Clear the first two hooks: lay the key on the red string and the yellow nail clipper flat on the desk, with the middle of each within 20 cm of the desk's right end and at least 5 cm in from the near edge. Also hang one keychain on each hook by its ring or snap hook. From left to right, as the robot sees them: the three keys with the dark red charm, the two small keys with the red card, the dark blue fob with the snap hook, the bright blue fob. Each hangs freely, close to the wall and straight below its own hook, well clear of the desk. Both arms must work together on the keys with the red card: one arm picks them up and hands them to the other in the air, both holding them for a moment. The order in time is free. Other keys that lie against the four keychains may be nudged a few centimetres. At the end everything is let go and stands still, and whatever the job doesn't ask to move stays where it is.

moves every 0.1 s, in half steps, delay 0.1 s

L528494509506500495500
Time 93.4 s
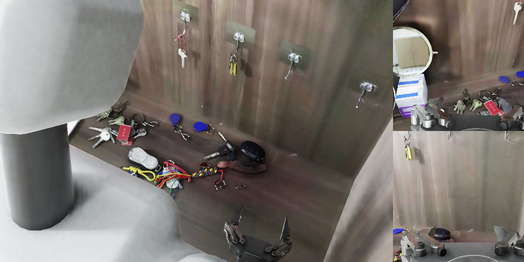C557 R535737355531528591595500468090e498676204 L417733419558555560573499431090e348695291

L557488517510498490500
L576484519512498487500
L552488511509500492500e495508516
L551488508509500492500e490506520
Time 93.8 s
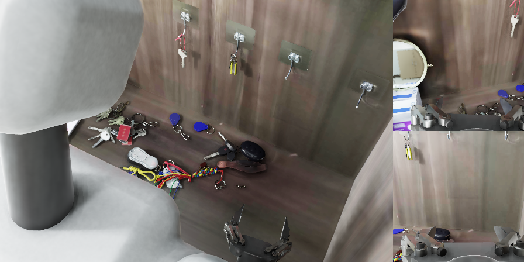C557 R535737355531528591595500468090e498676204 L427731422559548565574499433090e351700292

L562490514512500491500
L578484516512500487500
L549490511507500490500
L549492511506500492494e506520522
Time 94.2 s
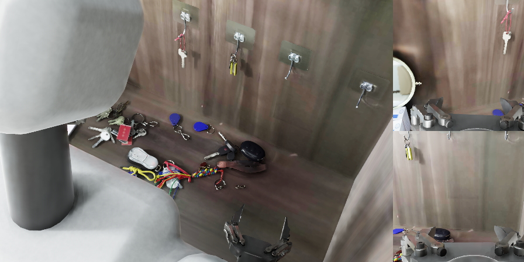C557 R535737355531528591595500468090e498676204 L439728425563538568574499433090e352704297

L558490519510498490494e509528529
L577486517514498488500
L547494510508498493500
L550494510506500492489
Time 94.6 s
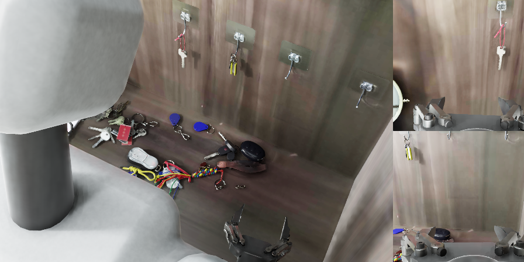C557 R535737355531528591595500468090e498676204 L449726428563530572575500434084e355709301

L558490519510498490489
L574488518512500487492e528538536
L549494511507500490500e509520529
L549496511508500493484
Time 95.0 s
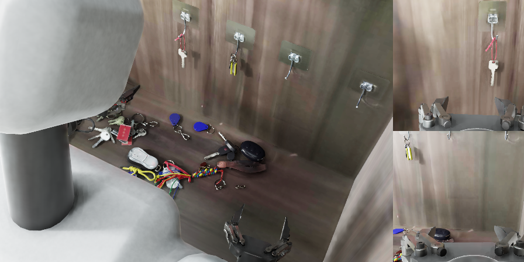C557 R535737355531528591595500468090e498676204 L461723432564519574576499435074e362716306

L560490517512498491485
L570488517511498488489
L547496510506500492500e515520534
L540496510505500494483e504514535
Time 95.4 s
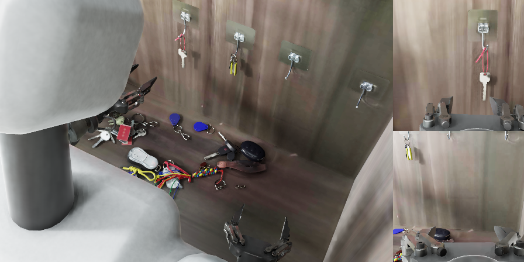C557 R535737355531528591595500468090e498676204 L472721435564510576577499436059e367721311

L537496510506500495484
L538496509506500495488
L530500507505500496500
L524498505504500495500e500506527
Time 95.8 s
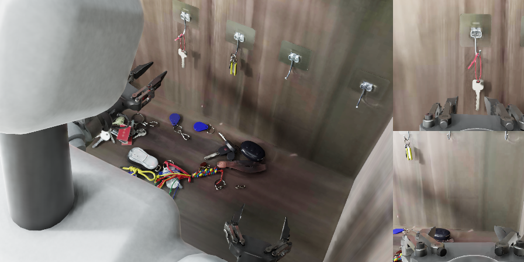C557 R535737355531528591595500468090e498676204 L477720436564505577577500436043e368724315

L519498504e491504528
L516500502503500500500
L516498502
L513500502501500498500
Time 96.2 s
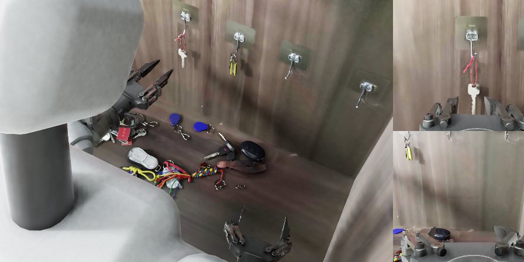C557 R535737355531528591595500468090e498676204 L481719437564502577577500436043e369725319

L515498504502500497500e498502519
L512500504e493502522
L509502502
hold
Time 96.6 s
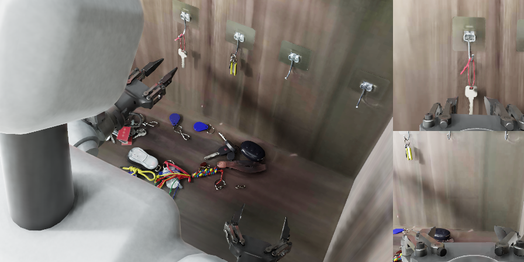C557 R535737355531528591595500468090e498676204 L483718438564500577577499436043e369725322

hold
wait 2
L512502514
L523500527
L521500523
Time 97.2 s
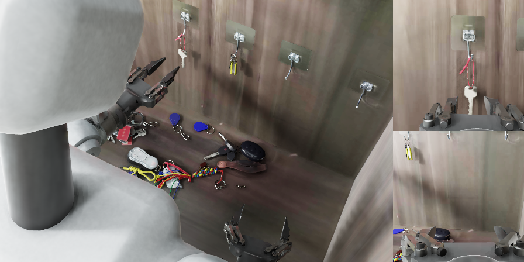C557 R535737355531528591595500468090e498676204 L485719440564501577577500436043e370726324

L517500518
L517502518e506506529
L517500518e503504532
L512502514
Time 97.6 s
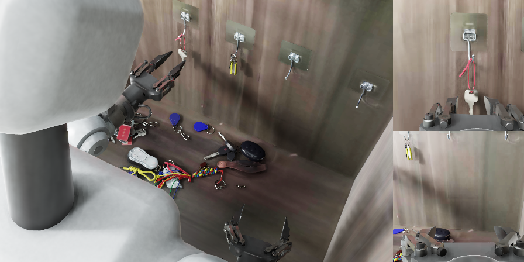C557 R535737355531528591595500468090e498676204 L488719444563500577577499437043e373728329

L510502510
L510500510
L510500510
L508502509
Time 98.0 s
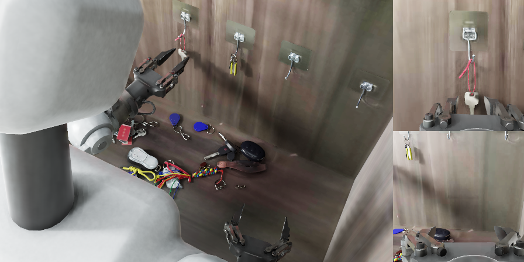C557 R535737355531528591595500468090e498676204 L490719446564501577577500436043e374729333

L508502509e497500520
L508502503e494498518
L503500502500500500494
L503500500501500498494
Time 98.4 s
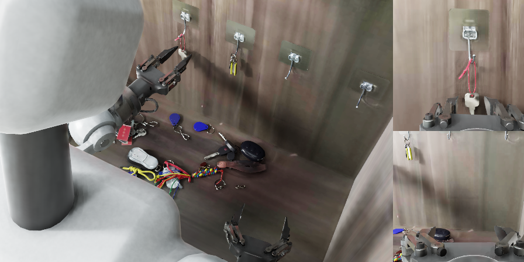C557 R535737355531528591595500468090e498676204 L491719448564501577577499436041e374729335

L500500500501500498488
L500500500500500500488
L500500500500500500488
L500500500500500500488
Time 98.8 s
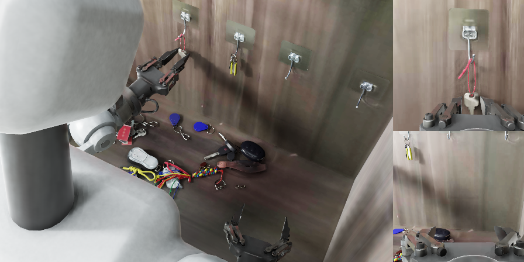C557 R535737355531528591595500468090e498676204 L491719448564500577577499436028e374729335

L500498500500500500488
L500498500500500500488
L500498500500500500489
L500500500500500500494
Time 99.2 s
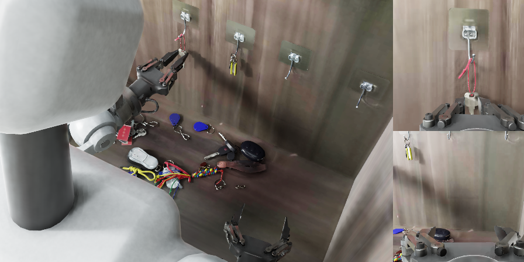C557 R535737355531528591595500468090e498676204 L491719448564500577577499436022e374729335

L500500500500500500494
L500500500500500500494
L500498500500500500504
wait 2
L498488496
L498478493
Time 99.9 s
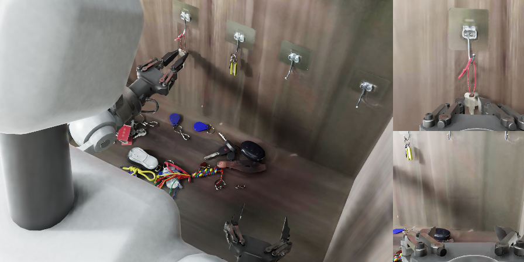C557 R535737355531528591595500468090e498676204 L491719448564500577577499436022e374729335

L494472485
L490474483
L487480473
L487482470
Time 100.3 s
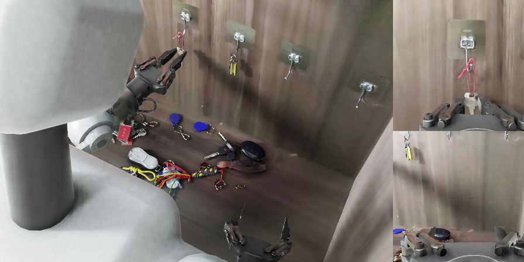C557 R535737355531528591595500468090e498676204 L490715445564500577577499436022e373728334

L491488478
L493492482
L492496484
L492498481
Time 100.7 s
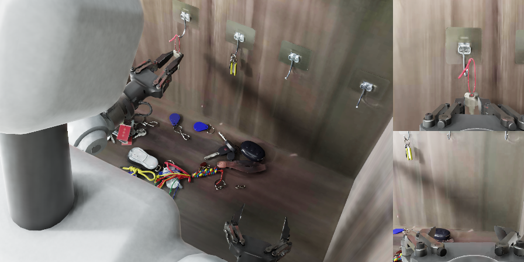C557 R535737355531528591595500468090e498676204 L488713441564500577577499436022e371727331

L494496485
L495496486
L495496486
L496496485
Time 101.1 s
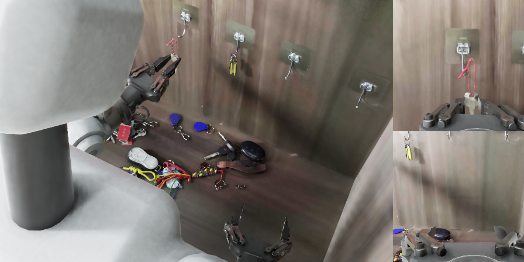C557 R535737355531528591595500468090e498676204 L487713438563501577577499437022e369726329

L497496488
L499498492
L498498496
hold
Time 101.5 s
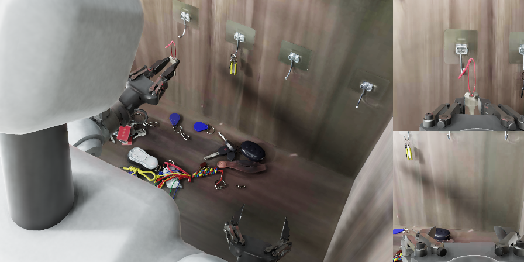C557 R535737355531528591595500468090e498676204 L486713436563501577577499437022e368726328

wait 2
L519514482494508508500
L538532466488514516500
L542528464489516514500
L542528464488516513500
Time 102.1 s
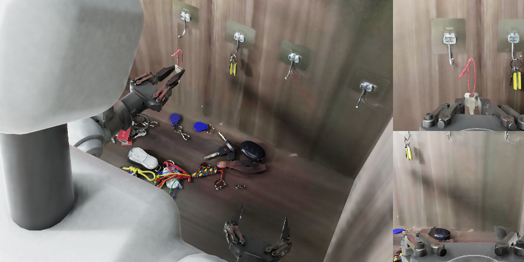C557 R535737355531528591595500468090e498676204 L490717432567509573573501432022e368726329

L545536459485516516500
L543528462486514515500
L545528463486516515500
L547532460486516515500
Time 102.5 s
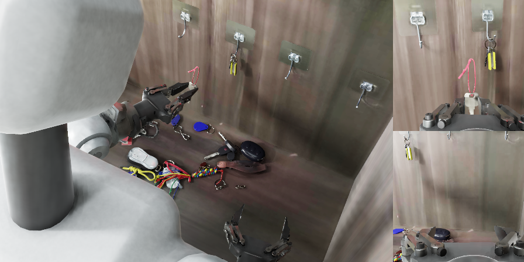C557 R535737355531528591595500468090e498676204 L499726424573527563565502424022e371727335

L543530465488514513500
L545536463485512514500
L547538463484512515500e488480633
L547534463485510514500
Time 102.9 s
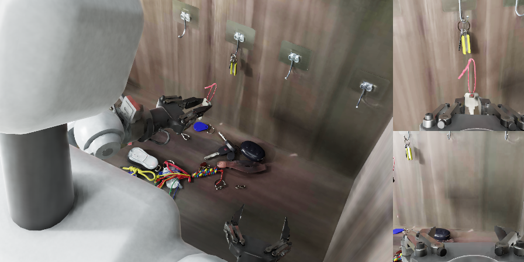C557 R535737355531528591595500468090e498676204 L507731417575539554559499419022e375728343

L543540469487510518500
L551542461482510514500e529466626
L547540467483506512500
L547540467483504512500
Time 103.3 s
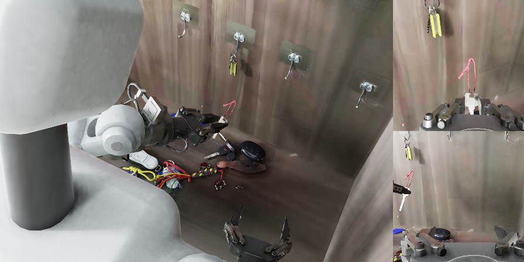C557 R535737355531528591595500468090e498676204 L516739410573552544554494416022e376722371

L551542461479502512500e562486561
L545532473483502510500
L543534475484500508500
L547540470480496510500
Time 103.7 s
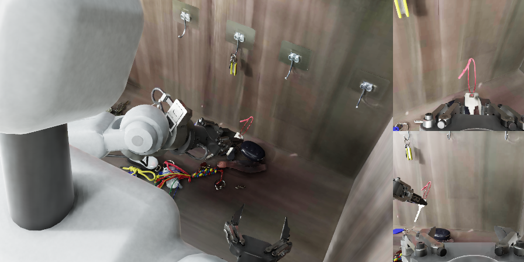C557 R535737355531528591595500468090e498676204 L525746403570562535554486417022e387720381

L547538467480498510500e565498523
L547536473481496508500e563496519
L548540476478492509500
L551540468477494508500
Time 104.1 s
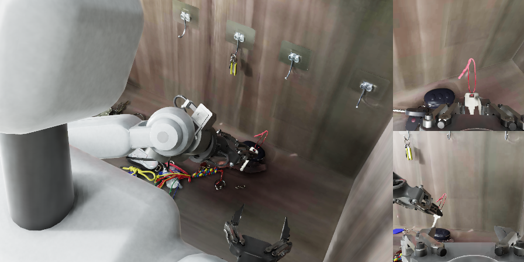C557 R535737355531528591595500468090e498676204 L535754396565571527557477421022e399720383

L549540471477492508500e565496506
L549542474477490511500e565488513
L549540474480492510500
L550542470478492509500
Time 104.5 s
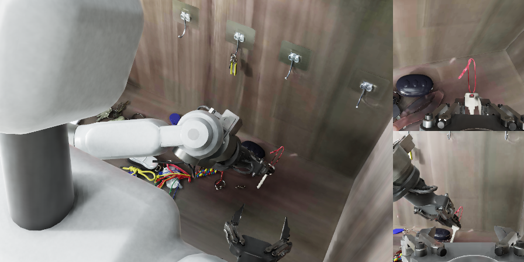C557 R535737355531528591595500468090e498676204 L545761390559578517563468429022e413721383

L549544471476492509500e563488502
L547540473477492508500e560478512
L539538484484492508500
L532536481485494506500
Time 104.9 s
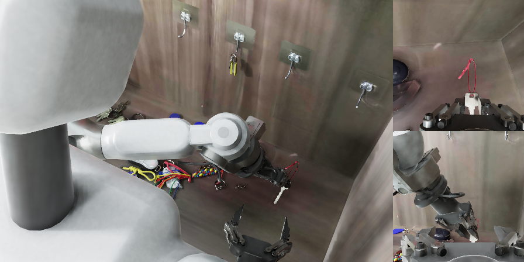C557 R535737355531528591595500468090e498676204 L555769383554584507569461439022e426718383

L526532485489496504500e534480515
L522524491490496503500e527472527
L513516500
L508516499
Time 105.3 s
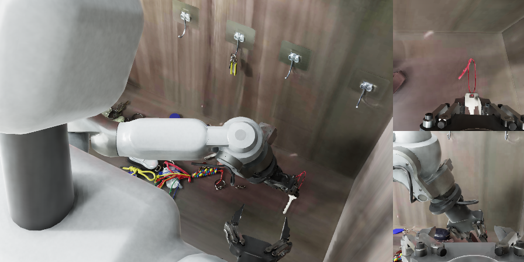C557 R535737355531528591595500468090e498676204 L559774380552585502571458444022e431715385

L506516495e511478523
L506516495e511472533
L504514505
L502514504
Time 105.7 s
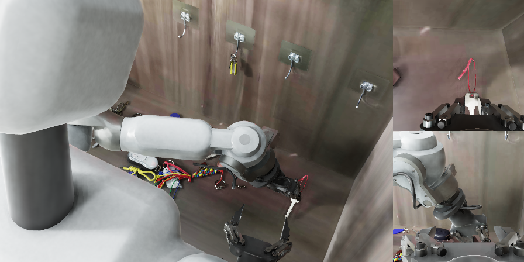C557 R535737355531528591595500468090e498676204 L561777380552585502571458444022e433712388

L503514500
L505512496e511480518
L504510495e510480520
L501504506
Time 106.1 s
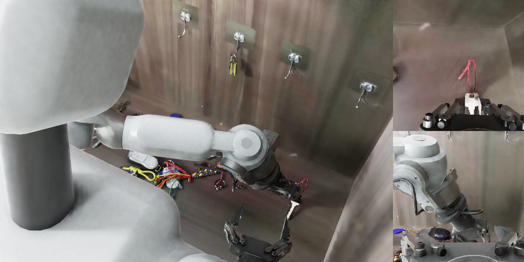C557 R535737355531528591595500468090e498676204 L561779379552585502571457444022e434711390

L499504504
L499504502
L499504502
L499504502
L499504502
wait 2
L499502502499500502515
L499500502499500502515
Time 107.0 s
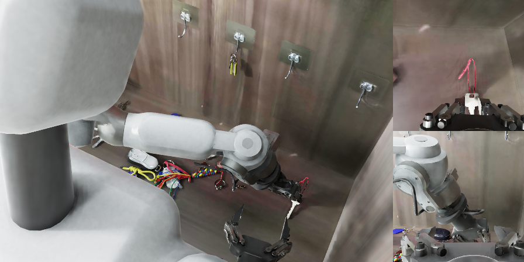C557 R535737355531528591595500468090e498676204 L562779379552585502571458444023e434709391

L500498500500500500512
hold
hold
hold
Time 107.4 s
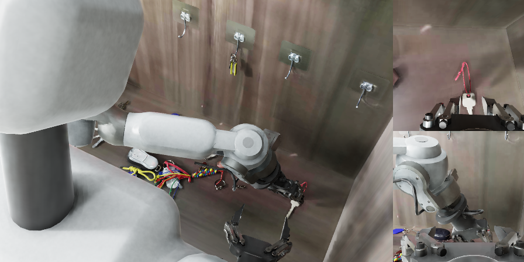C557 R535737355531528591595500468090e498676204 L561779379552586502572458444036e433709392

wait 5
L485460504503504500500
L470422510506506499500
L474428518512514494500
L480456517518522493500
L472490517520524497500e473458547
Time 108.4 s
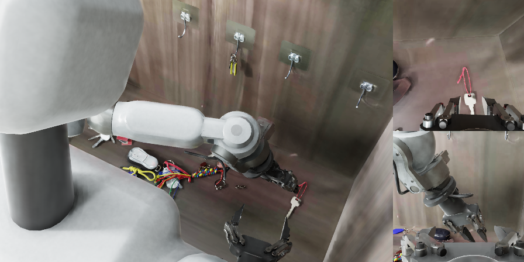C557 R535737355531528591595500468090e498676204 L555769383553585504566462435036e428705398

L477494518521524495500e477452551
L474498525525526496500
L471504526525528496500
L471508523525530496500
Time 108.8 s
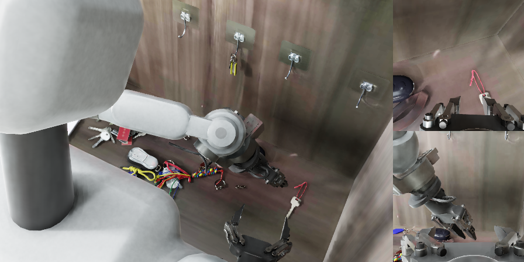C557 R535737355531528591595500468090e498676204 L551769387556583508554471421036e423698405

L469508525525530496500e476448539
L471508523525530496500e479442542
L471506529528530496500
L468508526527530497500
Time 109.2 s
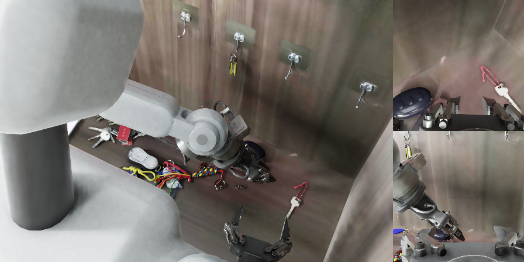C557 R535737355531528591595500468090e498676204 L545770392561579511535486407036e418690411

L467508525526530499500
L468506526523530499500e484446528
L465506527522530501500e488442526
L465504531523530502500
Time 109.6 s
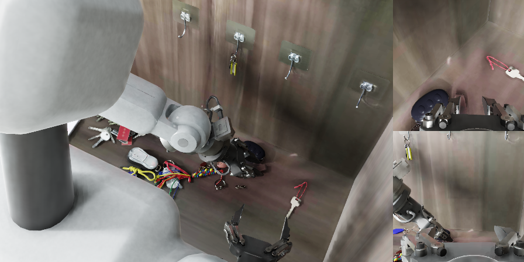C557 R535737355531528591595500468090e498676204 L538772398564576511511505401036e413681417

L463504530522528504500
L464504528520528507500
L464502528518528509500
L463500533520528510500
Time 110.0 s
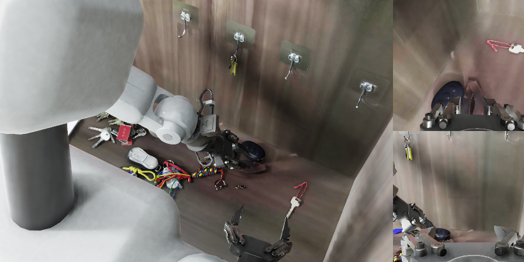C557 R535737355531528591595500468090e498676204 L531773404564577509491519402036e410671420

L461502533519528512500e505438514
L459500532516528515500e510434513
L459498535518528516500
L461496536517526518500
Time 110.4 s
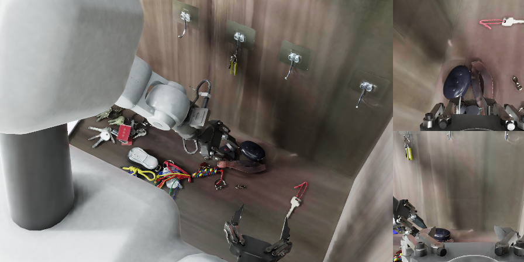C557 R535737355531528591595500468090e498676204 L523773409559581507472528408036e411661422

L459498535516526519500
L460496537517524520505
L456496539516524522505
L457494538514524525500
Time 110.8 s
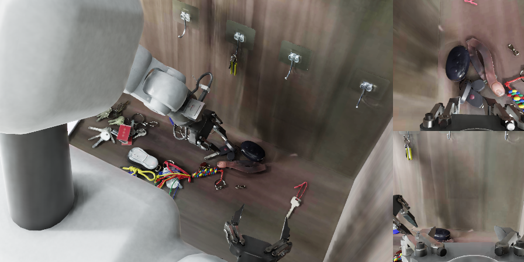C557 R535737355531528591595500468090e498676204 L513773416547588506449532420040e414649423

L456492542515524526500
L456490542515524526500
L453492543516522529500
L456492542515522531500
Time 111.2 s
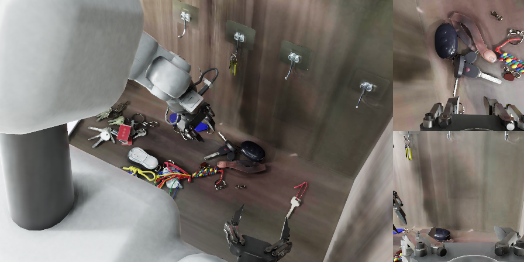C557 R535737355531528591595500468090e498676204 L505772422532594508432529432040e419640422

L456490542515522531500
L455490544516522529505
L453490543514522528505
L474492525508514516500e508494496
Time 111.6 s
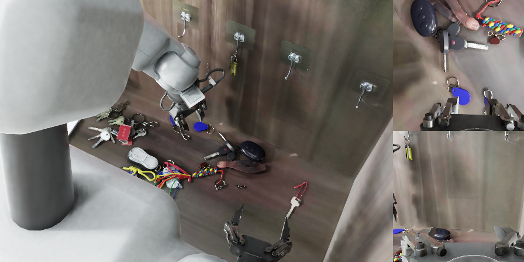C557 R535737355531528591595500468090e498676204 L494771430511598514416517449044e428632419

L477492525508512516500e500502500
L473494523507512518500
L478494523510512517500
L484496518507508510500
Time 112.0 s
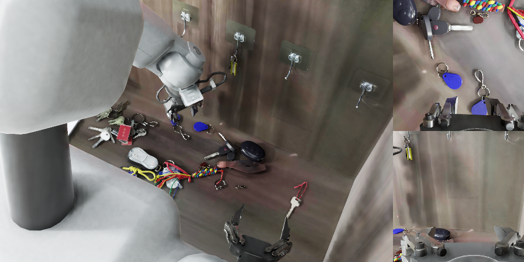C557 R535737355531528591595500468090e498676204 L490770433503598518411510456045e430631418

L488496513504506508500e495508504
L485494514504506511500e488512506
L489496512504506508500
L494496508502506507500
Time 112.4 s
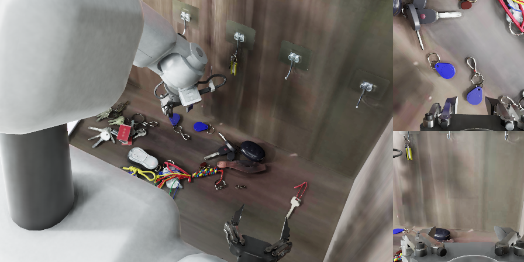C557 R535737355531528591595500468090e498676204 L486770436497598521408505461045e431631418

L491496508502504507500
L490496513505504506500e494510505
L490496513504506508500e488514506
L492498504501504506500
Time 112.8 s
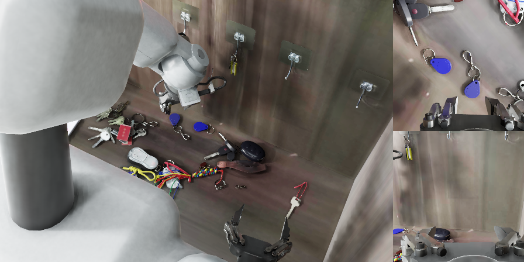C557 R535737355531528591595500468090e498676204 L484769438492597524406501466045e431632418

L500496503
hold
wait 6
L499522504
L497540508
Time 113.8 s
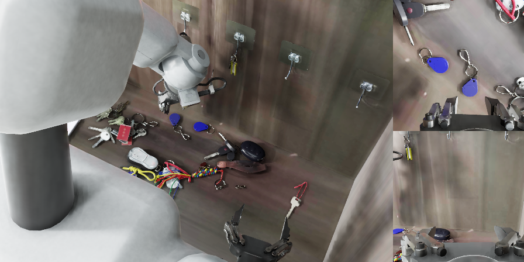C557 R535737355531528591595500468090e498676204 L484770439492597525406500467045e431634419

L495548506
L496528505e486540509
L498520506e480538510
L499522502
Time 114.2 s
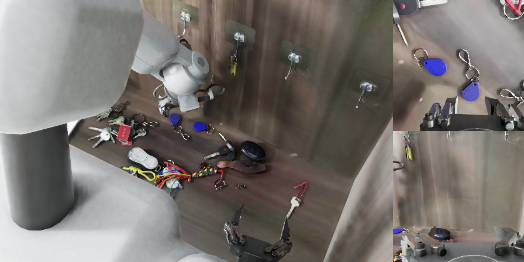C557 R535737355531528591595500468090e498676204 L483776440491596525406500467045e431640420

L498524503
L498520503
L499516504e486526505
L499512502e484526505
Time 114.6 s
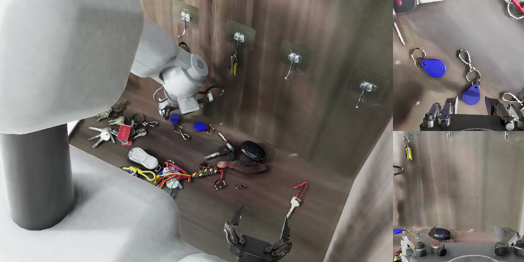C557 R535737355531528591595500468090e498676204 L483779441491596525406500467045e429644420

L498514499
L499512502
L499514502
L499510502
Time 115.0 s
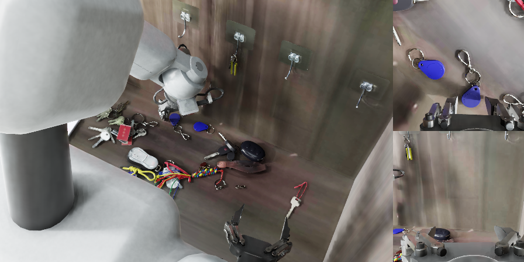C557 R535737355531528591595500468090e498676204 L483782441491597525406500466045e428648421

L500506500e490516503
L500506497e489516502
L498506496
L498506496
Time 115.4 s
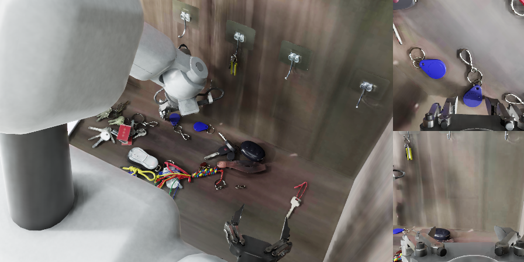C557 R535737355531528591595500468090e498676204 L483782442491596525406500467045e427649421

L497506498
L497506498
L498506496
L496506495
L495506496
L497506498
L498506496
L498506496
L498506496
L498504496500500500493
L498502496500500500493
L498502496500500500484
L498502496498500499484
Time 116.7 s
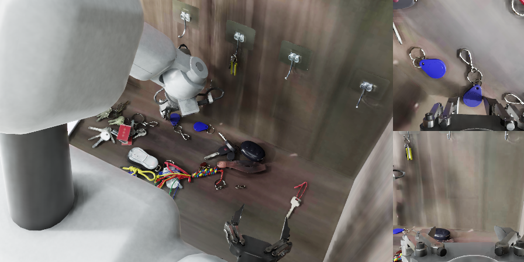C557 R535737355531528591595500468090e498676204 L483782442491596525406500466038e427649421

L498502496498500499484
L497502498500500500484
L500502497500500500492
L500502497500500500492
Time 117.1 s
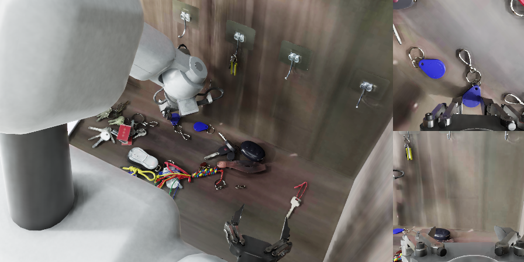C557 R535737355531528591595500468090e498676204 L483782442491596525406500466029e426648421

L498480493500500500492
L496456489
L494442488e467472508
L495442486e462476507
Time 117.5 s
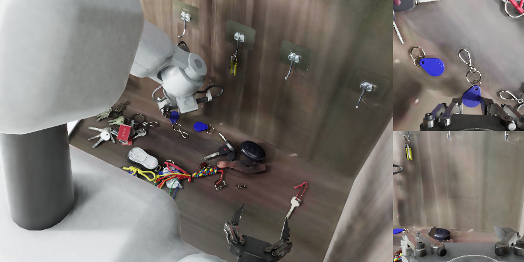C557 R535737355531528591595500468090e498676204 L482776441491596525406500466029e425646421

L497470488
L502490494
L498500496
L497502498
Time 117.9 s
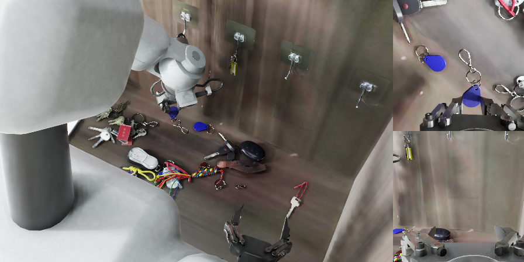C557 R535737355531528591595500468090e498676204 L482771439492596525406500466029e420643422

L497502498
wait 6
L508494493497490488490
L515486486492482474490
L518480483491480468490
L519480482491480468490
L521480478490480470490
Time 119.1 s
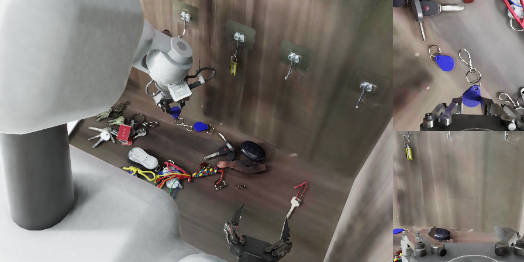C557 R535737355531528591595500468090e498676204 L485768437508598520413516453029e407645423

L520480480490480470490
L522478481491480468490
L517480480491480468490
L521480478491480468490
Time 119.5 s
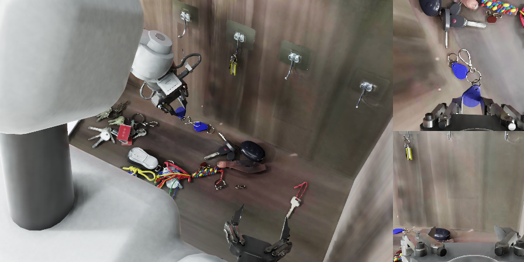C557 R535737355531528591595500468090e498676204 L488764434524596517425529441029e395649423

L521478478490478470490
L524476478491478471490
L524474481491478471490
L528472476490480473490
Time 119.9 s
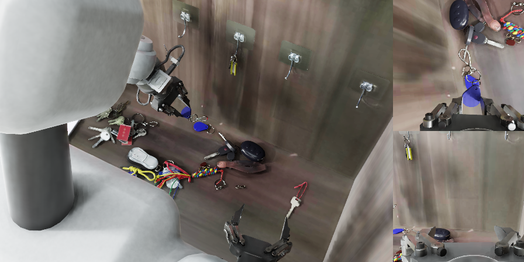C557 R535737355531528591595500468090e498676204 L492760431541590516442539428029e383655420

L528472479492478474490e470520487
L532468477492478474490e477518491
L529468477491478476490
L533464475489474477490
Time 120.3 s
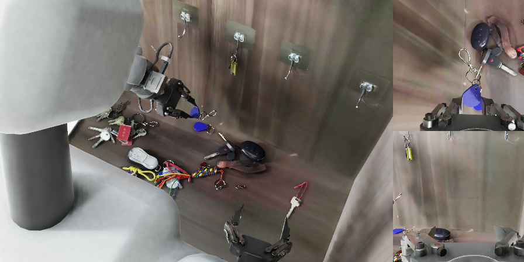C557 R535737355531528591595500468090e498676204 L499753427556581519466544417029e376661417

L539460471489472477490
L547454467491472476490
L545454469491472476490e515510504
L549450467489474477490
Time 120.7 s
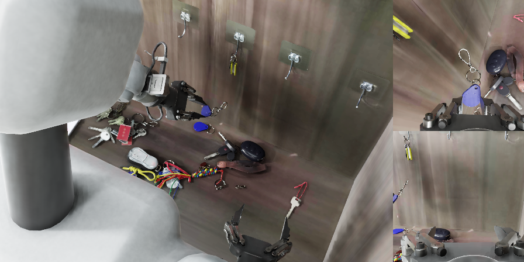C557 R535737355531528591595500468090e498676204 L505746423562574526489541410029e376667416

L552448467488474479490
L556446465487472480490e550514513
L557444463488470483490e562518514
L559440464490470483490
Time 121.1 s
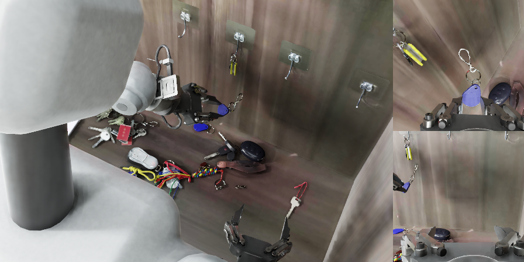C557 R535737355531528591595500468090e498676204 L515736417565568534514533407029e383670417

L560440462489472482490
L560444462486472482490e579522504
L559442467486470482490e590508507
L560440470489470482490
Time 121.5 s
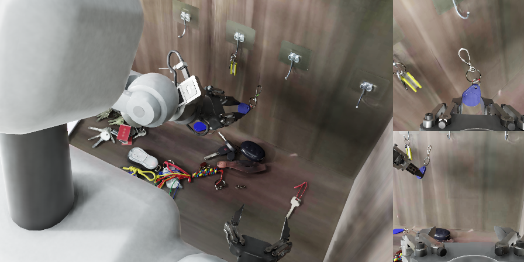C557 R535737355531528591595500468090e498676204 L528724409564563544541520411029e400677418

L557444470489470482490
L536468482493482490490e561498498
L515490494497494498490e524484505
L501498508
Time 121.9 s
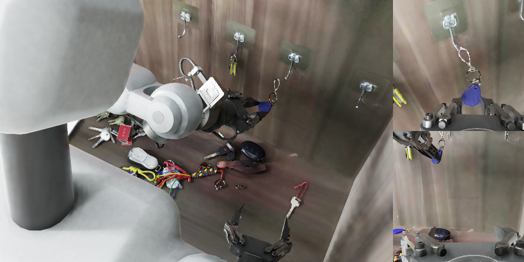C557 R535737355531528591595500468090e498676204 L535716405563560549553512416029e412678418

hold
hold
hold
L515504514
L526508522
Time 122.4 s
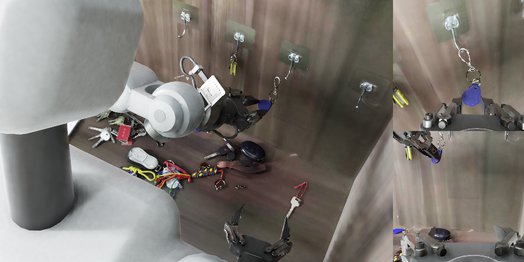C557 R535737355531528591595500468090e498676204 L535716406563561549554512417029e413676418

L521508518e513468510
L516508515e512462511
L516508515
L512508511
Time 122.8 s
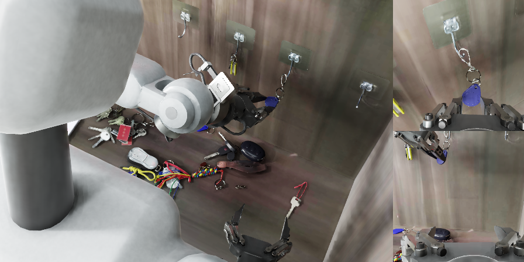C557 R535737355531528591595500468090e498676204 L540718409563560549554512417029e416672419

L507510508
L505510506e504476505
L504514508e502474507
L504508511
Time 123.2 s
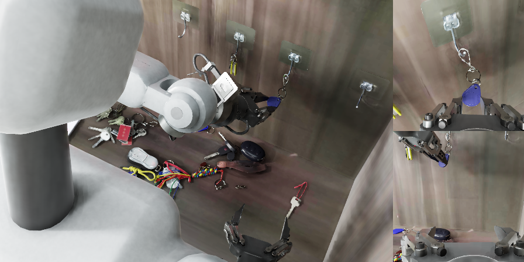C557 R535737355531528591595500468090e498676204 L541720411563560549554512417029e417670420

L506510509
L507510508
L505508506
L503506502e500490503
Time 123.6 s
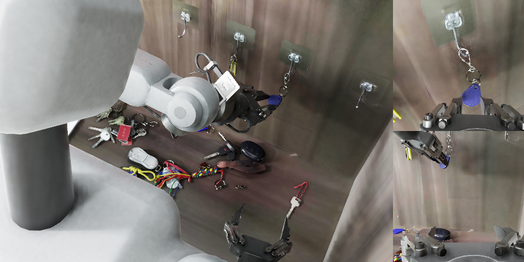C557 R535737355531528591595500468090e498676204 L542721413562560550554512417029e417669420

Le500490503
hold
hold
hold
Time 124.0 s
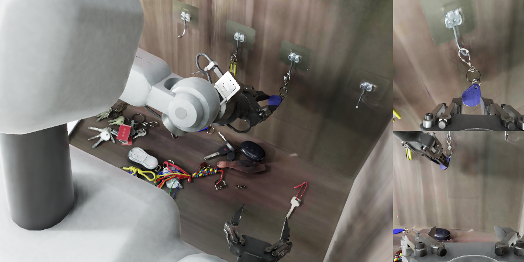C557 R535737355531528591595500468090e498676204 L542722413562560549554512417029e417668420

L500500500500500500523
L500500500500500500523
L500500500500500500518
L500500500500500500505
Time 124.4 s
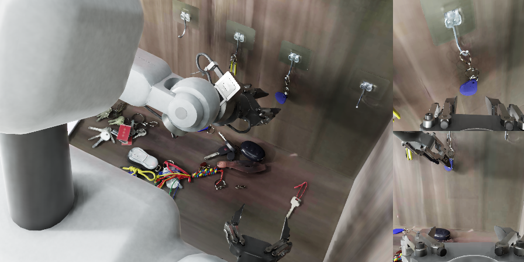C557 R535737355531528591595500468090e498676204 L542722413562560549554512417048e417668420

hold
hold
hold
hold
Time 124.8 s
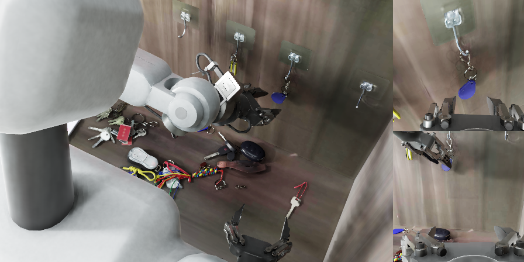C557 R535737355531528591595500468090e498676204 L542722413562560549554512417051e417668420

hold
hold
hold
hold
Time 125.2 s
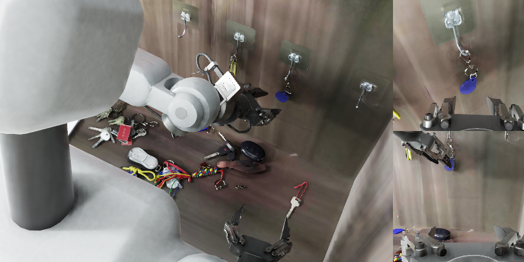C557 R535737355531528591595500468090e498676204 L542722413562560549554512417051e417668420

L474496485501500498500
L447490471502498494500
L453492470
L460494483506498489500
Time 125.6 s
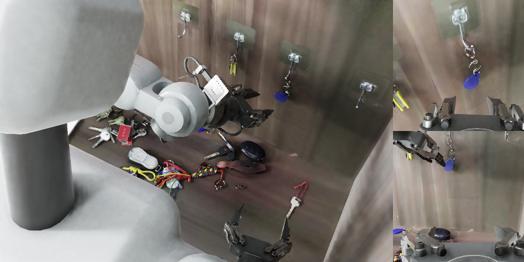C557 R535737355531528591595500468090e498676204 L536721410563558551555512418051e413669421

L458488506512494481500
L449498515513492475500
L453494520516490472500
L451500523516488472500
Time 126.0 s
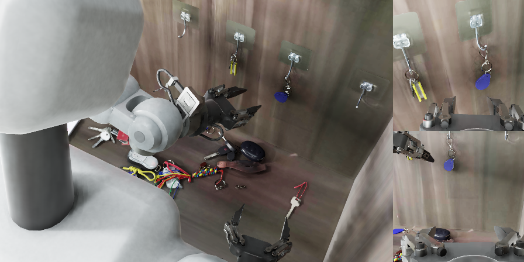C557 R535737355531528591595500468090e498676204 L529717413569542559561510422051e403673420

L452498524517490470500e436554475
L469504515509494484500e454544478
L470508513505494486494
L476486519510492480494
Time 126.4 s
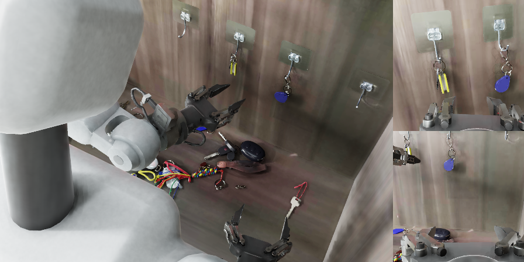C557 R535737355531528591595500468090e498676204 L521716417571524566567507426050e393680416

L467504521508492483495
L482504511504496491500e473532480
L483504512505494494494e472536477
L483498512506494489494
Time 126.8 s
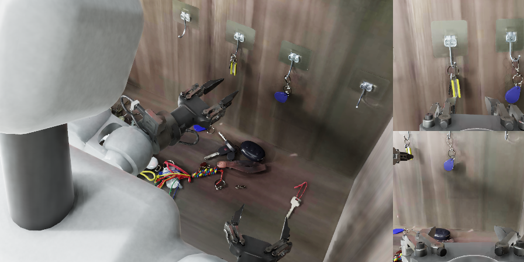C557 R535737355531528591595500468090e498676204 L517714420570512570570503429044e388685413

L482500514504494491500
L485502514505496494500
L487500510505496494500e478526479
L484504511505496494500e475530477
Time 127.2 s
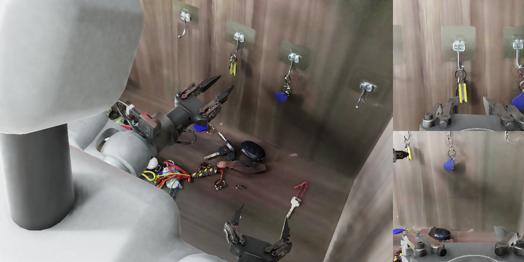C557 R535737355531528591595500468090e498676204 L515714422569504572572501431040e385689410

L484502511503496492500
L490500510502496494500
L495500506
L496500505e492510491
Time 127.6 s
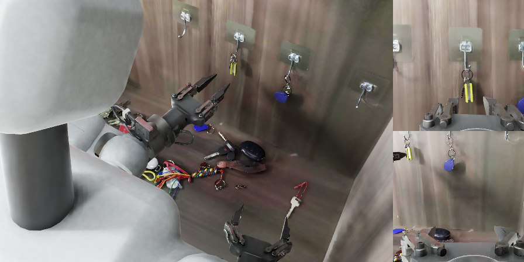C557 R535737355531528591595500468090e498676204 L513714423568501574574499432040e383692408

Le492510491
hold
hold
hold
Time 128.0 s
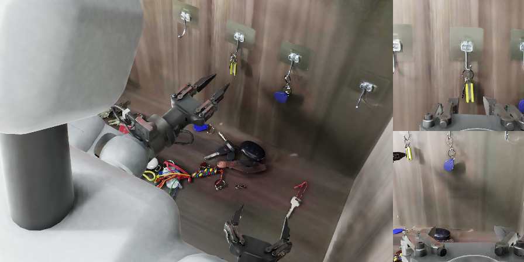C557 R535737355531528591595500468090e498676204 L513714423567500574574499433040e383693407

L510498517
L521498528
L518496526
L516496519e502514491
L516498519e498516489
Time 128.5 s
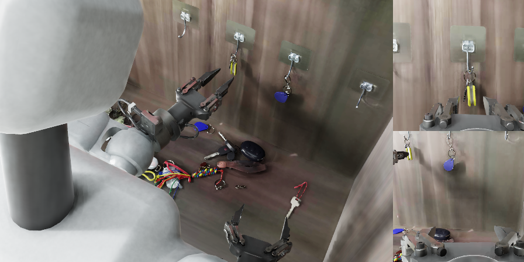C557 R535737355531528591595500468090e498676204 L516714427567500574574499433040e384693407

L513500520
L511500516
L512500511
L510496510
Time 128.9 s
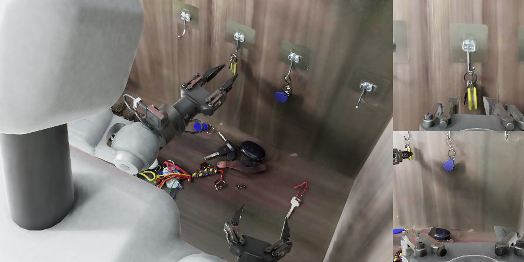C557 R535737355531528591595500468090e498676204 L518714430567501574574499433040e384695406

L509496512
L510498510e501508496
L510498510e502510494
L505500506500500500494
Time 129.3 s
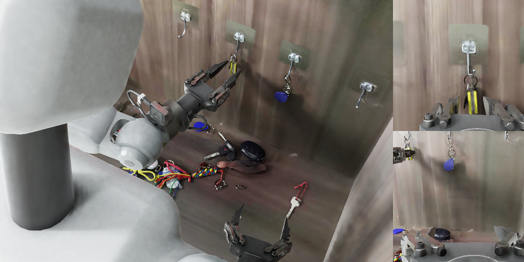C557 R535737355531528591595500468090e498676204 L520713432567500574574499433040e385695406

L502500504500500500494
L500500500500500500488
L500500500500500500488
L500500500500500500488
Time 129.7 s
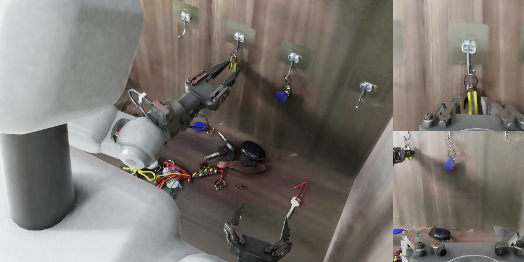C557 R535737355531528591595500468090e498676204 L520713433567500574574499433027e385696406

L500500500500500500488
L500500500500500500488
L500500500500500500489
L500500500500500500490
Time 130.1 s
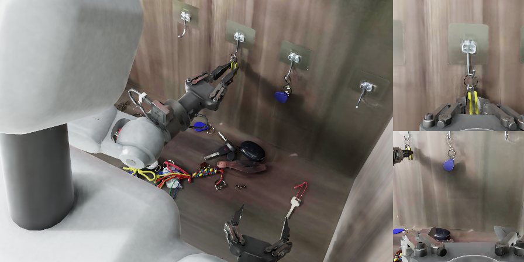C557 R535737355531528591595500468090e498676204 L520713433567500574574499433019e385696406

L500500500500500500494
L500500500500500500494
L500500500500500500494
L500500500500500500504
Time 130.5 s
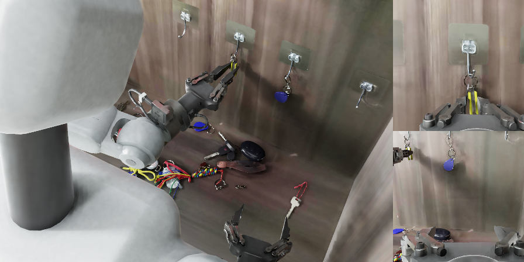C557 R535737355531528591595500468090e498676204 L520713433567500574574499433019e385696406

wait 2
L498490493
L494478488
L490474480
L488474476
L489484472
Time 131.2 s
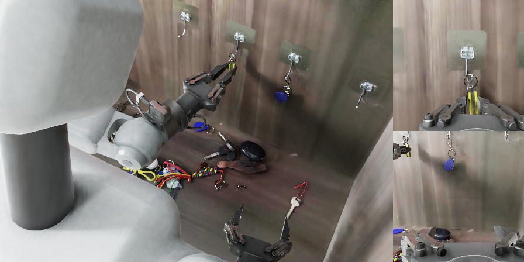C557 R535737355531528591595500468090e498676204 L519710430567500574574500433019e384696406

L490490473e489518484
L492498477e489522482
L493498482
L495494486
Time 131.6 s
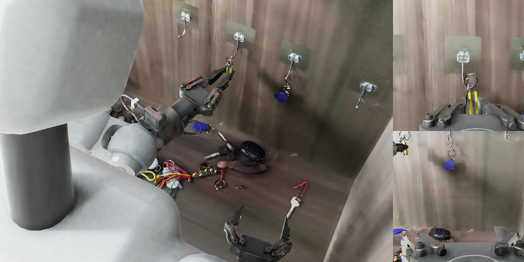C557 R535737355531528591595500468090e498676204 L517709425568500574574499432019e383698404

L494496488
L495496486
L494498485e492516484
L496498489e490518483
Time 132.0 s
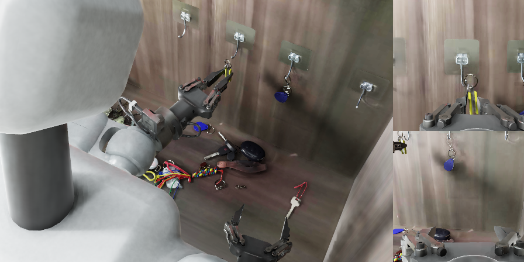C557 R535737355531528591595500468090e498676204 L516708423567500574574500433019e382699403

L498500493
L498496499
hold
hold
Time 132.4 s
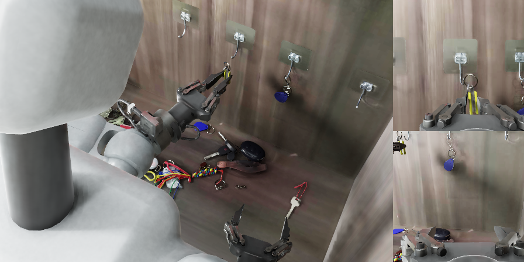C557 R535737355531528591595500468090e498676204 L516708423567500574574499433019e382701401

hold
L511522486490506510500
L523550472482512521500
L518530479488508513500
L521528478489508512500e509510494
L526548472483512520500e512512494
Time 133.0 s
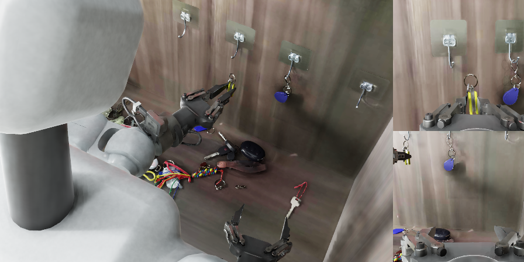C557 R535737355531528591595500468090e498676204 L520717418571516569569501428019e383701402

L518534479486508515500
L517532480488508513500
L523550472483512520500
L519534482488508513500
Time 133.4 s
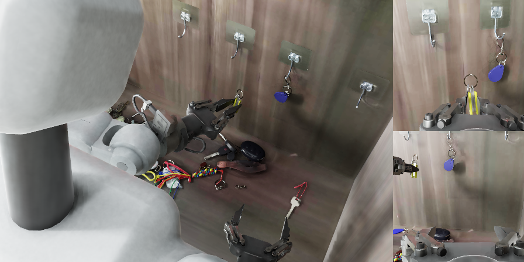C557 R535737355531528591595500468090e498676204 L524727412573534559563501422019e386702401

L521532485488504513500
L526550475478508519500
L522532484486506512500e525514493
L521532488487502510500e528516493
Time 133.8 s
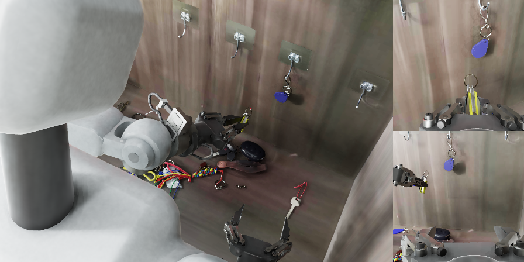C557 R535737355531528591595500468090e498676204 L527734408571546552560499420019e391703402

L527554473476502515500
L523536482482502511500
L520534490483500510500
L524546481478498513500
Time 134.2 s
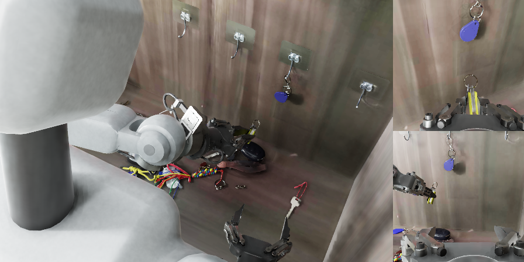C557 R535737355531528591595500468090e498676204 L532743403567560543559492419019e398706401

L533554475472498514500e555502503
L535556476470496513500e555498506
L534556481472492511500
L535558476469490512500
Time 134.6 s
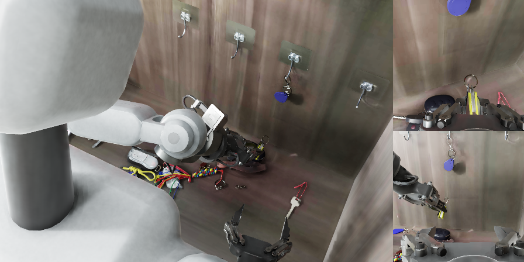C557 R535737355531528591595500468090e498676204 L538752398561572532561482422019e406706400

L534558478467488511500
L534558481467488511500e554496498
L534562478466490512500e556488502
L531554485472490511500
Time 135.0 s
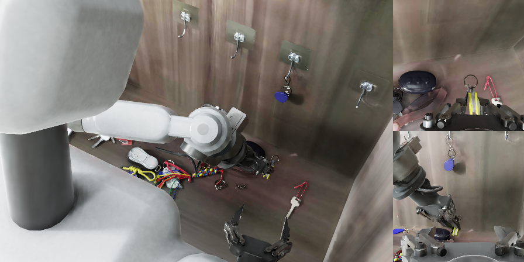C557 R535737355531528591595500468090e498676204 L546765391553584514568468434019e417708398

L520538493482492507500
L516532492488496506500
L516532489488496506500e526484509
L516528489489496504500e525480513
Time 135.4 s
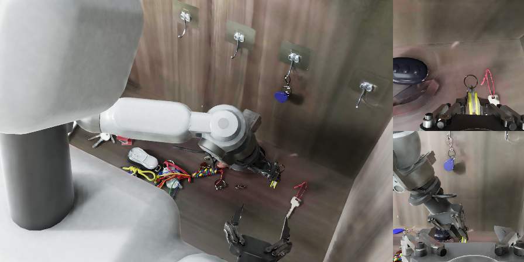C557 R535737355531528591595500468090e498676204 L549772388549587507572464440019e423708397

L509522502495498504500
L506520499
L504518498
L505516496e508488509
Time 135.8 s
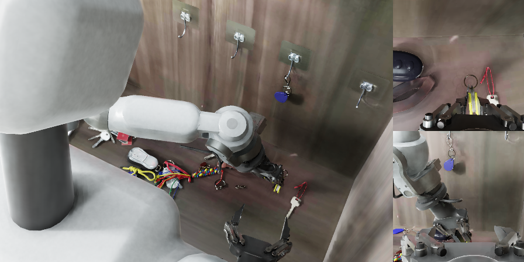C557 R535737355531528591595500468090e498676204 L551775388548588504573463443019e427705398

L504516495e509484512
L504512501
L503514500
L504512498
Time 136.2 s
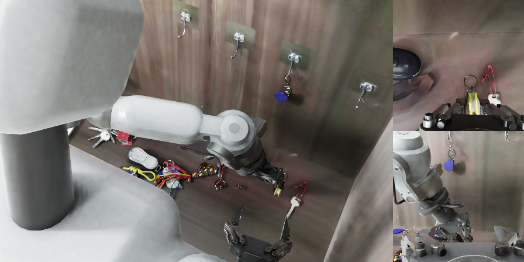C557 R535737355531528591595500468090e498676204 L552778387547588504573463443019e428704399

L503508500
L501504498
hold
hold
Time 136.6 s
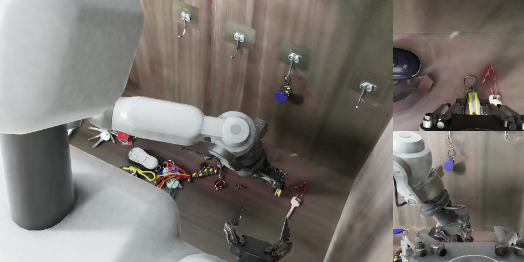C557 R535737355531528591595500468090e498676204 L552779387547588504573463443019e428704399

hold
L501502498500500500515
L501502498500500500515
L501500498500500500512
hold
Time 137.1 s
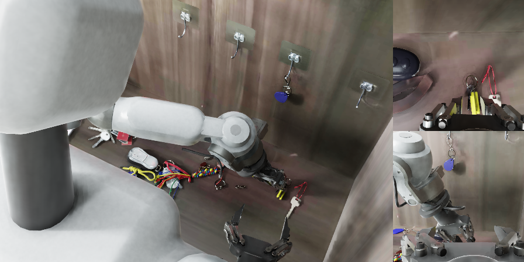C557 R535737355531528591595500468090e498676204 L552779387547588504573463443031e428704399

hold
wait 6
L486466505
L472430507
L462428524504506498500
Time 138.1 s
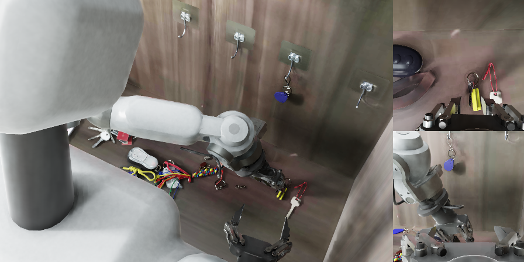C557 R535737355531528591595500468090e498676204 L550776387546589504574464443033e427703400

L456448532510514497500
L464476528507510500500
L464488528507510500500
L454496535510514500500e457460535
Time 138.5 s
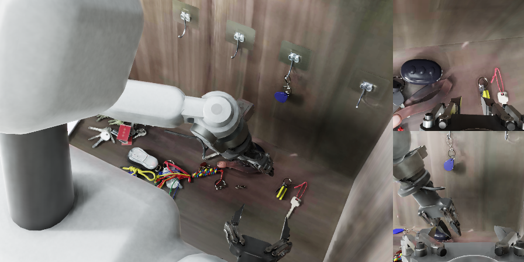C557 R535737355531528591595500468090e498676204 L542768393547588504569466436033e417698406

L445500547512514501500e451452539
L448498546513516502500
L446498542513518502500
L445502544512516501500
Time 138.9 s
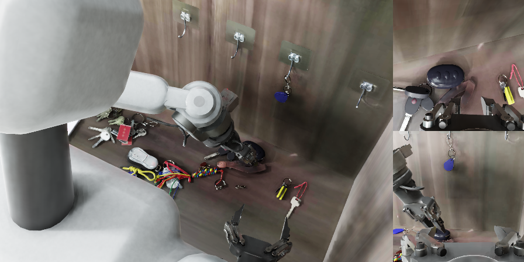C557 R535737355531528591595500468090e498676204 L532768401547588507563472428033e410691411

L447500545512516501500e454448528
L445500544512516501500e459438529
L447498548513516502500
L444502545513516502506
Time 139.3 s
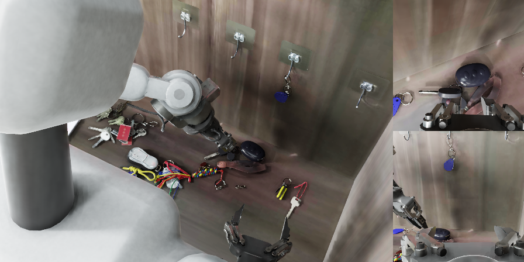C557 R535737355531528591595500468090e498676204 L520769412547588510554480418033e399682416

L443502543512516501506
L443502543510514503500e462444514
L445502544510516503506e468438516
L447498548513516502505
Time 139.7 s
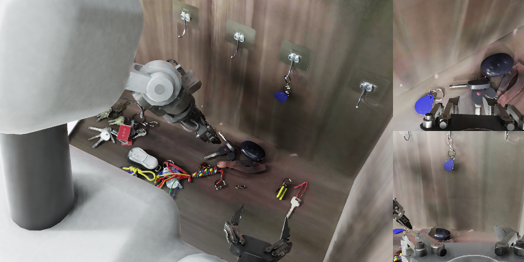C557 R535737355531528591595500468090e498676204 L511769419547587511545487412039e392675418

L445502544513514502500
L467502521506510502500
L472500517504506501505e496456509
L475500521504508501505e499450512
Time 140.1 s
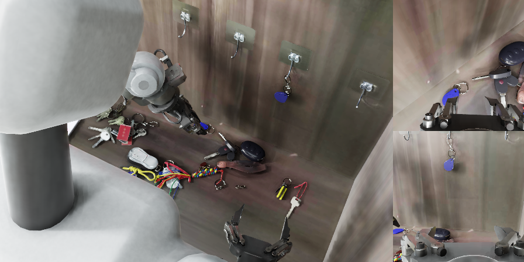C557 R535737355531528591595500468090e498676204 L502770427548587513537493407044e386668419

L471500523506508502500
L477500521504504501500
L482500514504504501500
L486498512e505466506
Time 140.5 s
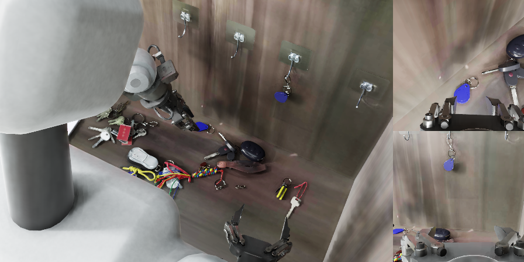C557 R535737355531528591595500468090e498676204 L498770430547587514534497406047e385662420

L488500509502504501500e510462507
L488498509
L491500508503504500500
L490500510
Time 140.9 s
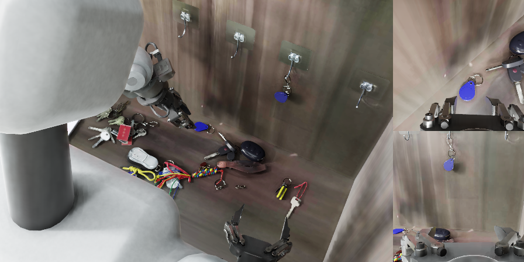C557 R535737355531528591595500468090e498676204 L496770432547587514531498405047e386657421

L490500507e506474505
L495498506e511476506
L498498503
hold
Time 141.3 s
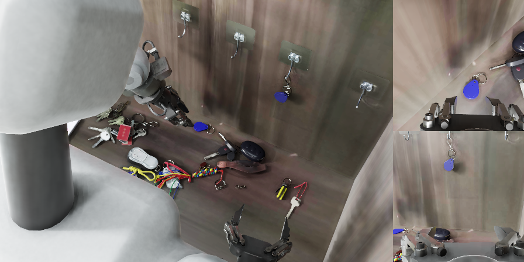C557 R535737355531528591595500468090e498676204 L495770433548587515531499405047e387655421

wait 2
L512518501
L522534504
L522540504
L517530508
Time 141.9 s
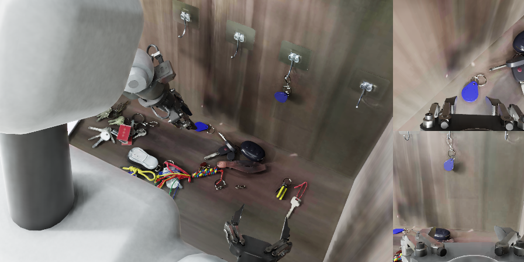C557 R535737355531528591595500468090e498676204 L498775433548587514530499405047e391657422

L515524506
L514520505
L509516504e523498502
L509512504e522496504
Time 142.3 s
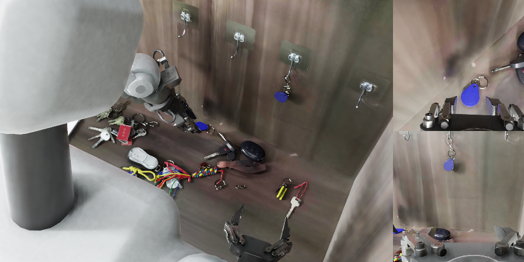C557 R535737355531528591595500468090e498676204 L500779434548587514530499405047e394660422

L504508505
L502508504
L503510502
L503514500
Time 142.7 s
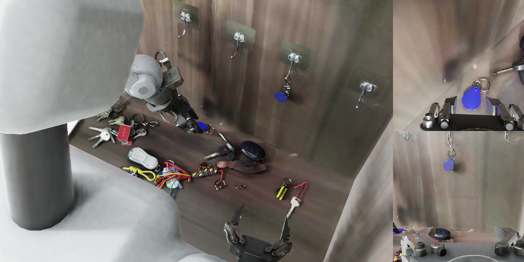C557 R535737355531528591595500468090e498676204 L501781435548587514531499405047e397659422

L503510500
L500506500
L498504499
L498504499
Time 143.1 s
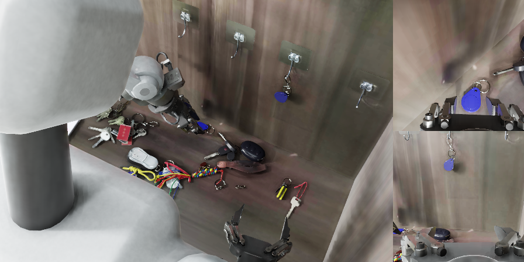C557 R535737355531528591595500468090e498676204 L502781435548586515530499405047e398660422

L498504499
L498504499
L497504498
L497504498
L496504499
L497504498
L497504498
L496504499
L497504498
L497504498
L496502499502500501492
L497502498502500501492
L496502499500500503484
L496502499499500502484
L496502502500500500484
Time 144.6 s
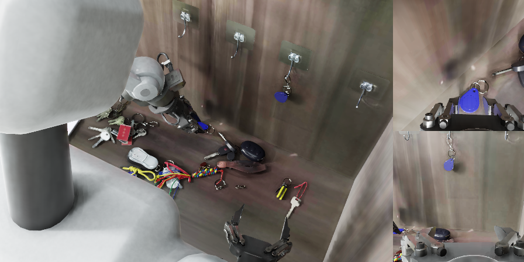C557 R535737355531528591595500468090e498676204 L502781434548586515530499405035e398660422

L495502504500500500484
L495502504502500501484
L495502504502500501492
L495502504502500501492
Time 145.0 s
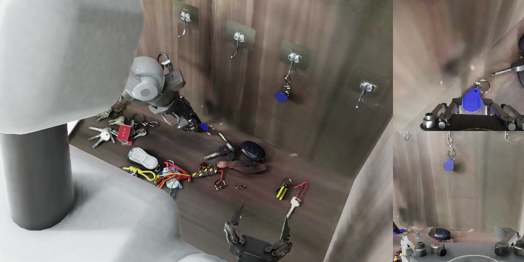C557 R535737355531528591595500468090e498676204 L502781434548586514530499405029e398660422

L492480497500500500492
L490456493
L494440491
L500436490
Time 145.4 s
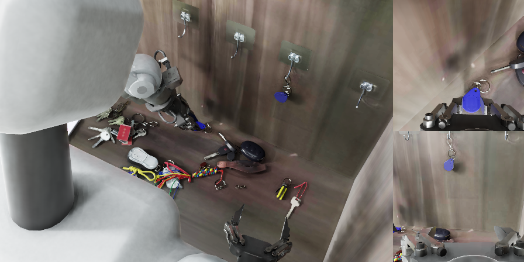C557 R535737355531528591595500468090e498676204 L500776433547587515530500405029e395657422

L503458492
L504480498
L501496498
hold
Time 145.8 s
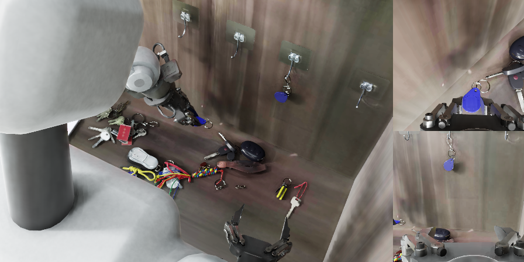C557 R535737355531528591595500468090e498676204 L500771432548587514530499405029e393654422

L500496500
L502496501
L502496501
L502496501
L502496501
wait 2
L520482483504496491490
L541468465510494483490
L551462445509496477490
L530478460505500486490
L529478464505498486490
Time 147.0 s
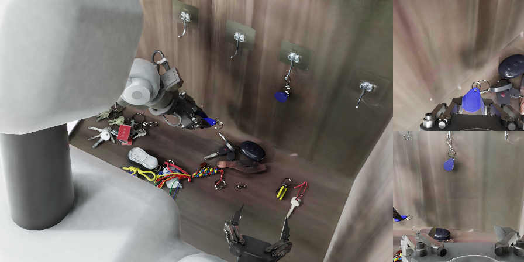C557 R535737355531528591595500468090e498676204 L507765427556580522533502406029e392656422

L541468465509494482490
L549464444509496477490e502542494
L531478461505500486490e499534494
L540472453506496482490
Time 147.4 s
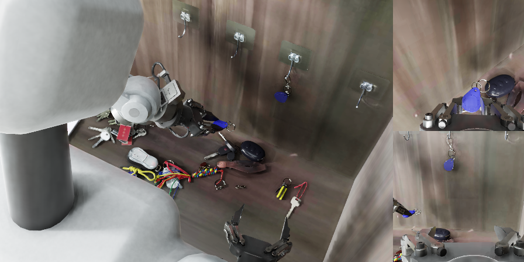C557 R535737355531528591595500468090e498676204 L515760419565570528536503407029e394662421

L561450451513492472490
L577442423512494467490
L576440432509494467490e541568485
L576436442508494466490e539570481
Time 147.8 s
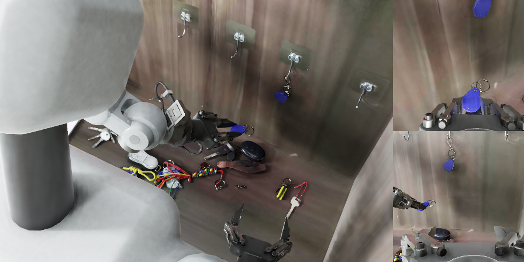C557 R535737355531528591595500468090e498676204 L526749412575554539543505410029e399669420

L577434447505492466490
L579428454505492466490
L580426462503492465490
L579424474501490466490e551558471
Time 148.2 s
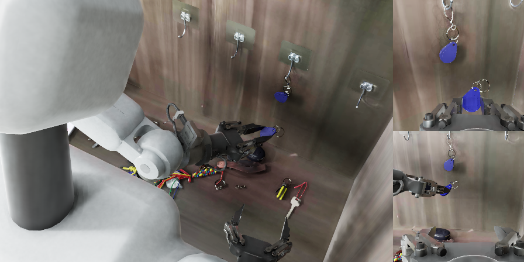C557 R535737355531528591595500468090e498676204 L544733401584530546549497413029e410682416

L581424478498492466490e551560465
L579422484495492466490
L580418487497490468490
L581416488498490466490
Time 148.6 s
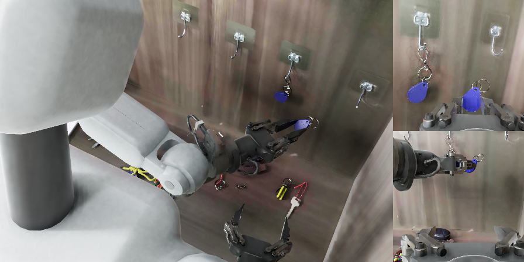C557 R535737355531528591595500468090e498676204 L560716397586510551552483416029e422692410

L584418485496492465490e564552448
L548456496497494480490e531542461
L513494502498496496490
L500504507
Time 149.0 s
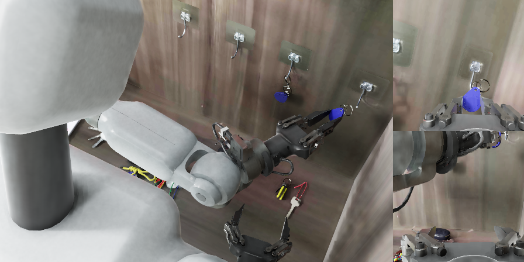C557 R535737355531528591595500468090e498676204 L570706394585498553551474418029e431697403

hold
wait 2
L516506512
L527512520
L521510518
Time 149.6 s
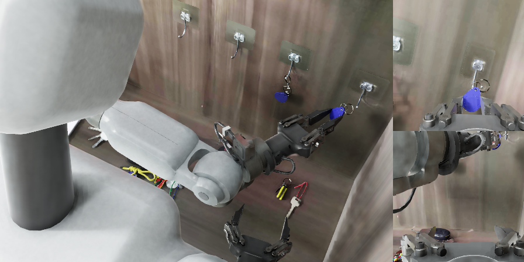C557 R535737355531528591595500468090e498676204 L573707396584498554552475418029e431698403

L515510514e501514488
L516510509e501518486
L511510506
L508510506
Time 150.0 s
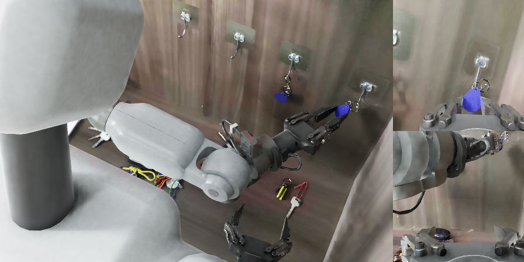C557 R535737355531528591595500468090e498676204 L575709399584498554552475418029e432699401

L506510505
L505512506
L503508502
L503508502e494512491
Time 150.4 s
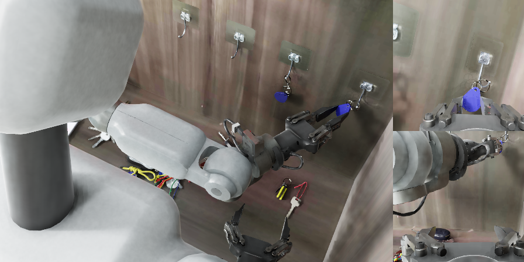C557 R535737355531528591595500468090e498676204 L576711400584498554552475418029e432700400

L503510502e494514491
L504512505
L504510505
L503504502
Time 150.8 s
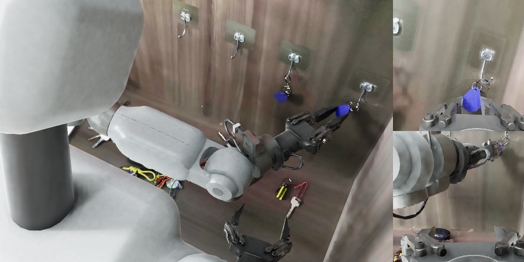C557 R535737355531528591595500468090e498676204 L576712401584498554552475418029e432701400

L502504501
hold
hold
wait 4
L500502500500500500523
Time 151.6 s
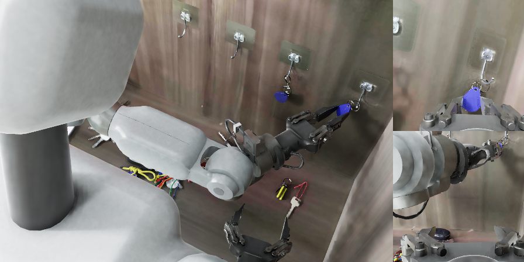C557 R535737355531528591595500468090e498676204 L577712401584498554552475418029e432701399

L500502500500500500523
L501500498500502500518
L500498497500502500505
L498496499
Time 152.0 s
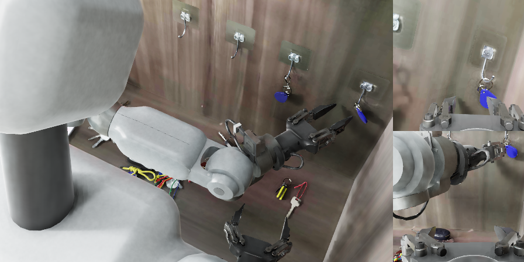C557 R535737355531528591595500468090e498676204 L577713401584498554551474418050e432702399

L498496499
L500494497
L501494498
hold
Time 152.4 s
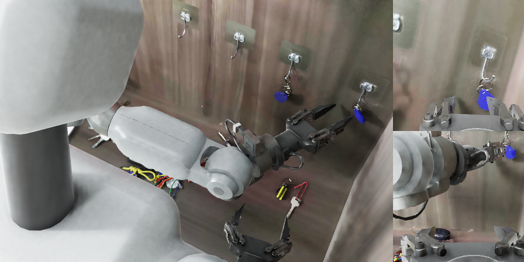C557 R535737355531528591595500468090e498676204 L577713401584498554551474418051e432702399

hold
hold
hold
hold
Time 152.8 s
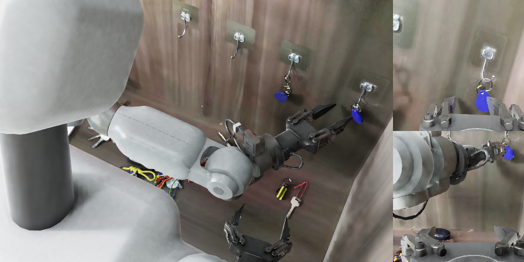C557 R535737355531528591595500468090e498676204 L577713401584498553551474418051e431702400

L471504489
L444508478498498499500
L446514475
L448518483494498505500
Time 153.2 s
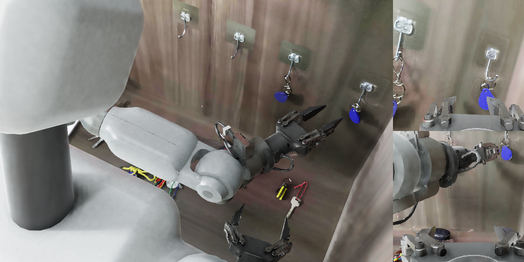C557 R535737355531528591595500468090e498676204 L570714400584498555552474419051e427703400

L437522498490494510500e445524494
L432526504489494512500e440526490
L435526504487492510500
L433524510487490510500
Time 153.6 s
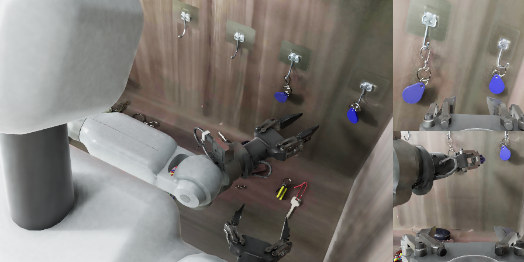C557 R535737355531528591595500468090e498676204 L558719400581508558557474423051e418706400

L434526508487492510500
L455516507492494507500
L454516508491494508500e461516489
L443524510487492510500e450518483
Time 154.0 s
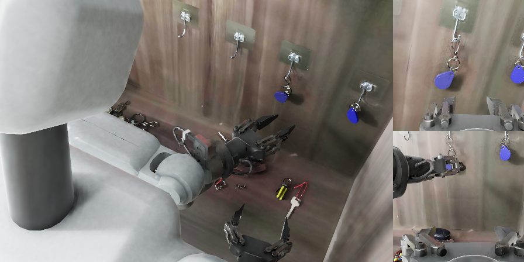C557 R535737355531528591595500468090e498676204 L547724402577517561564473428051e409707400

L430530513486490512500
L455516507492494507500
L455516507492494507500
L443524510489492512500e454514481
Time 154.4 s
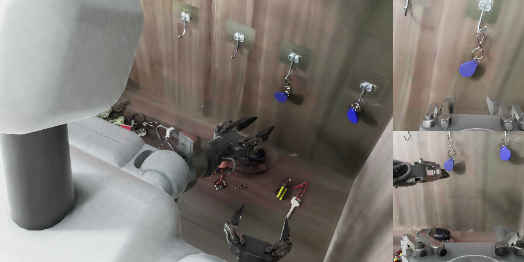C557 R535737355531528591595500468090e498676204 L535729404571528564570472434051e400709398

L430528513488490513500e445516477
L454518508491494506500
L454518508491494506500
L443524510489492512500
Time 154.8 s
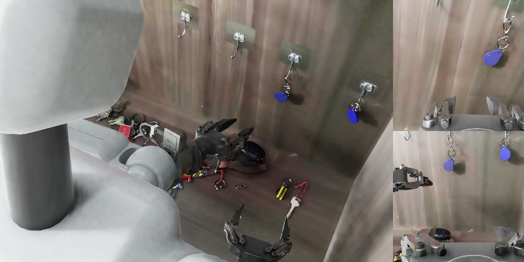C557 R535737355531528591595500468090e498676204 L525734406566537565575473439051e393711395

L433528513488490513500e451510476
L457514508492494507500e463514473
L452520507490492507500
L442524511490490510500
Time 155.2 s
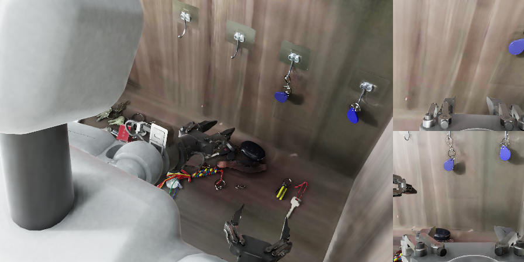C557 R535737355531528591595500468090e498676204 L513739408559548565580475446051e384711392

L431528516489490512500
L454518508491494508500e465506477
L454516511491494508500e466510472
L443524510488492509500
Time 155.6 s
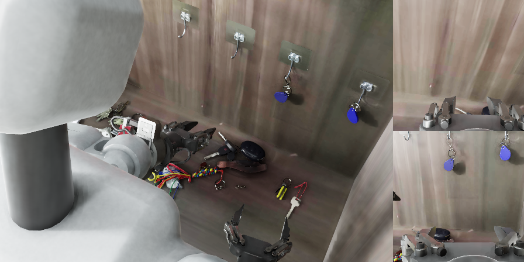C557 R535737355531528591595500468090e498676204 L503744410552556565585478452051e377710390

L431528516489490512500
L454518508493492510500
L456516509493492510500e474502481
L443524510490492510500e465500477
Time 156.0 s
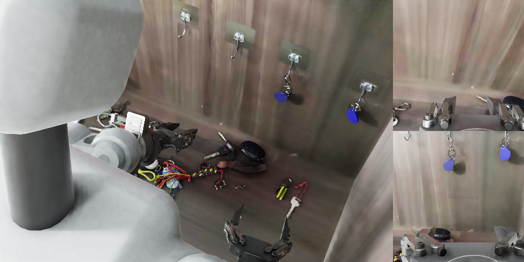C557 R535737355531528591595500468090e498676204 L493748413544563564589481458051e371709387

L429530515489490512500
L452518511491494508500
L454516511491494508500
L443522513490492510500e471492486
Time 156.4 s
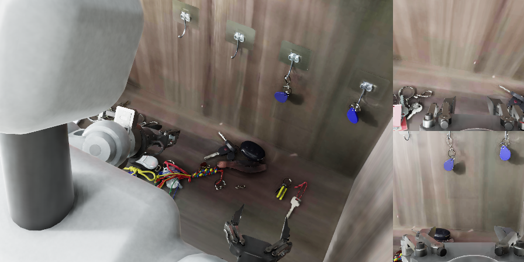C557 R535737355531528591595500468090e498676204 L482753415536571561592485464051e365708385

L431528516490490513500e466490482
L454520508491492508500
L453518510491492508500
L440524513490492510500
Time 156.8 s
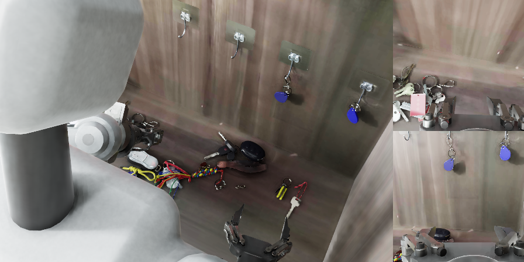C557 R535737355531528591595500468090e498676204 L471758417528577557595489470051e360705383

L432526517490490513500
L453520513493492510500
L460516510494494508496
L461518509494494508500
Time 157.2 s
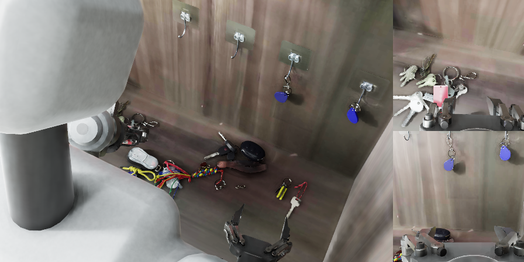C557 R535737355531528591595500468090e498676204 L460762419519583553597494476050e355701383

L463516510494494508500
L470514507495496506500
L474510508496496505500
L478508506
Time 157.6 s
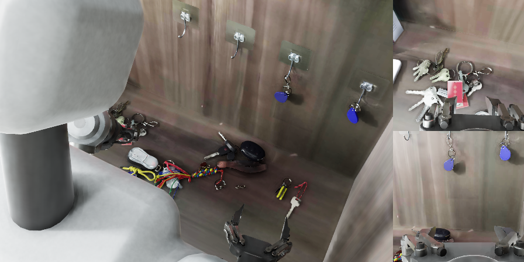C557 R535737355531528591595500468090e498676204 L454765420513585550598497479047e353699383

L482506507498498503500
L485508504
L486506505499498502500
L486506505498496503500
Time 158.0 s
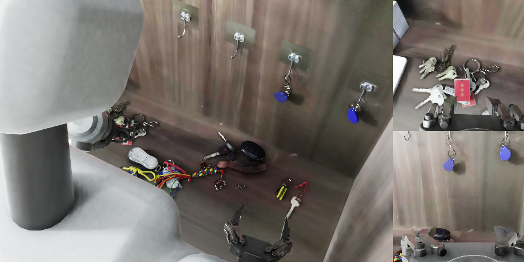C557 R535737355531528591595500468090e498676204 L451766421512586549598498479047e352698383

L488506503
L492504504e498490509
L495502504e498490509
hold
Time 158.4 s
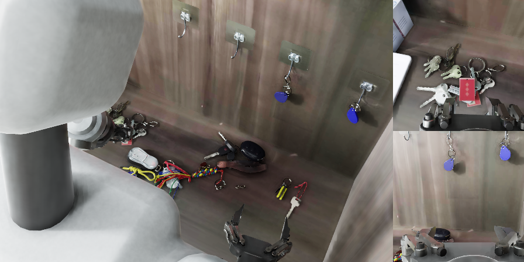C557 R535737355531528591595500468090e498676204 L450767421510587549598499481047e351697383

hold
hold
L498520513
L498536523500502500500
L495536524
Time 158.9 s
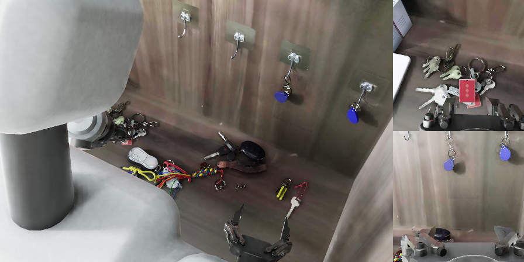C557 R535737355531528591595500468090e498676204 L450769423511587549598499480047e351697384

L497530518
L501524516
L500522513
L500518510
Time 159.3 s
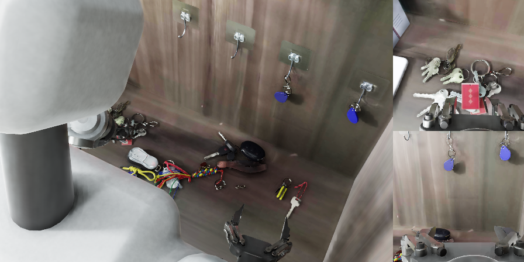C557 R535737355531528591595500468090e498676204 L449774426511587549598499480047e352697384

L501514508
L504512505
L504510505
L502512504
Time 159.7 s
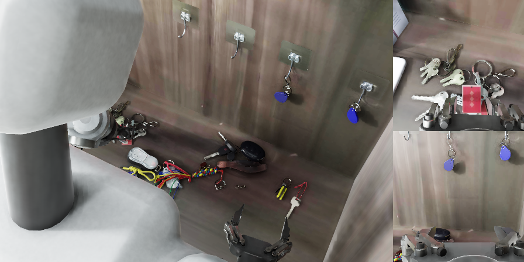C557 R535737355531528591595500468090e498676204 L450777428510587549598499480047e353698384

L501512506
L502508504
L503504500
hold
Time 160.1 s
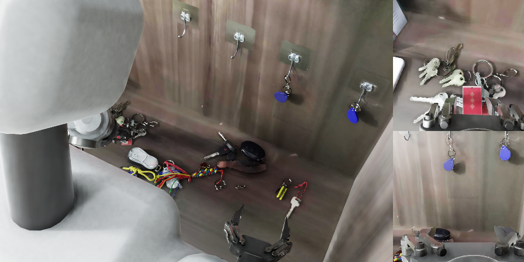C557 R535737355531528591595500468090e498676204 L449779429510587549598499480047e353698384

hold
hold
L501500498500502500460
L500500500500502500460
L500500500500502500465
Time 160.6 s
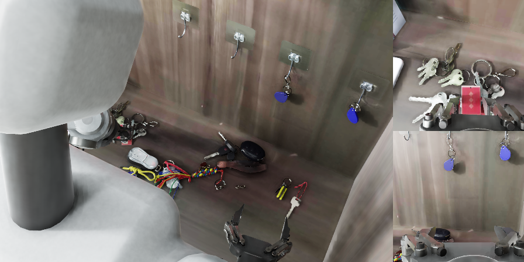C557 R535737355531528591595500468090e498676204 L450779429511587548598499480033e353699384

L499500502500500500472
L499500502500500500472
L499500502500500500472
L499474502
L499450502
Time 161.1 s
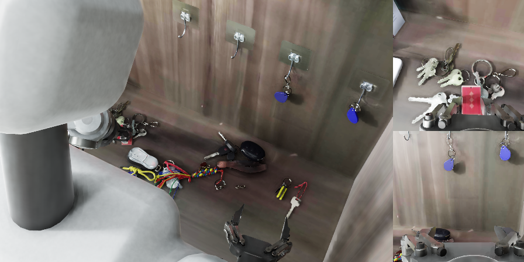C557 R535737355531528591595500468090e498676204 L450779428511587548598499479030e353698384

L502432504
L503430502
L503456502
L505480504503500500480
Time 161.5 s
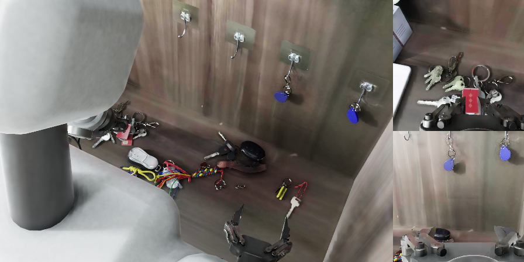C557 R535737355531528591595500468090e498676204 L450768429511587548598499479011e352695385

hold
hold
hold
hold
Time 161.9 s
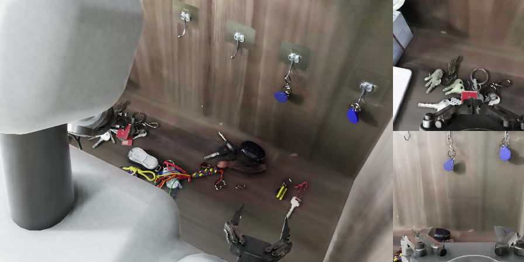C557 R535737355531528591595500468090e498676204 L450766429510587549598500480000e352695386

L501498498500500500540
L501500498500500500540
L501500498500500500539
L500500500500500500519
L500500500500500500507
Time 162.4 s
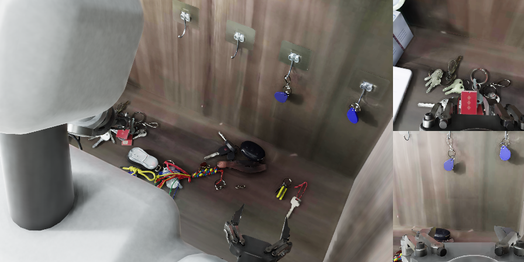C557 R535737355531528591595500468090e498676204 L450766429510587549598500480042e352695386

hold
hold
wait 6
L499522504500502500500
L498538506
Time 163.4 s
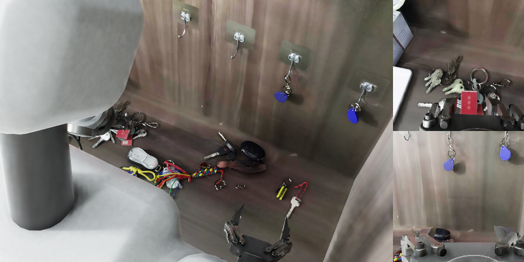C557 R535737355531528591595500468090e498676204 L450767429511586549598500479046e352696385

L494544505
L495538504497502500500
L496532505
L493526502
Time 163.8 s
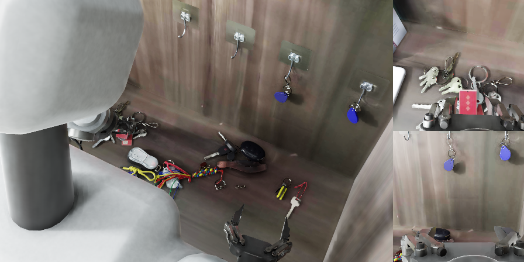C557 R535737355531528591595500468090e498676204 L450773430512587548597499477046e352696385

L494522501
L497518500
L497512500
L497512500
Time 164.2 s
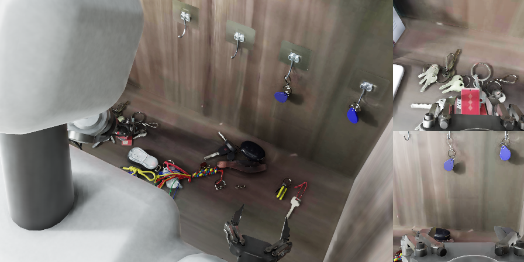C557 R535737355531528591595500468090e498676204 L450777431512587548597499477046e352697384

L500514500
L498518499
L498514499
L497510500
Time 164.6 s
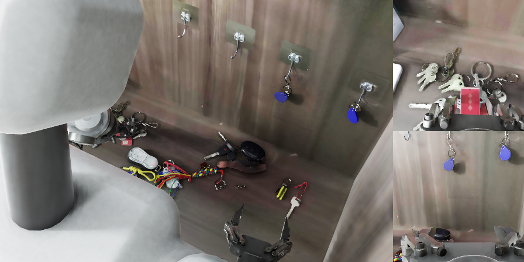C557 R535737355531528591595500468090e498676204 L450779431512587548597499477046e353698384

L497504500
hold
hold
L498502499500500500460
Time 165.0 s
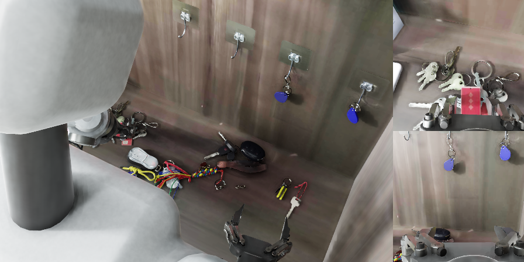C557 R535737355531528591595500468090e498676204 L450779431512587548597499477046e353698384

L498502499500500500460
L500502500500500500465
L500502500500500500472
L500502500500500500472
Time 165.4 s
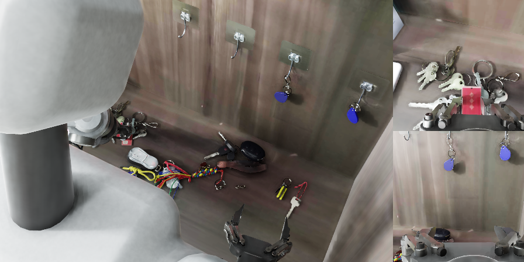C557 R535737355531528591595500468090e498676204 L450780431512587548597499477029e353698384

L498502499500500500472
L498476499
L498452499
L502432504
L504430505
L504456505
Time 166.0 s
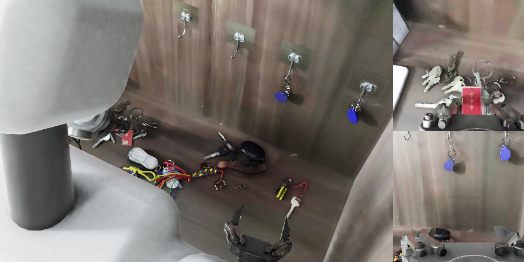C557 R535737355531528591595500468090e498676204 L449771430511587548597500478029e352696385

L504482505
L499496502
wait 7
L513476502512500491490
L528452503523502482490
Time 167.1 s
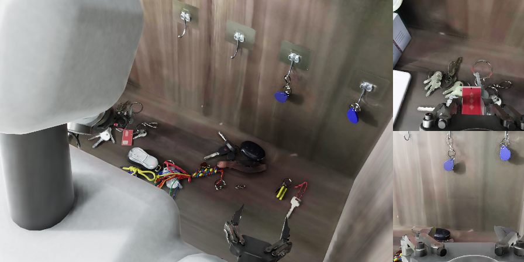C557 R535737355531528591595500468090e498676204 L450766431512586550597499478029e351694385

L535444493528506479490
L534444491528506479490
L533446489527506477490
L533446492527506477490
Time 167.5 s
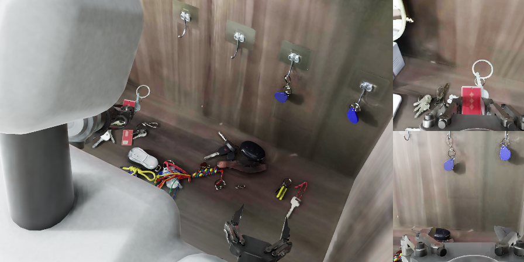C557 R535737355531528591595500468090e498676204 L456754433525570566596490474030e347692383

L533448492525504479490
L533448492525504479490e493514475
L535446493527506477490e493518472
L532448494527504477490
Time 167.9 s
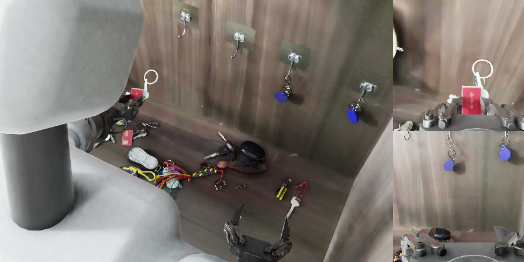C557 R535737355531528591595500468090e498676204 L463742433537550578593481468030e345693379

L534446495525504479490
L535450493525506479490
L532448497527504477490
L530452497527504480490
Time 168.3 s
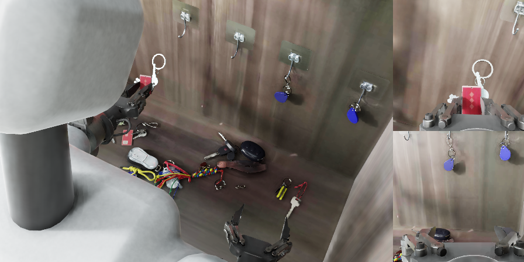C557 R535737355531528591595500468090e498676204 L470727433546523585587473460030e345697376

L532452497527504480490
L531452498527504480490e515534479
L531452498525504479490e518536476
L529450501527504477490
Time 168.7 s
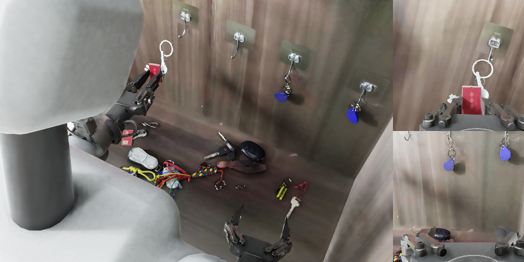C557 R535737355531528591595500468090e498676204 L476717432551501586582470452030e348701374

L519474502517502488490
L506500502
hold
hold
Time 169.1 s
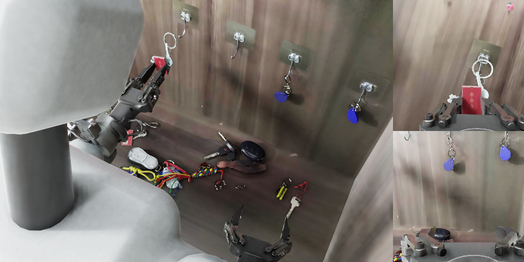C557 R535737355531528591595500468090e498676204 L479712433551489585579468448030e351705372

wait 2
L510508513
L519514524
L523518527
L519516524
L513514520
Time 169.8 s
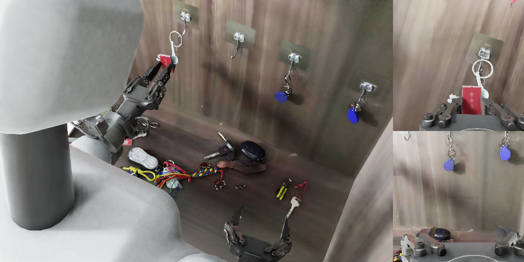C557 R535737355531528591595500468090e498676204 L483715437551489585579468448030e354707373

L510514517
L506516512e508512489
L504514508e505512486
L501514506
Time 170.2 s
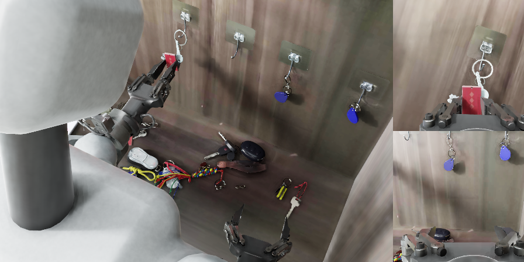C557 R535737355531528591595500468090e498676204 L484717439551489585579468448030e356709373

L502512507
L502512507
L502512507
L502508504
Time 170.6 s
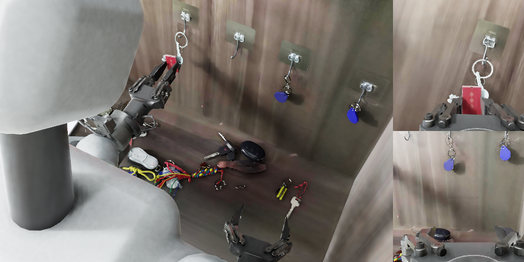C557 R535737355531528591595500468090e498676204 L484720441551489585580469448030e357710372

L502504501
hold
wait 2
L501502498500500500527
L500502500500500500527
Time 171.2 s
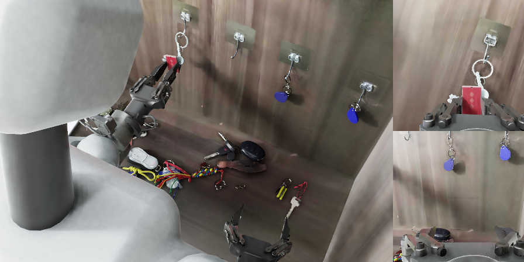C557 R535737355531528591595500468090e498676204 L485720441551489585579468448030e357711372

L500500500500500500524
L500500500500500500508
hold
hold
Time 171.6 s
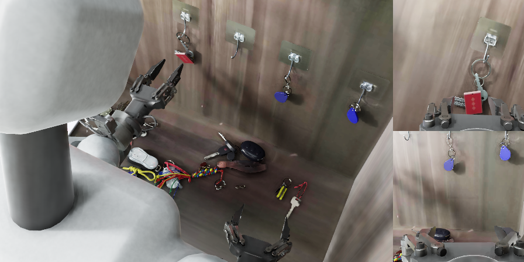C557 R535737355531528591595500468090e498676204 L485720441551489585580468448055e357711372

hold
hold
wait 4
L480510480498502503500
L459518457497502508500
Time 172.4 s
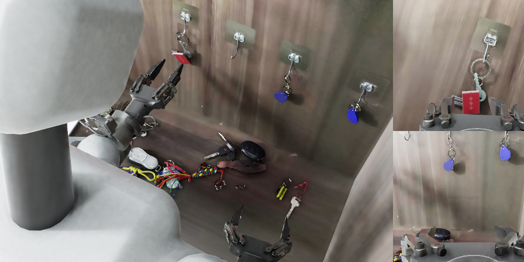C557 R535737355531528591595500468090e498676204 L484720440551489585579468448055e356710372

L464516461498502506500
L480518480493504512500
L481524496490506520500e467468501
L482526501488510526500e465460507
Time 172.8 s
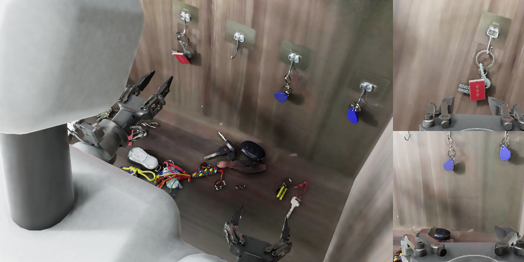C557 R535737355531528591595500468090e498676204 L478726435554499584581475447055e349704371

L484528508487510528500
L485526514487510530500
L486526515488512533500
L487526518489512532500
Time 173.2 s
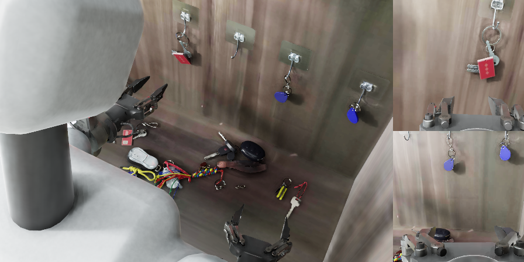C557 R535737355531528591595500468090e498676204 L475733437558518579581486444055e344697374

L487526518487512530500
L485528514487512530500
L485524514489512529500
L486526509489514529500
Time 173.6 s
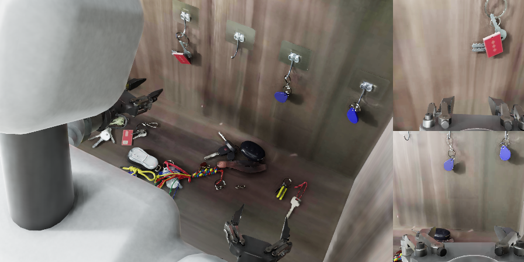C557 R535737355531528591595500468090e498676204 L472741439558540571578498437055e342689378

L484526508490514527500
L481532506488516526500e494480508
L478538503485520526500
L472542501485522526500
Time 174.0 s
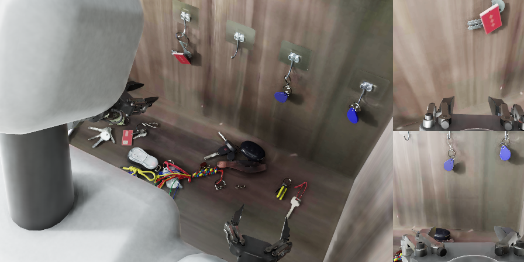C557 R535737355531528591595500468090e498676204 L469748439557558559569506428055e341685381

L468544499487524525500
L466548489483526522500
L463550483485528521500
L465546484487526518500
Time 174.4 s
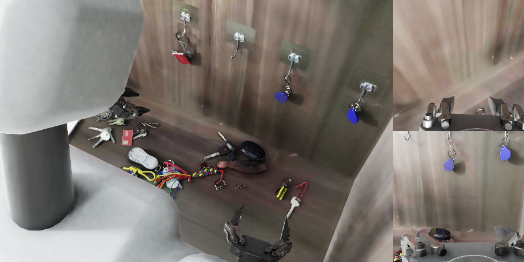C557 R535737355531528591595500468090e498676204 L464757436556573540552507415055e340680384

L469542485488522513500
L476532489489516512500e502478517
L482518497494508508500e502480517
L487514498496508505500
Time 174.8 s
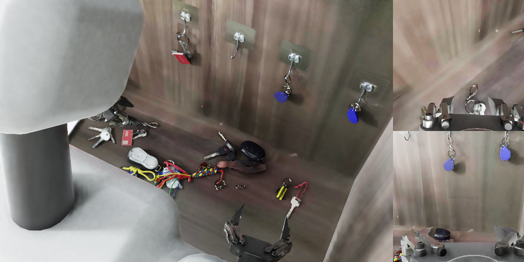C557 R535737355531528591595500468090e498676204 L459764433554580526539504408055e340676386

L487518490494510505500
L485518494495508506500
L490512497496506505500
L492512494496506505500e505486514
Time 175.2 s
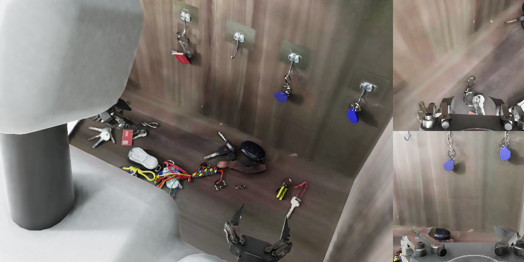C557 R535737355531528591595500468090e498676204 L457767431552583520533502406055e341675388

L492512497496506505500e505484514
L491510496498506503500
L488512496498506503500
L492508497
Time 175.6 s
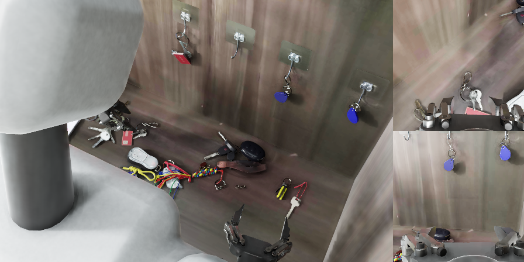C557 R535737355531528591595500468090e498676204 L456769430551584516529500404055e342673390

L496504502
L497500500
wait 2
L510520503
L522536504499498502500
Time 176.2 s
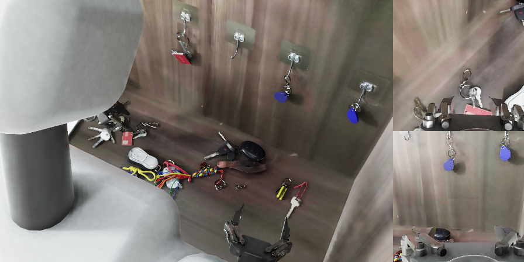C557 R535737355531528591595500468090e498676204 L456771430551585515528500404055e343674390

L525540503
L516532505500496500500
L511526506
L510522503e515500516
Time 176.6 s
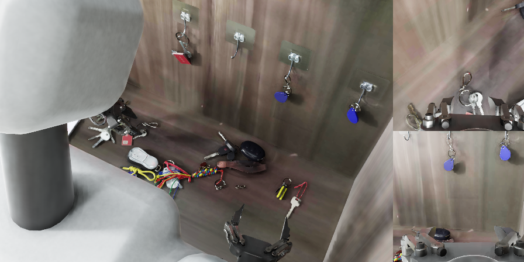C557 R535737355531528591595500468090e498676204 L460776431551585516529500404055e346678392

L509518502e516494519
L506514505
L505510504
L503510502
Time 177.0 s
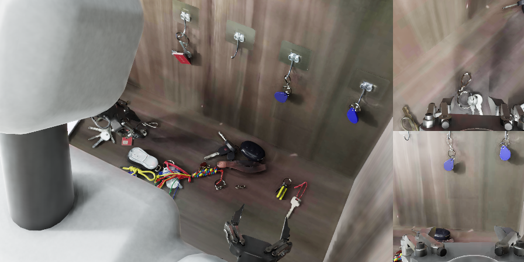C557 R535737355531528591595500468090e498676204 L462780431551585515530500405055e349679395

L502510504
L503514502e510494513
L502512501e511490516
L499506502
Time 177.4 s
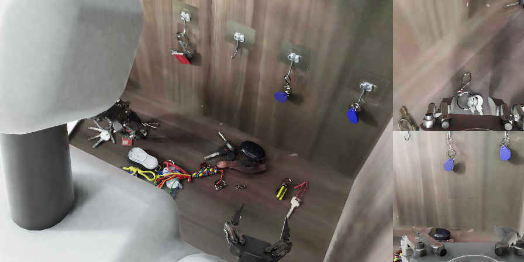C557 R535737355531528591595500468090e498676204 L463782432551585516530500405055e350679396

L497504500
L497504500
L497504500
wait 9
L498502499499500502460
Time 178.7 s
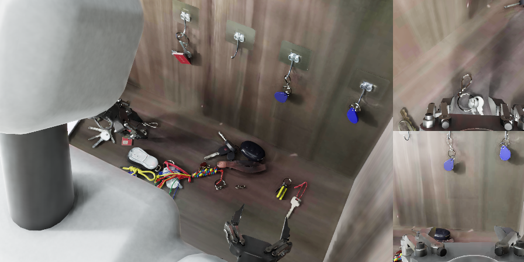C557 R535737355531528591595500468090e498676204 L463782432551585516530500405056e350678397

L498502499499500502460
L497504500499500502460
L496504502500500500462
L494504501500500500462
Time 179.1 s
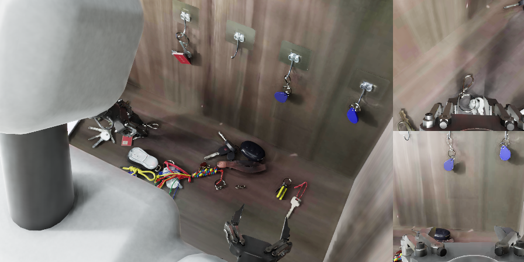C557 R535737355531528591595500468090e498676204 L463781432551585515530499405040e351678397

L496504499499500502462
L494480498
L494458498
L500440500
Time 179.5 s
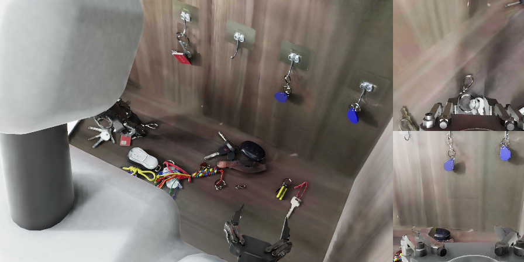C557 R535737355531528591595500468090e498676204 L462781432550586515530499405040e350677397

L512432501
L508456499
L508478499
L504492498
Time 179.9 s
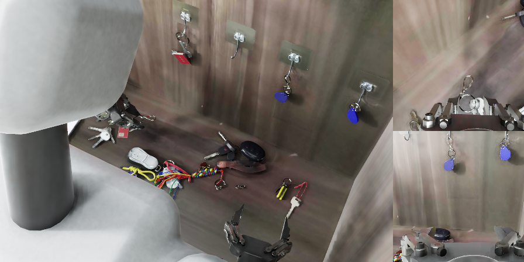C557 R535737355531528591595500468090e498676204 L462772432550585515530499405040e348674396

L504494498
L504494498
L503494500
L503494500
L503494500
L503494500
L503494500
L503496500
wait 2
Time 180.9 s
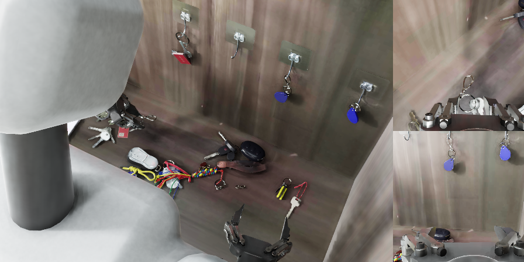C557 R535737355531528591595500468090e498676204 L462771432550585515530499405040e347673396

hold
L515484486489498492490
L530470473476496482490
L535464473474494478490
L529468477473494480490
Re479502502 L529470474472496481490
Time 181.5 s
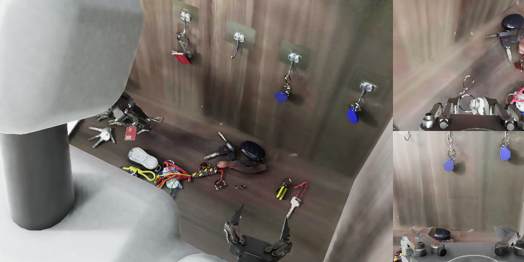C557 R535737355531528591595500468090e497676204 L470764424562579500530476408040e347673396

Re476504502 L529470477473494480490e502490507
R504500498 L532468474471494479490e504492508
L529470471472496481490
R478502513506494512500 L529472474472496481490
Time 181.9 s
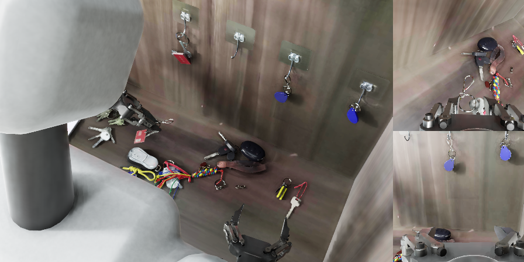C557 R535737355531528591595501468090e495677205 L475757419572569489529456415040e347672396

R454502528513490527500 L534470471471496479490
R443504537516488532495e504530511 L531470471471494479490
R440504538516486532495e499534514 L531470471470494480490
R448502533516488532494 L531470471470496480490
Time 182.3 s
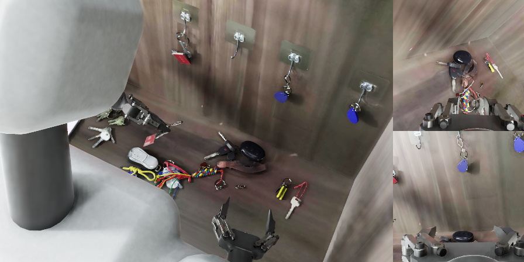C557 R524738361517524595595523477087e497681206 L483749412583551477522432430040e349675396

R450498530516488532500 L533470472473496480490
R451496529515486531495 L533472472472494481490
R453494527515486531500e492532517 L533470469470496480490
R455488524516486529495e481532516 L533470469471496479490e515516506
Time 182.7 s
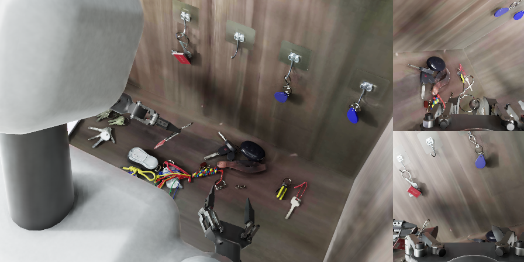C557 R515737366505517598589543488083e498686208 L489743406589535471514418444040e350678397

R465486521516490532500 L531472471471494479490e516518505
R468486516516490532495 L531474468472496481490
R466486515515488531500 L532472467470496480490
R469484512515486531495e491526516 L532472467470496480490
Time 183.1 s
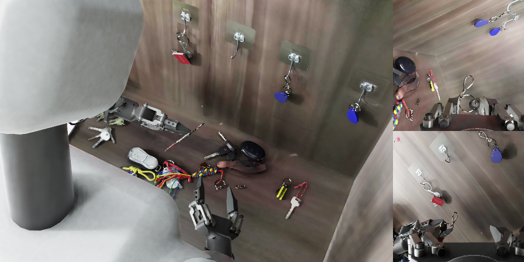C557 R507733370493504600576565502077e497692211 L497734400594511469500406465040e354683397

R473478510515486531500e484528518 L532474467470496480490
R495488506508494519500 L519486482483498490490
R498488503508494516500 L516488485484498491490
R493486502510494520500 L518480486482496487490
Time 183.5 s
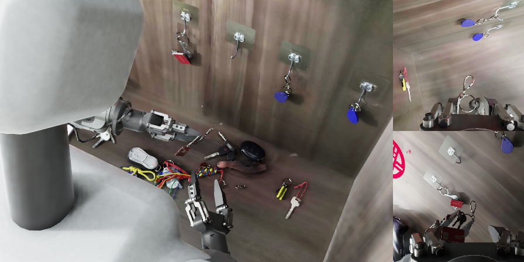C557 R503730372486495599564576513075e496695214 L501730395595498470491403479040e357688396

R492488501508492519500e489516512 L521482478482498487490
R492494501504494511500e481512508 L511494488489498494490
R503492502504498508495 L510496493492498494490
R499492502506498509495 L510492493492498494490
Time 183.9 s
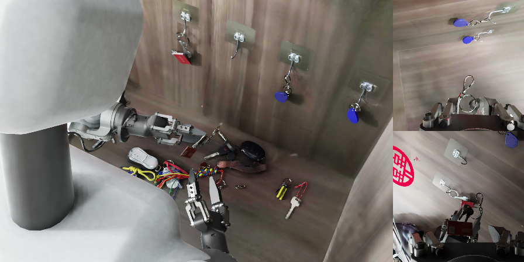C557 R501727372482488598554582520073e495698215 L504726392595487472484402489040e359692395

R497494500506498509500 L511492488490498493490
R497496500503498510500 L509494492492498494490
R494494501501496508500 L509496492494500495490
R494494501502496507500 L508496496494500495490
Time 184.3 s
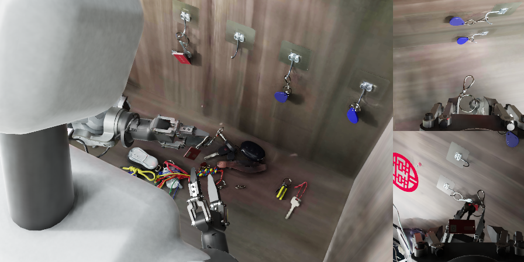C557 R501726372482485597550584523070e495699216 L506724390595482474480402494040e361694395

R494494501505496506500e490510507 L508494496492498497490
R494496501504498508500e487510508 L508496493494498498490
L505498494
L502500497
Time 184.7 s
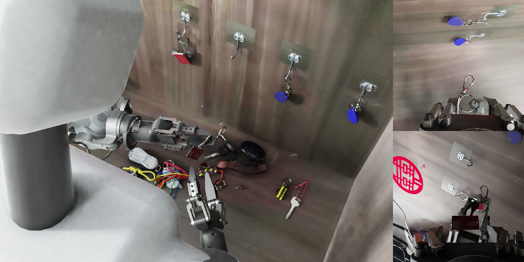C557 R500725372481481596545585526070e494700217 L507723390595479475478403498040e362695394

hold
hold
R496498519
R492496534501498498500
R493494530
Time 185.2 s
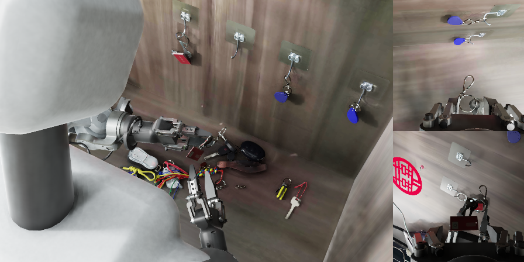C557 R499725374481481596545586526070e494701218 L507723390595479475478403498040e362696394

R497494525
R495498524
R496496522
R496496519
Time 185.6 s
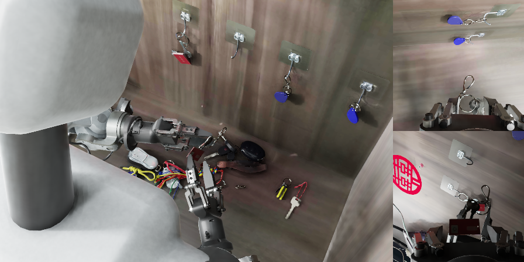C557 R499724380480481596545585526070e494705221 L507723389595479475478403498040e362696394

R496498512e488510509
R497498510e488508509
R500496513
R501496516
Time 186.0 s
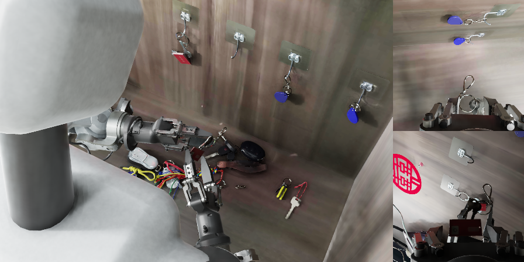C557 R498724382480481596545585527070e493707223 L507723389595479475478403498040e362696394

R498496513
R497498508500500500460
R499500502500500500460
R500500500500500500460
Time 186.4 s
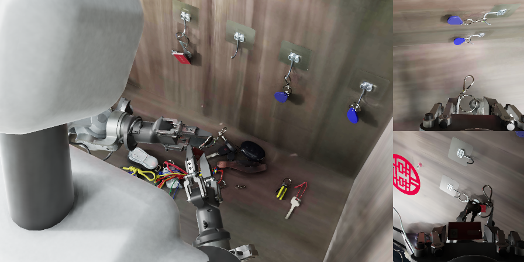C557 R498723384480481596545585526054e493709224 L507723390595479475478403498039e362696394

R500500500500500500460
R500500500500500500460
R500500500500500500460
hold
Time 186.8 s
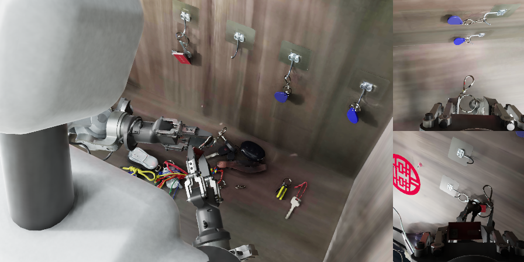C557 R498723384480481596545585526048e493709224 L507723390595479475478403498039e362696394

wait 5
L500500500500500500522
L500500500500500500522
L500500500500500500520
L500500500500500500506
hold
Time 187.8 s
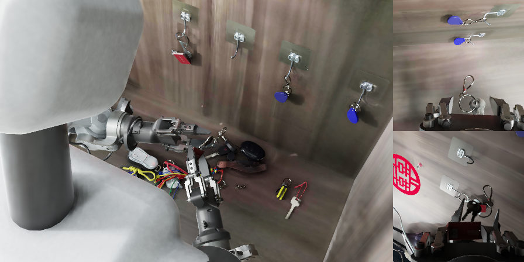C557 R498723384480481596545585526048e493709224 L507723390595479475478403498060e361695394

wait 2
L475506507
L450512513
L431520519500494503509
L430522518502488504509
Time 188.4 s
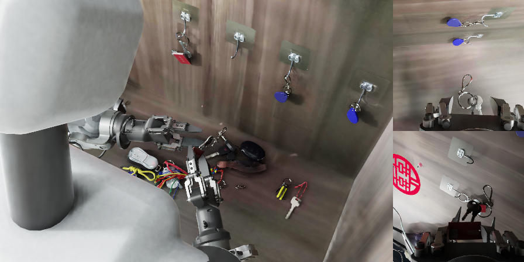C557 R498723384480481596545585526048e493709224 L500725393595479477478403497062e357693393

L437516511502488504507
L438512509501488506513
L437512511502488504511e453474470
L439514512500488503508e457478468
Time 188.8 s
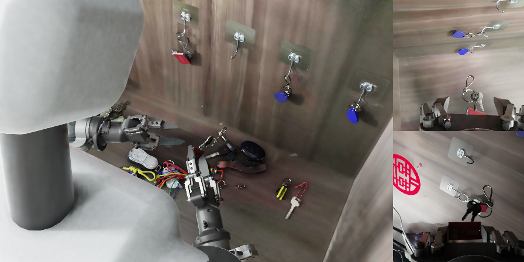C557 R498723384480481596545585526048e493709224 L487729396597483486482402493078e349687389

L462506507499492502500
L468502506500494503511
L470502507502492501511
L468506506502492501508
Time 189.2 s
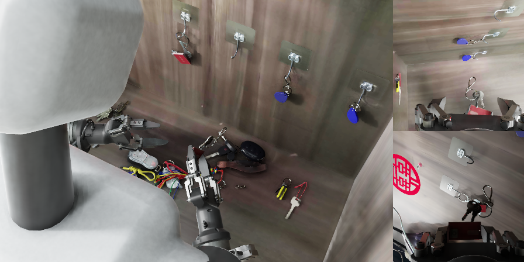C557 R498723384480481596545585526048e493709224 L480730397598484491484402492085e344684385

L476504502
L479502502500496500500
L483502502
L484502501500498503500
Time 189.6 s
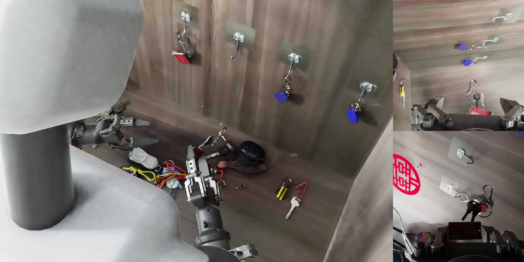C557 R498723384480481596545585526048e493709224 L475731399599485495484402491089e341682384

L487500500
L486502502499498502500
L487502500500496500500
L490502500
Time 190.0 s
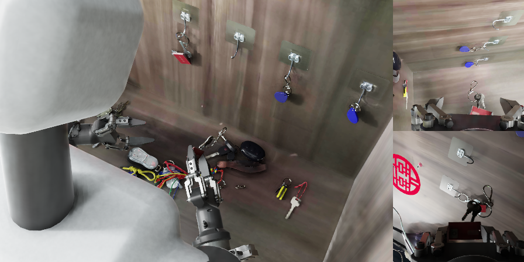C557 R498723384480481596545585526048e493709224 L473732400599486497486402490089e340680384

L495500496
hold
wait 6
R506498512502502484490
R512494521505506469490
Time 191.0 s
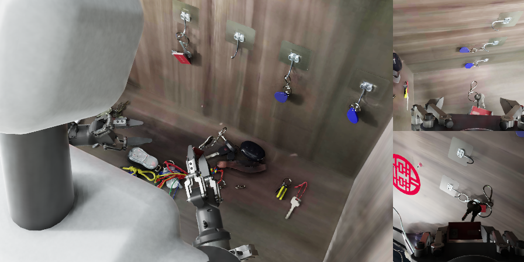C557 R498724384480481596548583526048e493709225 L472732399599486497486402490089e339679383

R517490528509506462490
R517490528506506462490
R519492529506506462490
R520488527506506462490
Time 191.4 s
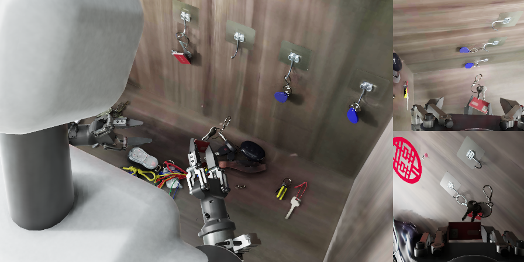C557 R500723389479483596568569527048e495712228 L472732399599486497486402490089e339679383

R520488530506506462490
R520488530509506462490
R519486529509506462490
R519492529506506462490
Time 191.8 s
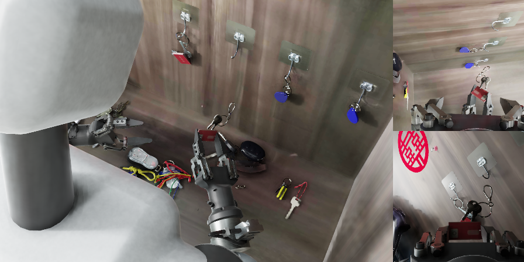C557 R504721395479484597586543526048e499716233 L472732399599486497486402490089e339679383

R519492529506506462490
R517490530506506462490e507520528
R517492530507506463490e506520529
R522488531507506463490
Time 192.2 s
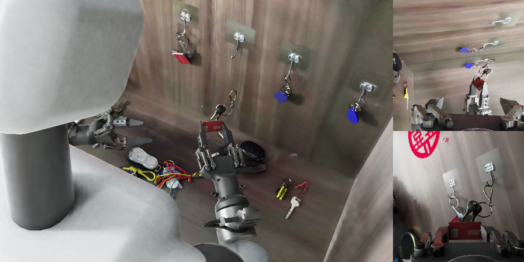C557 R506720400479486597595521524048e501719237 L472732399599486497486402490089e339679383

R521490533506506462490
R519488532507506463490
R517490530507506463490
R515492531506506462490e505518531
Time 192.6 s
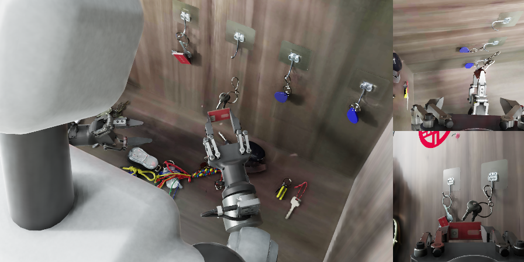C557 R510718406480488597598494520048e504723242 L472732399599486497486402490089e339679383

R513490530506504465490e502518531
R515488526506504472490
R517490520505504476490
R512492511504504488490
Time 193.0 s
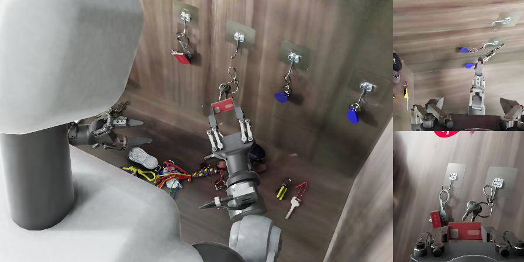C557 R512717411480489597594471517048e505726247 L472732399599486497486402490089e339679383

R507496510503502490490
R506498512502502487490
R508494513504502485490
R506494512503502482490
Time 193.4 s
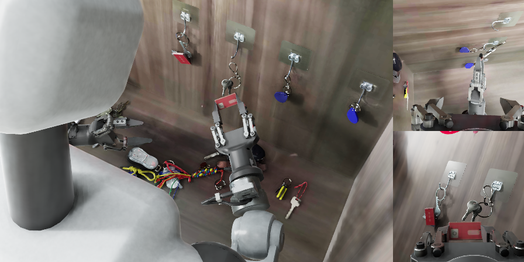C557 R514717414481489598591462514048e506727250 L472732399599486497486402490089e339679383

R506496512502502484490e495508514
R501496508503500492490e492506511
R503496502
hold
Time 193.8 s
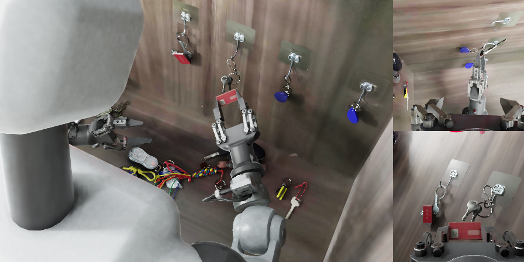C557 R514716416480490597588455513048e506728252 L472732399599486497486402490089e339679383

hold
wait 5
R502510517500496500490
R503518532500490500490
R504516528498492499490
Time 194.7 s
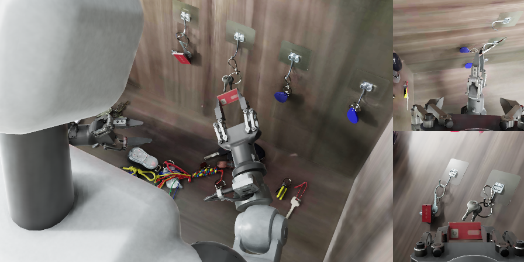C557 R515718418478489597588455515048e507729254 L472732399599486497486402490089e339679383

R504512525498492499490
R501512523500490500490e511510533
R502510517501492498490e501510528
R508508513
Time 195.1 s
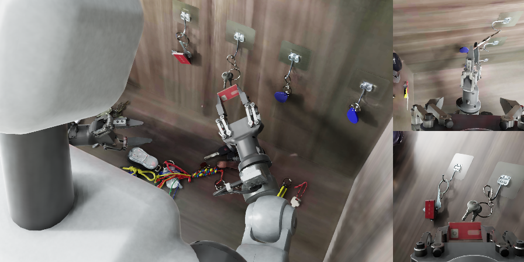C557 R516720422473490596587454520048e511730260 L472732399599486497486402490089e339679383

R506510512500498500490
R504512511
R503510510
R503510510
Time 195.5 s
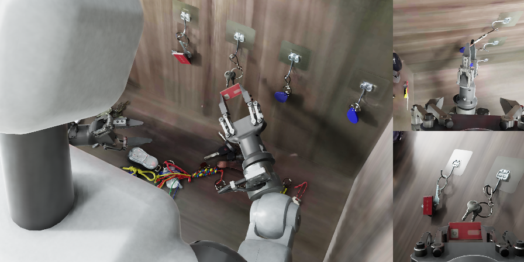C557 R517722424472489595587454521048e511731263 L472732399599486497486402490089e339679383

R502510511
R498508509e491506516
R496504505e489504512
hold
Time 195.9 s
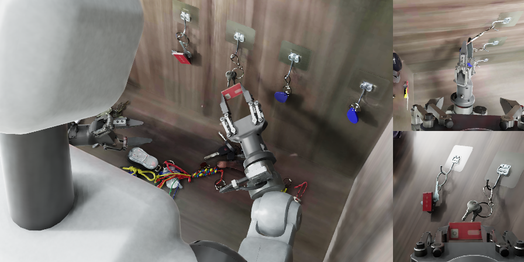C557 R518724425471489595587454521048e511732265 L472732399599486497486402490089e339679383

hold
hold
hold
R497502500500498500521
R497502500500498500521
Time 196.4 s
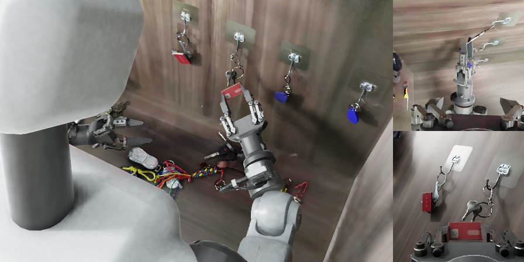C557 R518724425471489595586454521049e510732265 L472732399599486497486402490089e339679383

R500502500500500500519
R500498500500500500506
hold
hold
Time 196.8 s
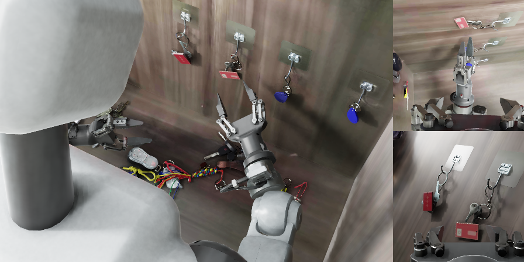C557 R518724425471489595586454521067e510732265 L472732399599486497486402490089e339679383

hold
R496504482500500500511
R493508470500500500511
R493512465499500502509
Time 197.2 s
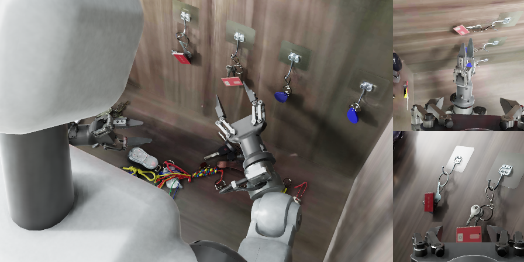C557 R517725423471489595586454522076e510732263 L472732399599486497486402490089e339679383

R497506478
R498504483500500500512
R498502483501500498511
R499506482500500500508
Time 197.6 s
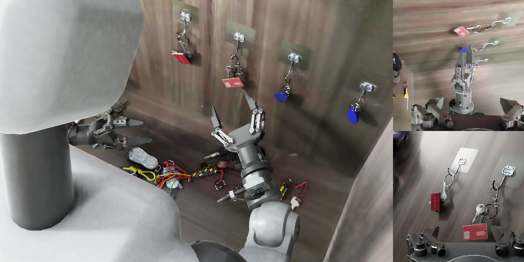C557 R516726420470489595586455522084e509730260 L472732399599486497486402490089e339679383

R498506483
R498504483
R498502483
R499502484
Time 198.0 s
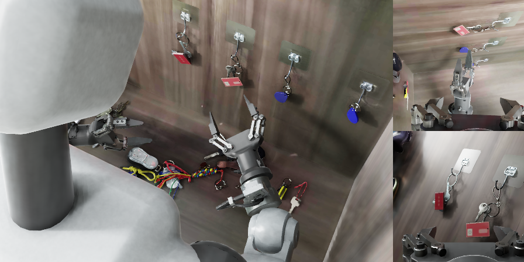C557 R515727416470490595586455522089e508730257 L472732399599486497486402490089e339679383

R499502492
hold
hold
hold
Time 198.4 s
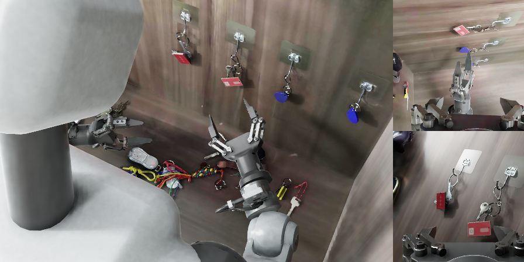C557 R515727415470490595586455522089e508729255 L472732399599486497486402490089e339679383

hold
hold
hold
hold
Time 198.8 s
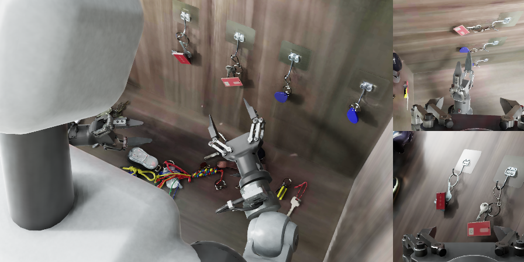C557 R515727415470490595586455522089e508729255 L472732399599486497486402490089e339679383

hold
hold
hold
hold
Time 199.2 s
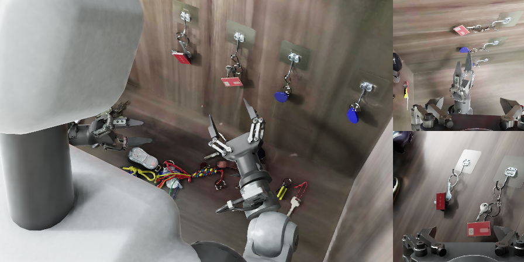C557 R515727415470490595586455522089e508729255 L472732399599486497486402490089e339679383

hold
hold
hold
hold
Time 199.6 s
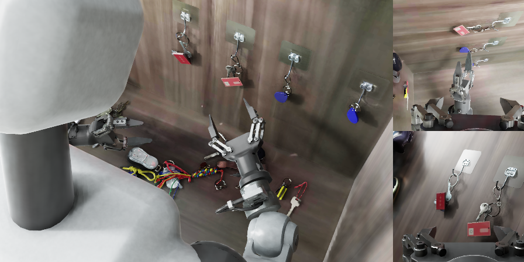C557 R515727415470490595586455522089e508729255 L472732399599486497486402490089e339679383

done
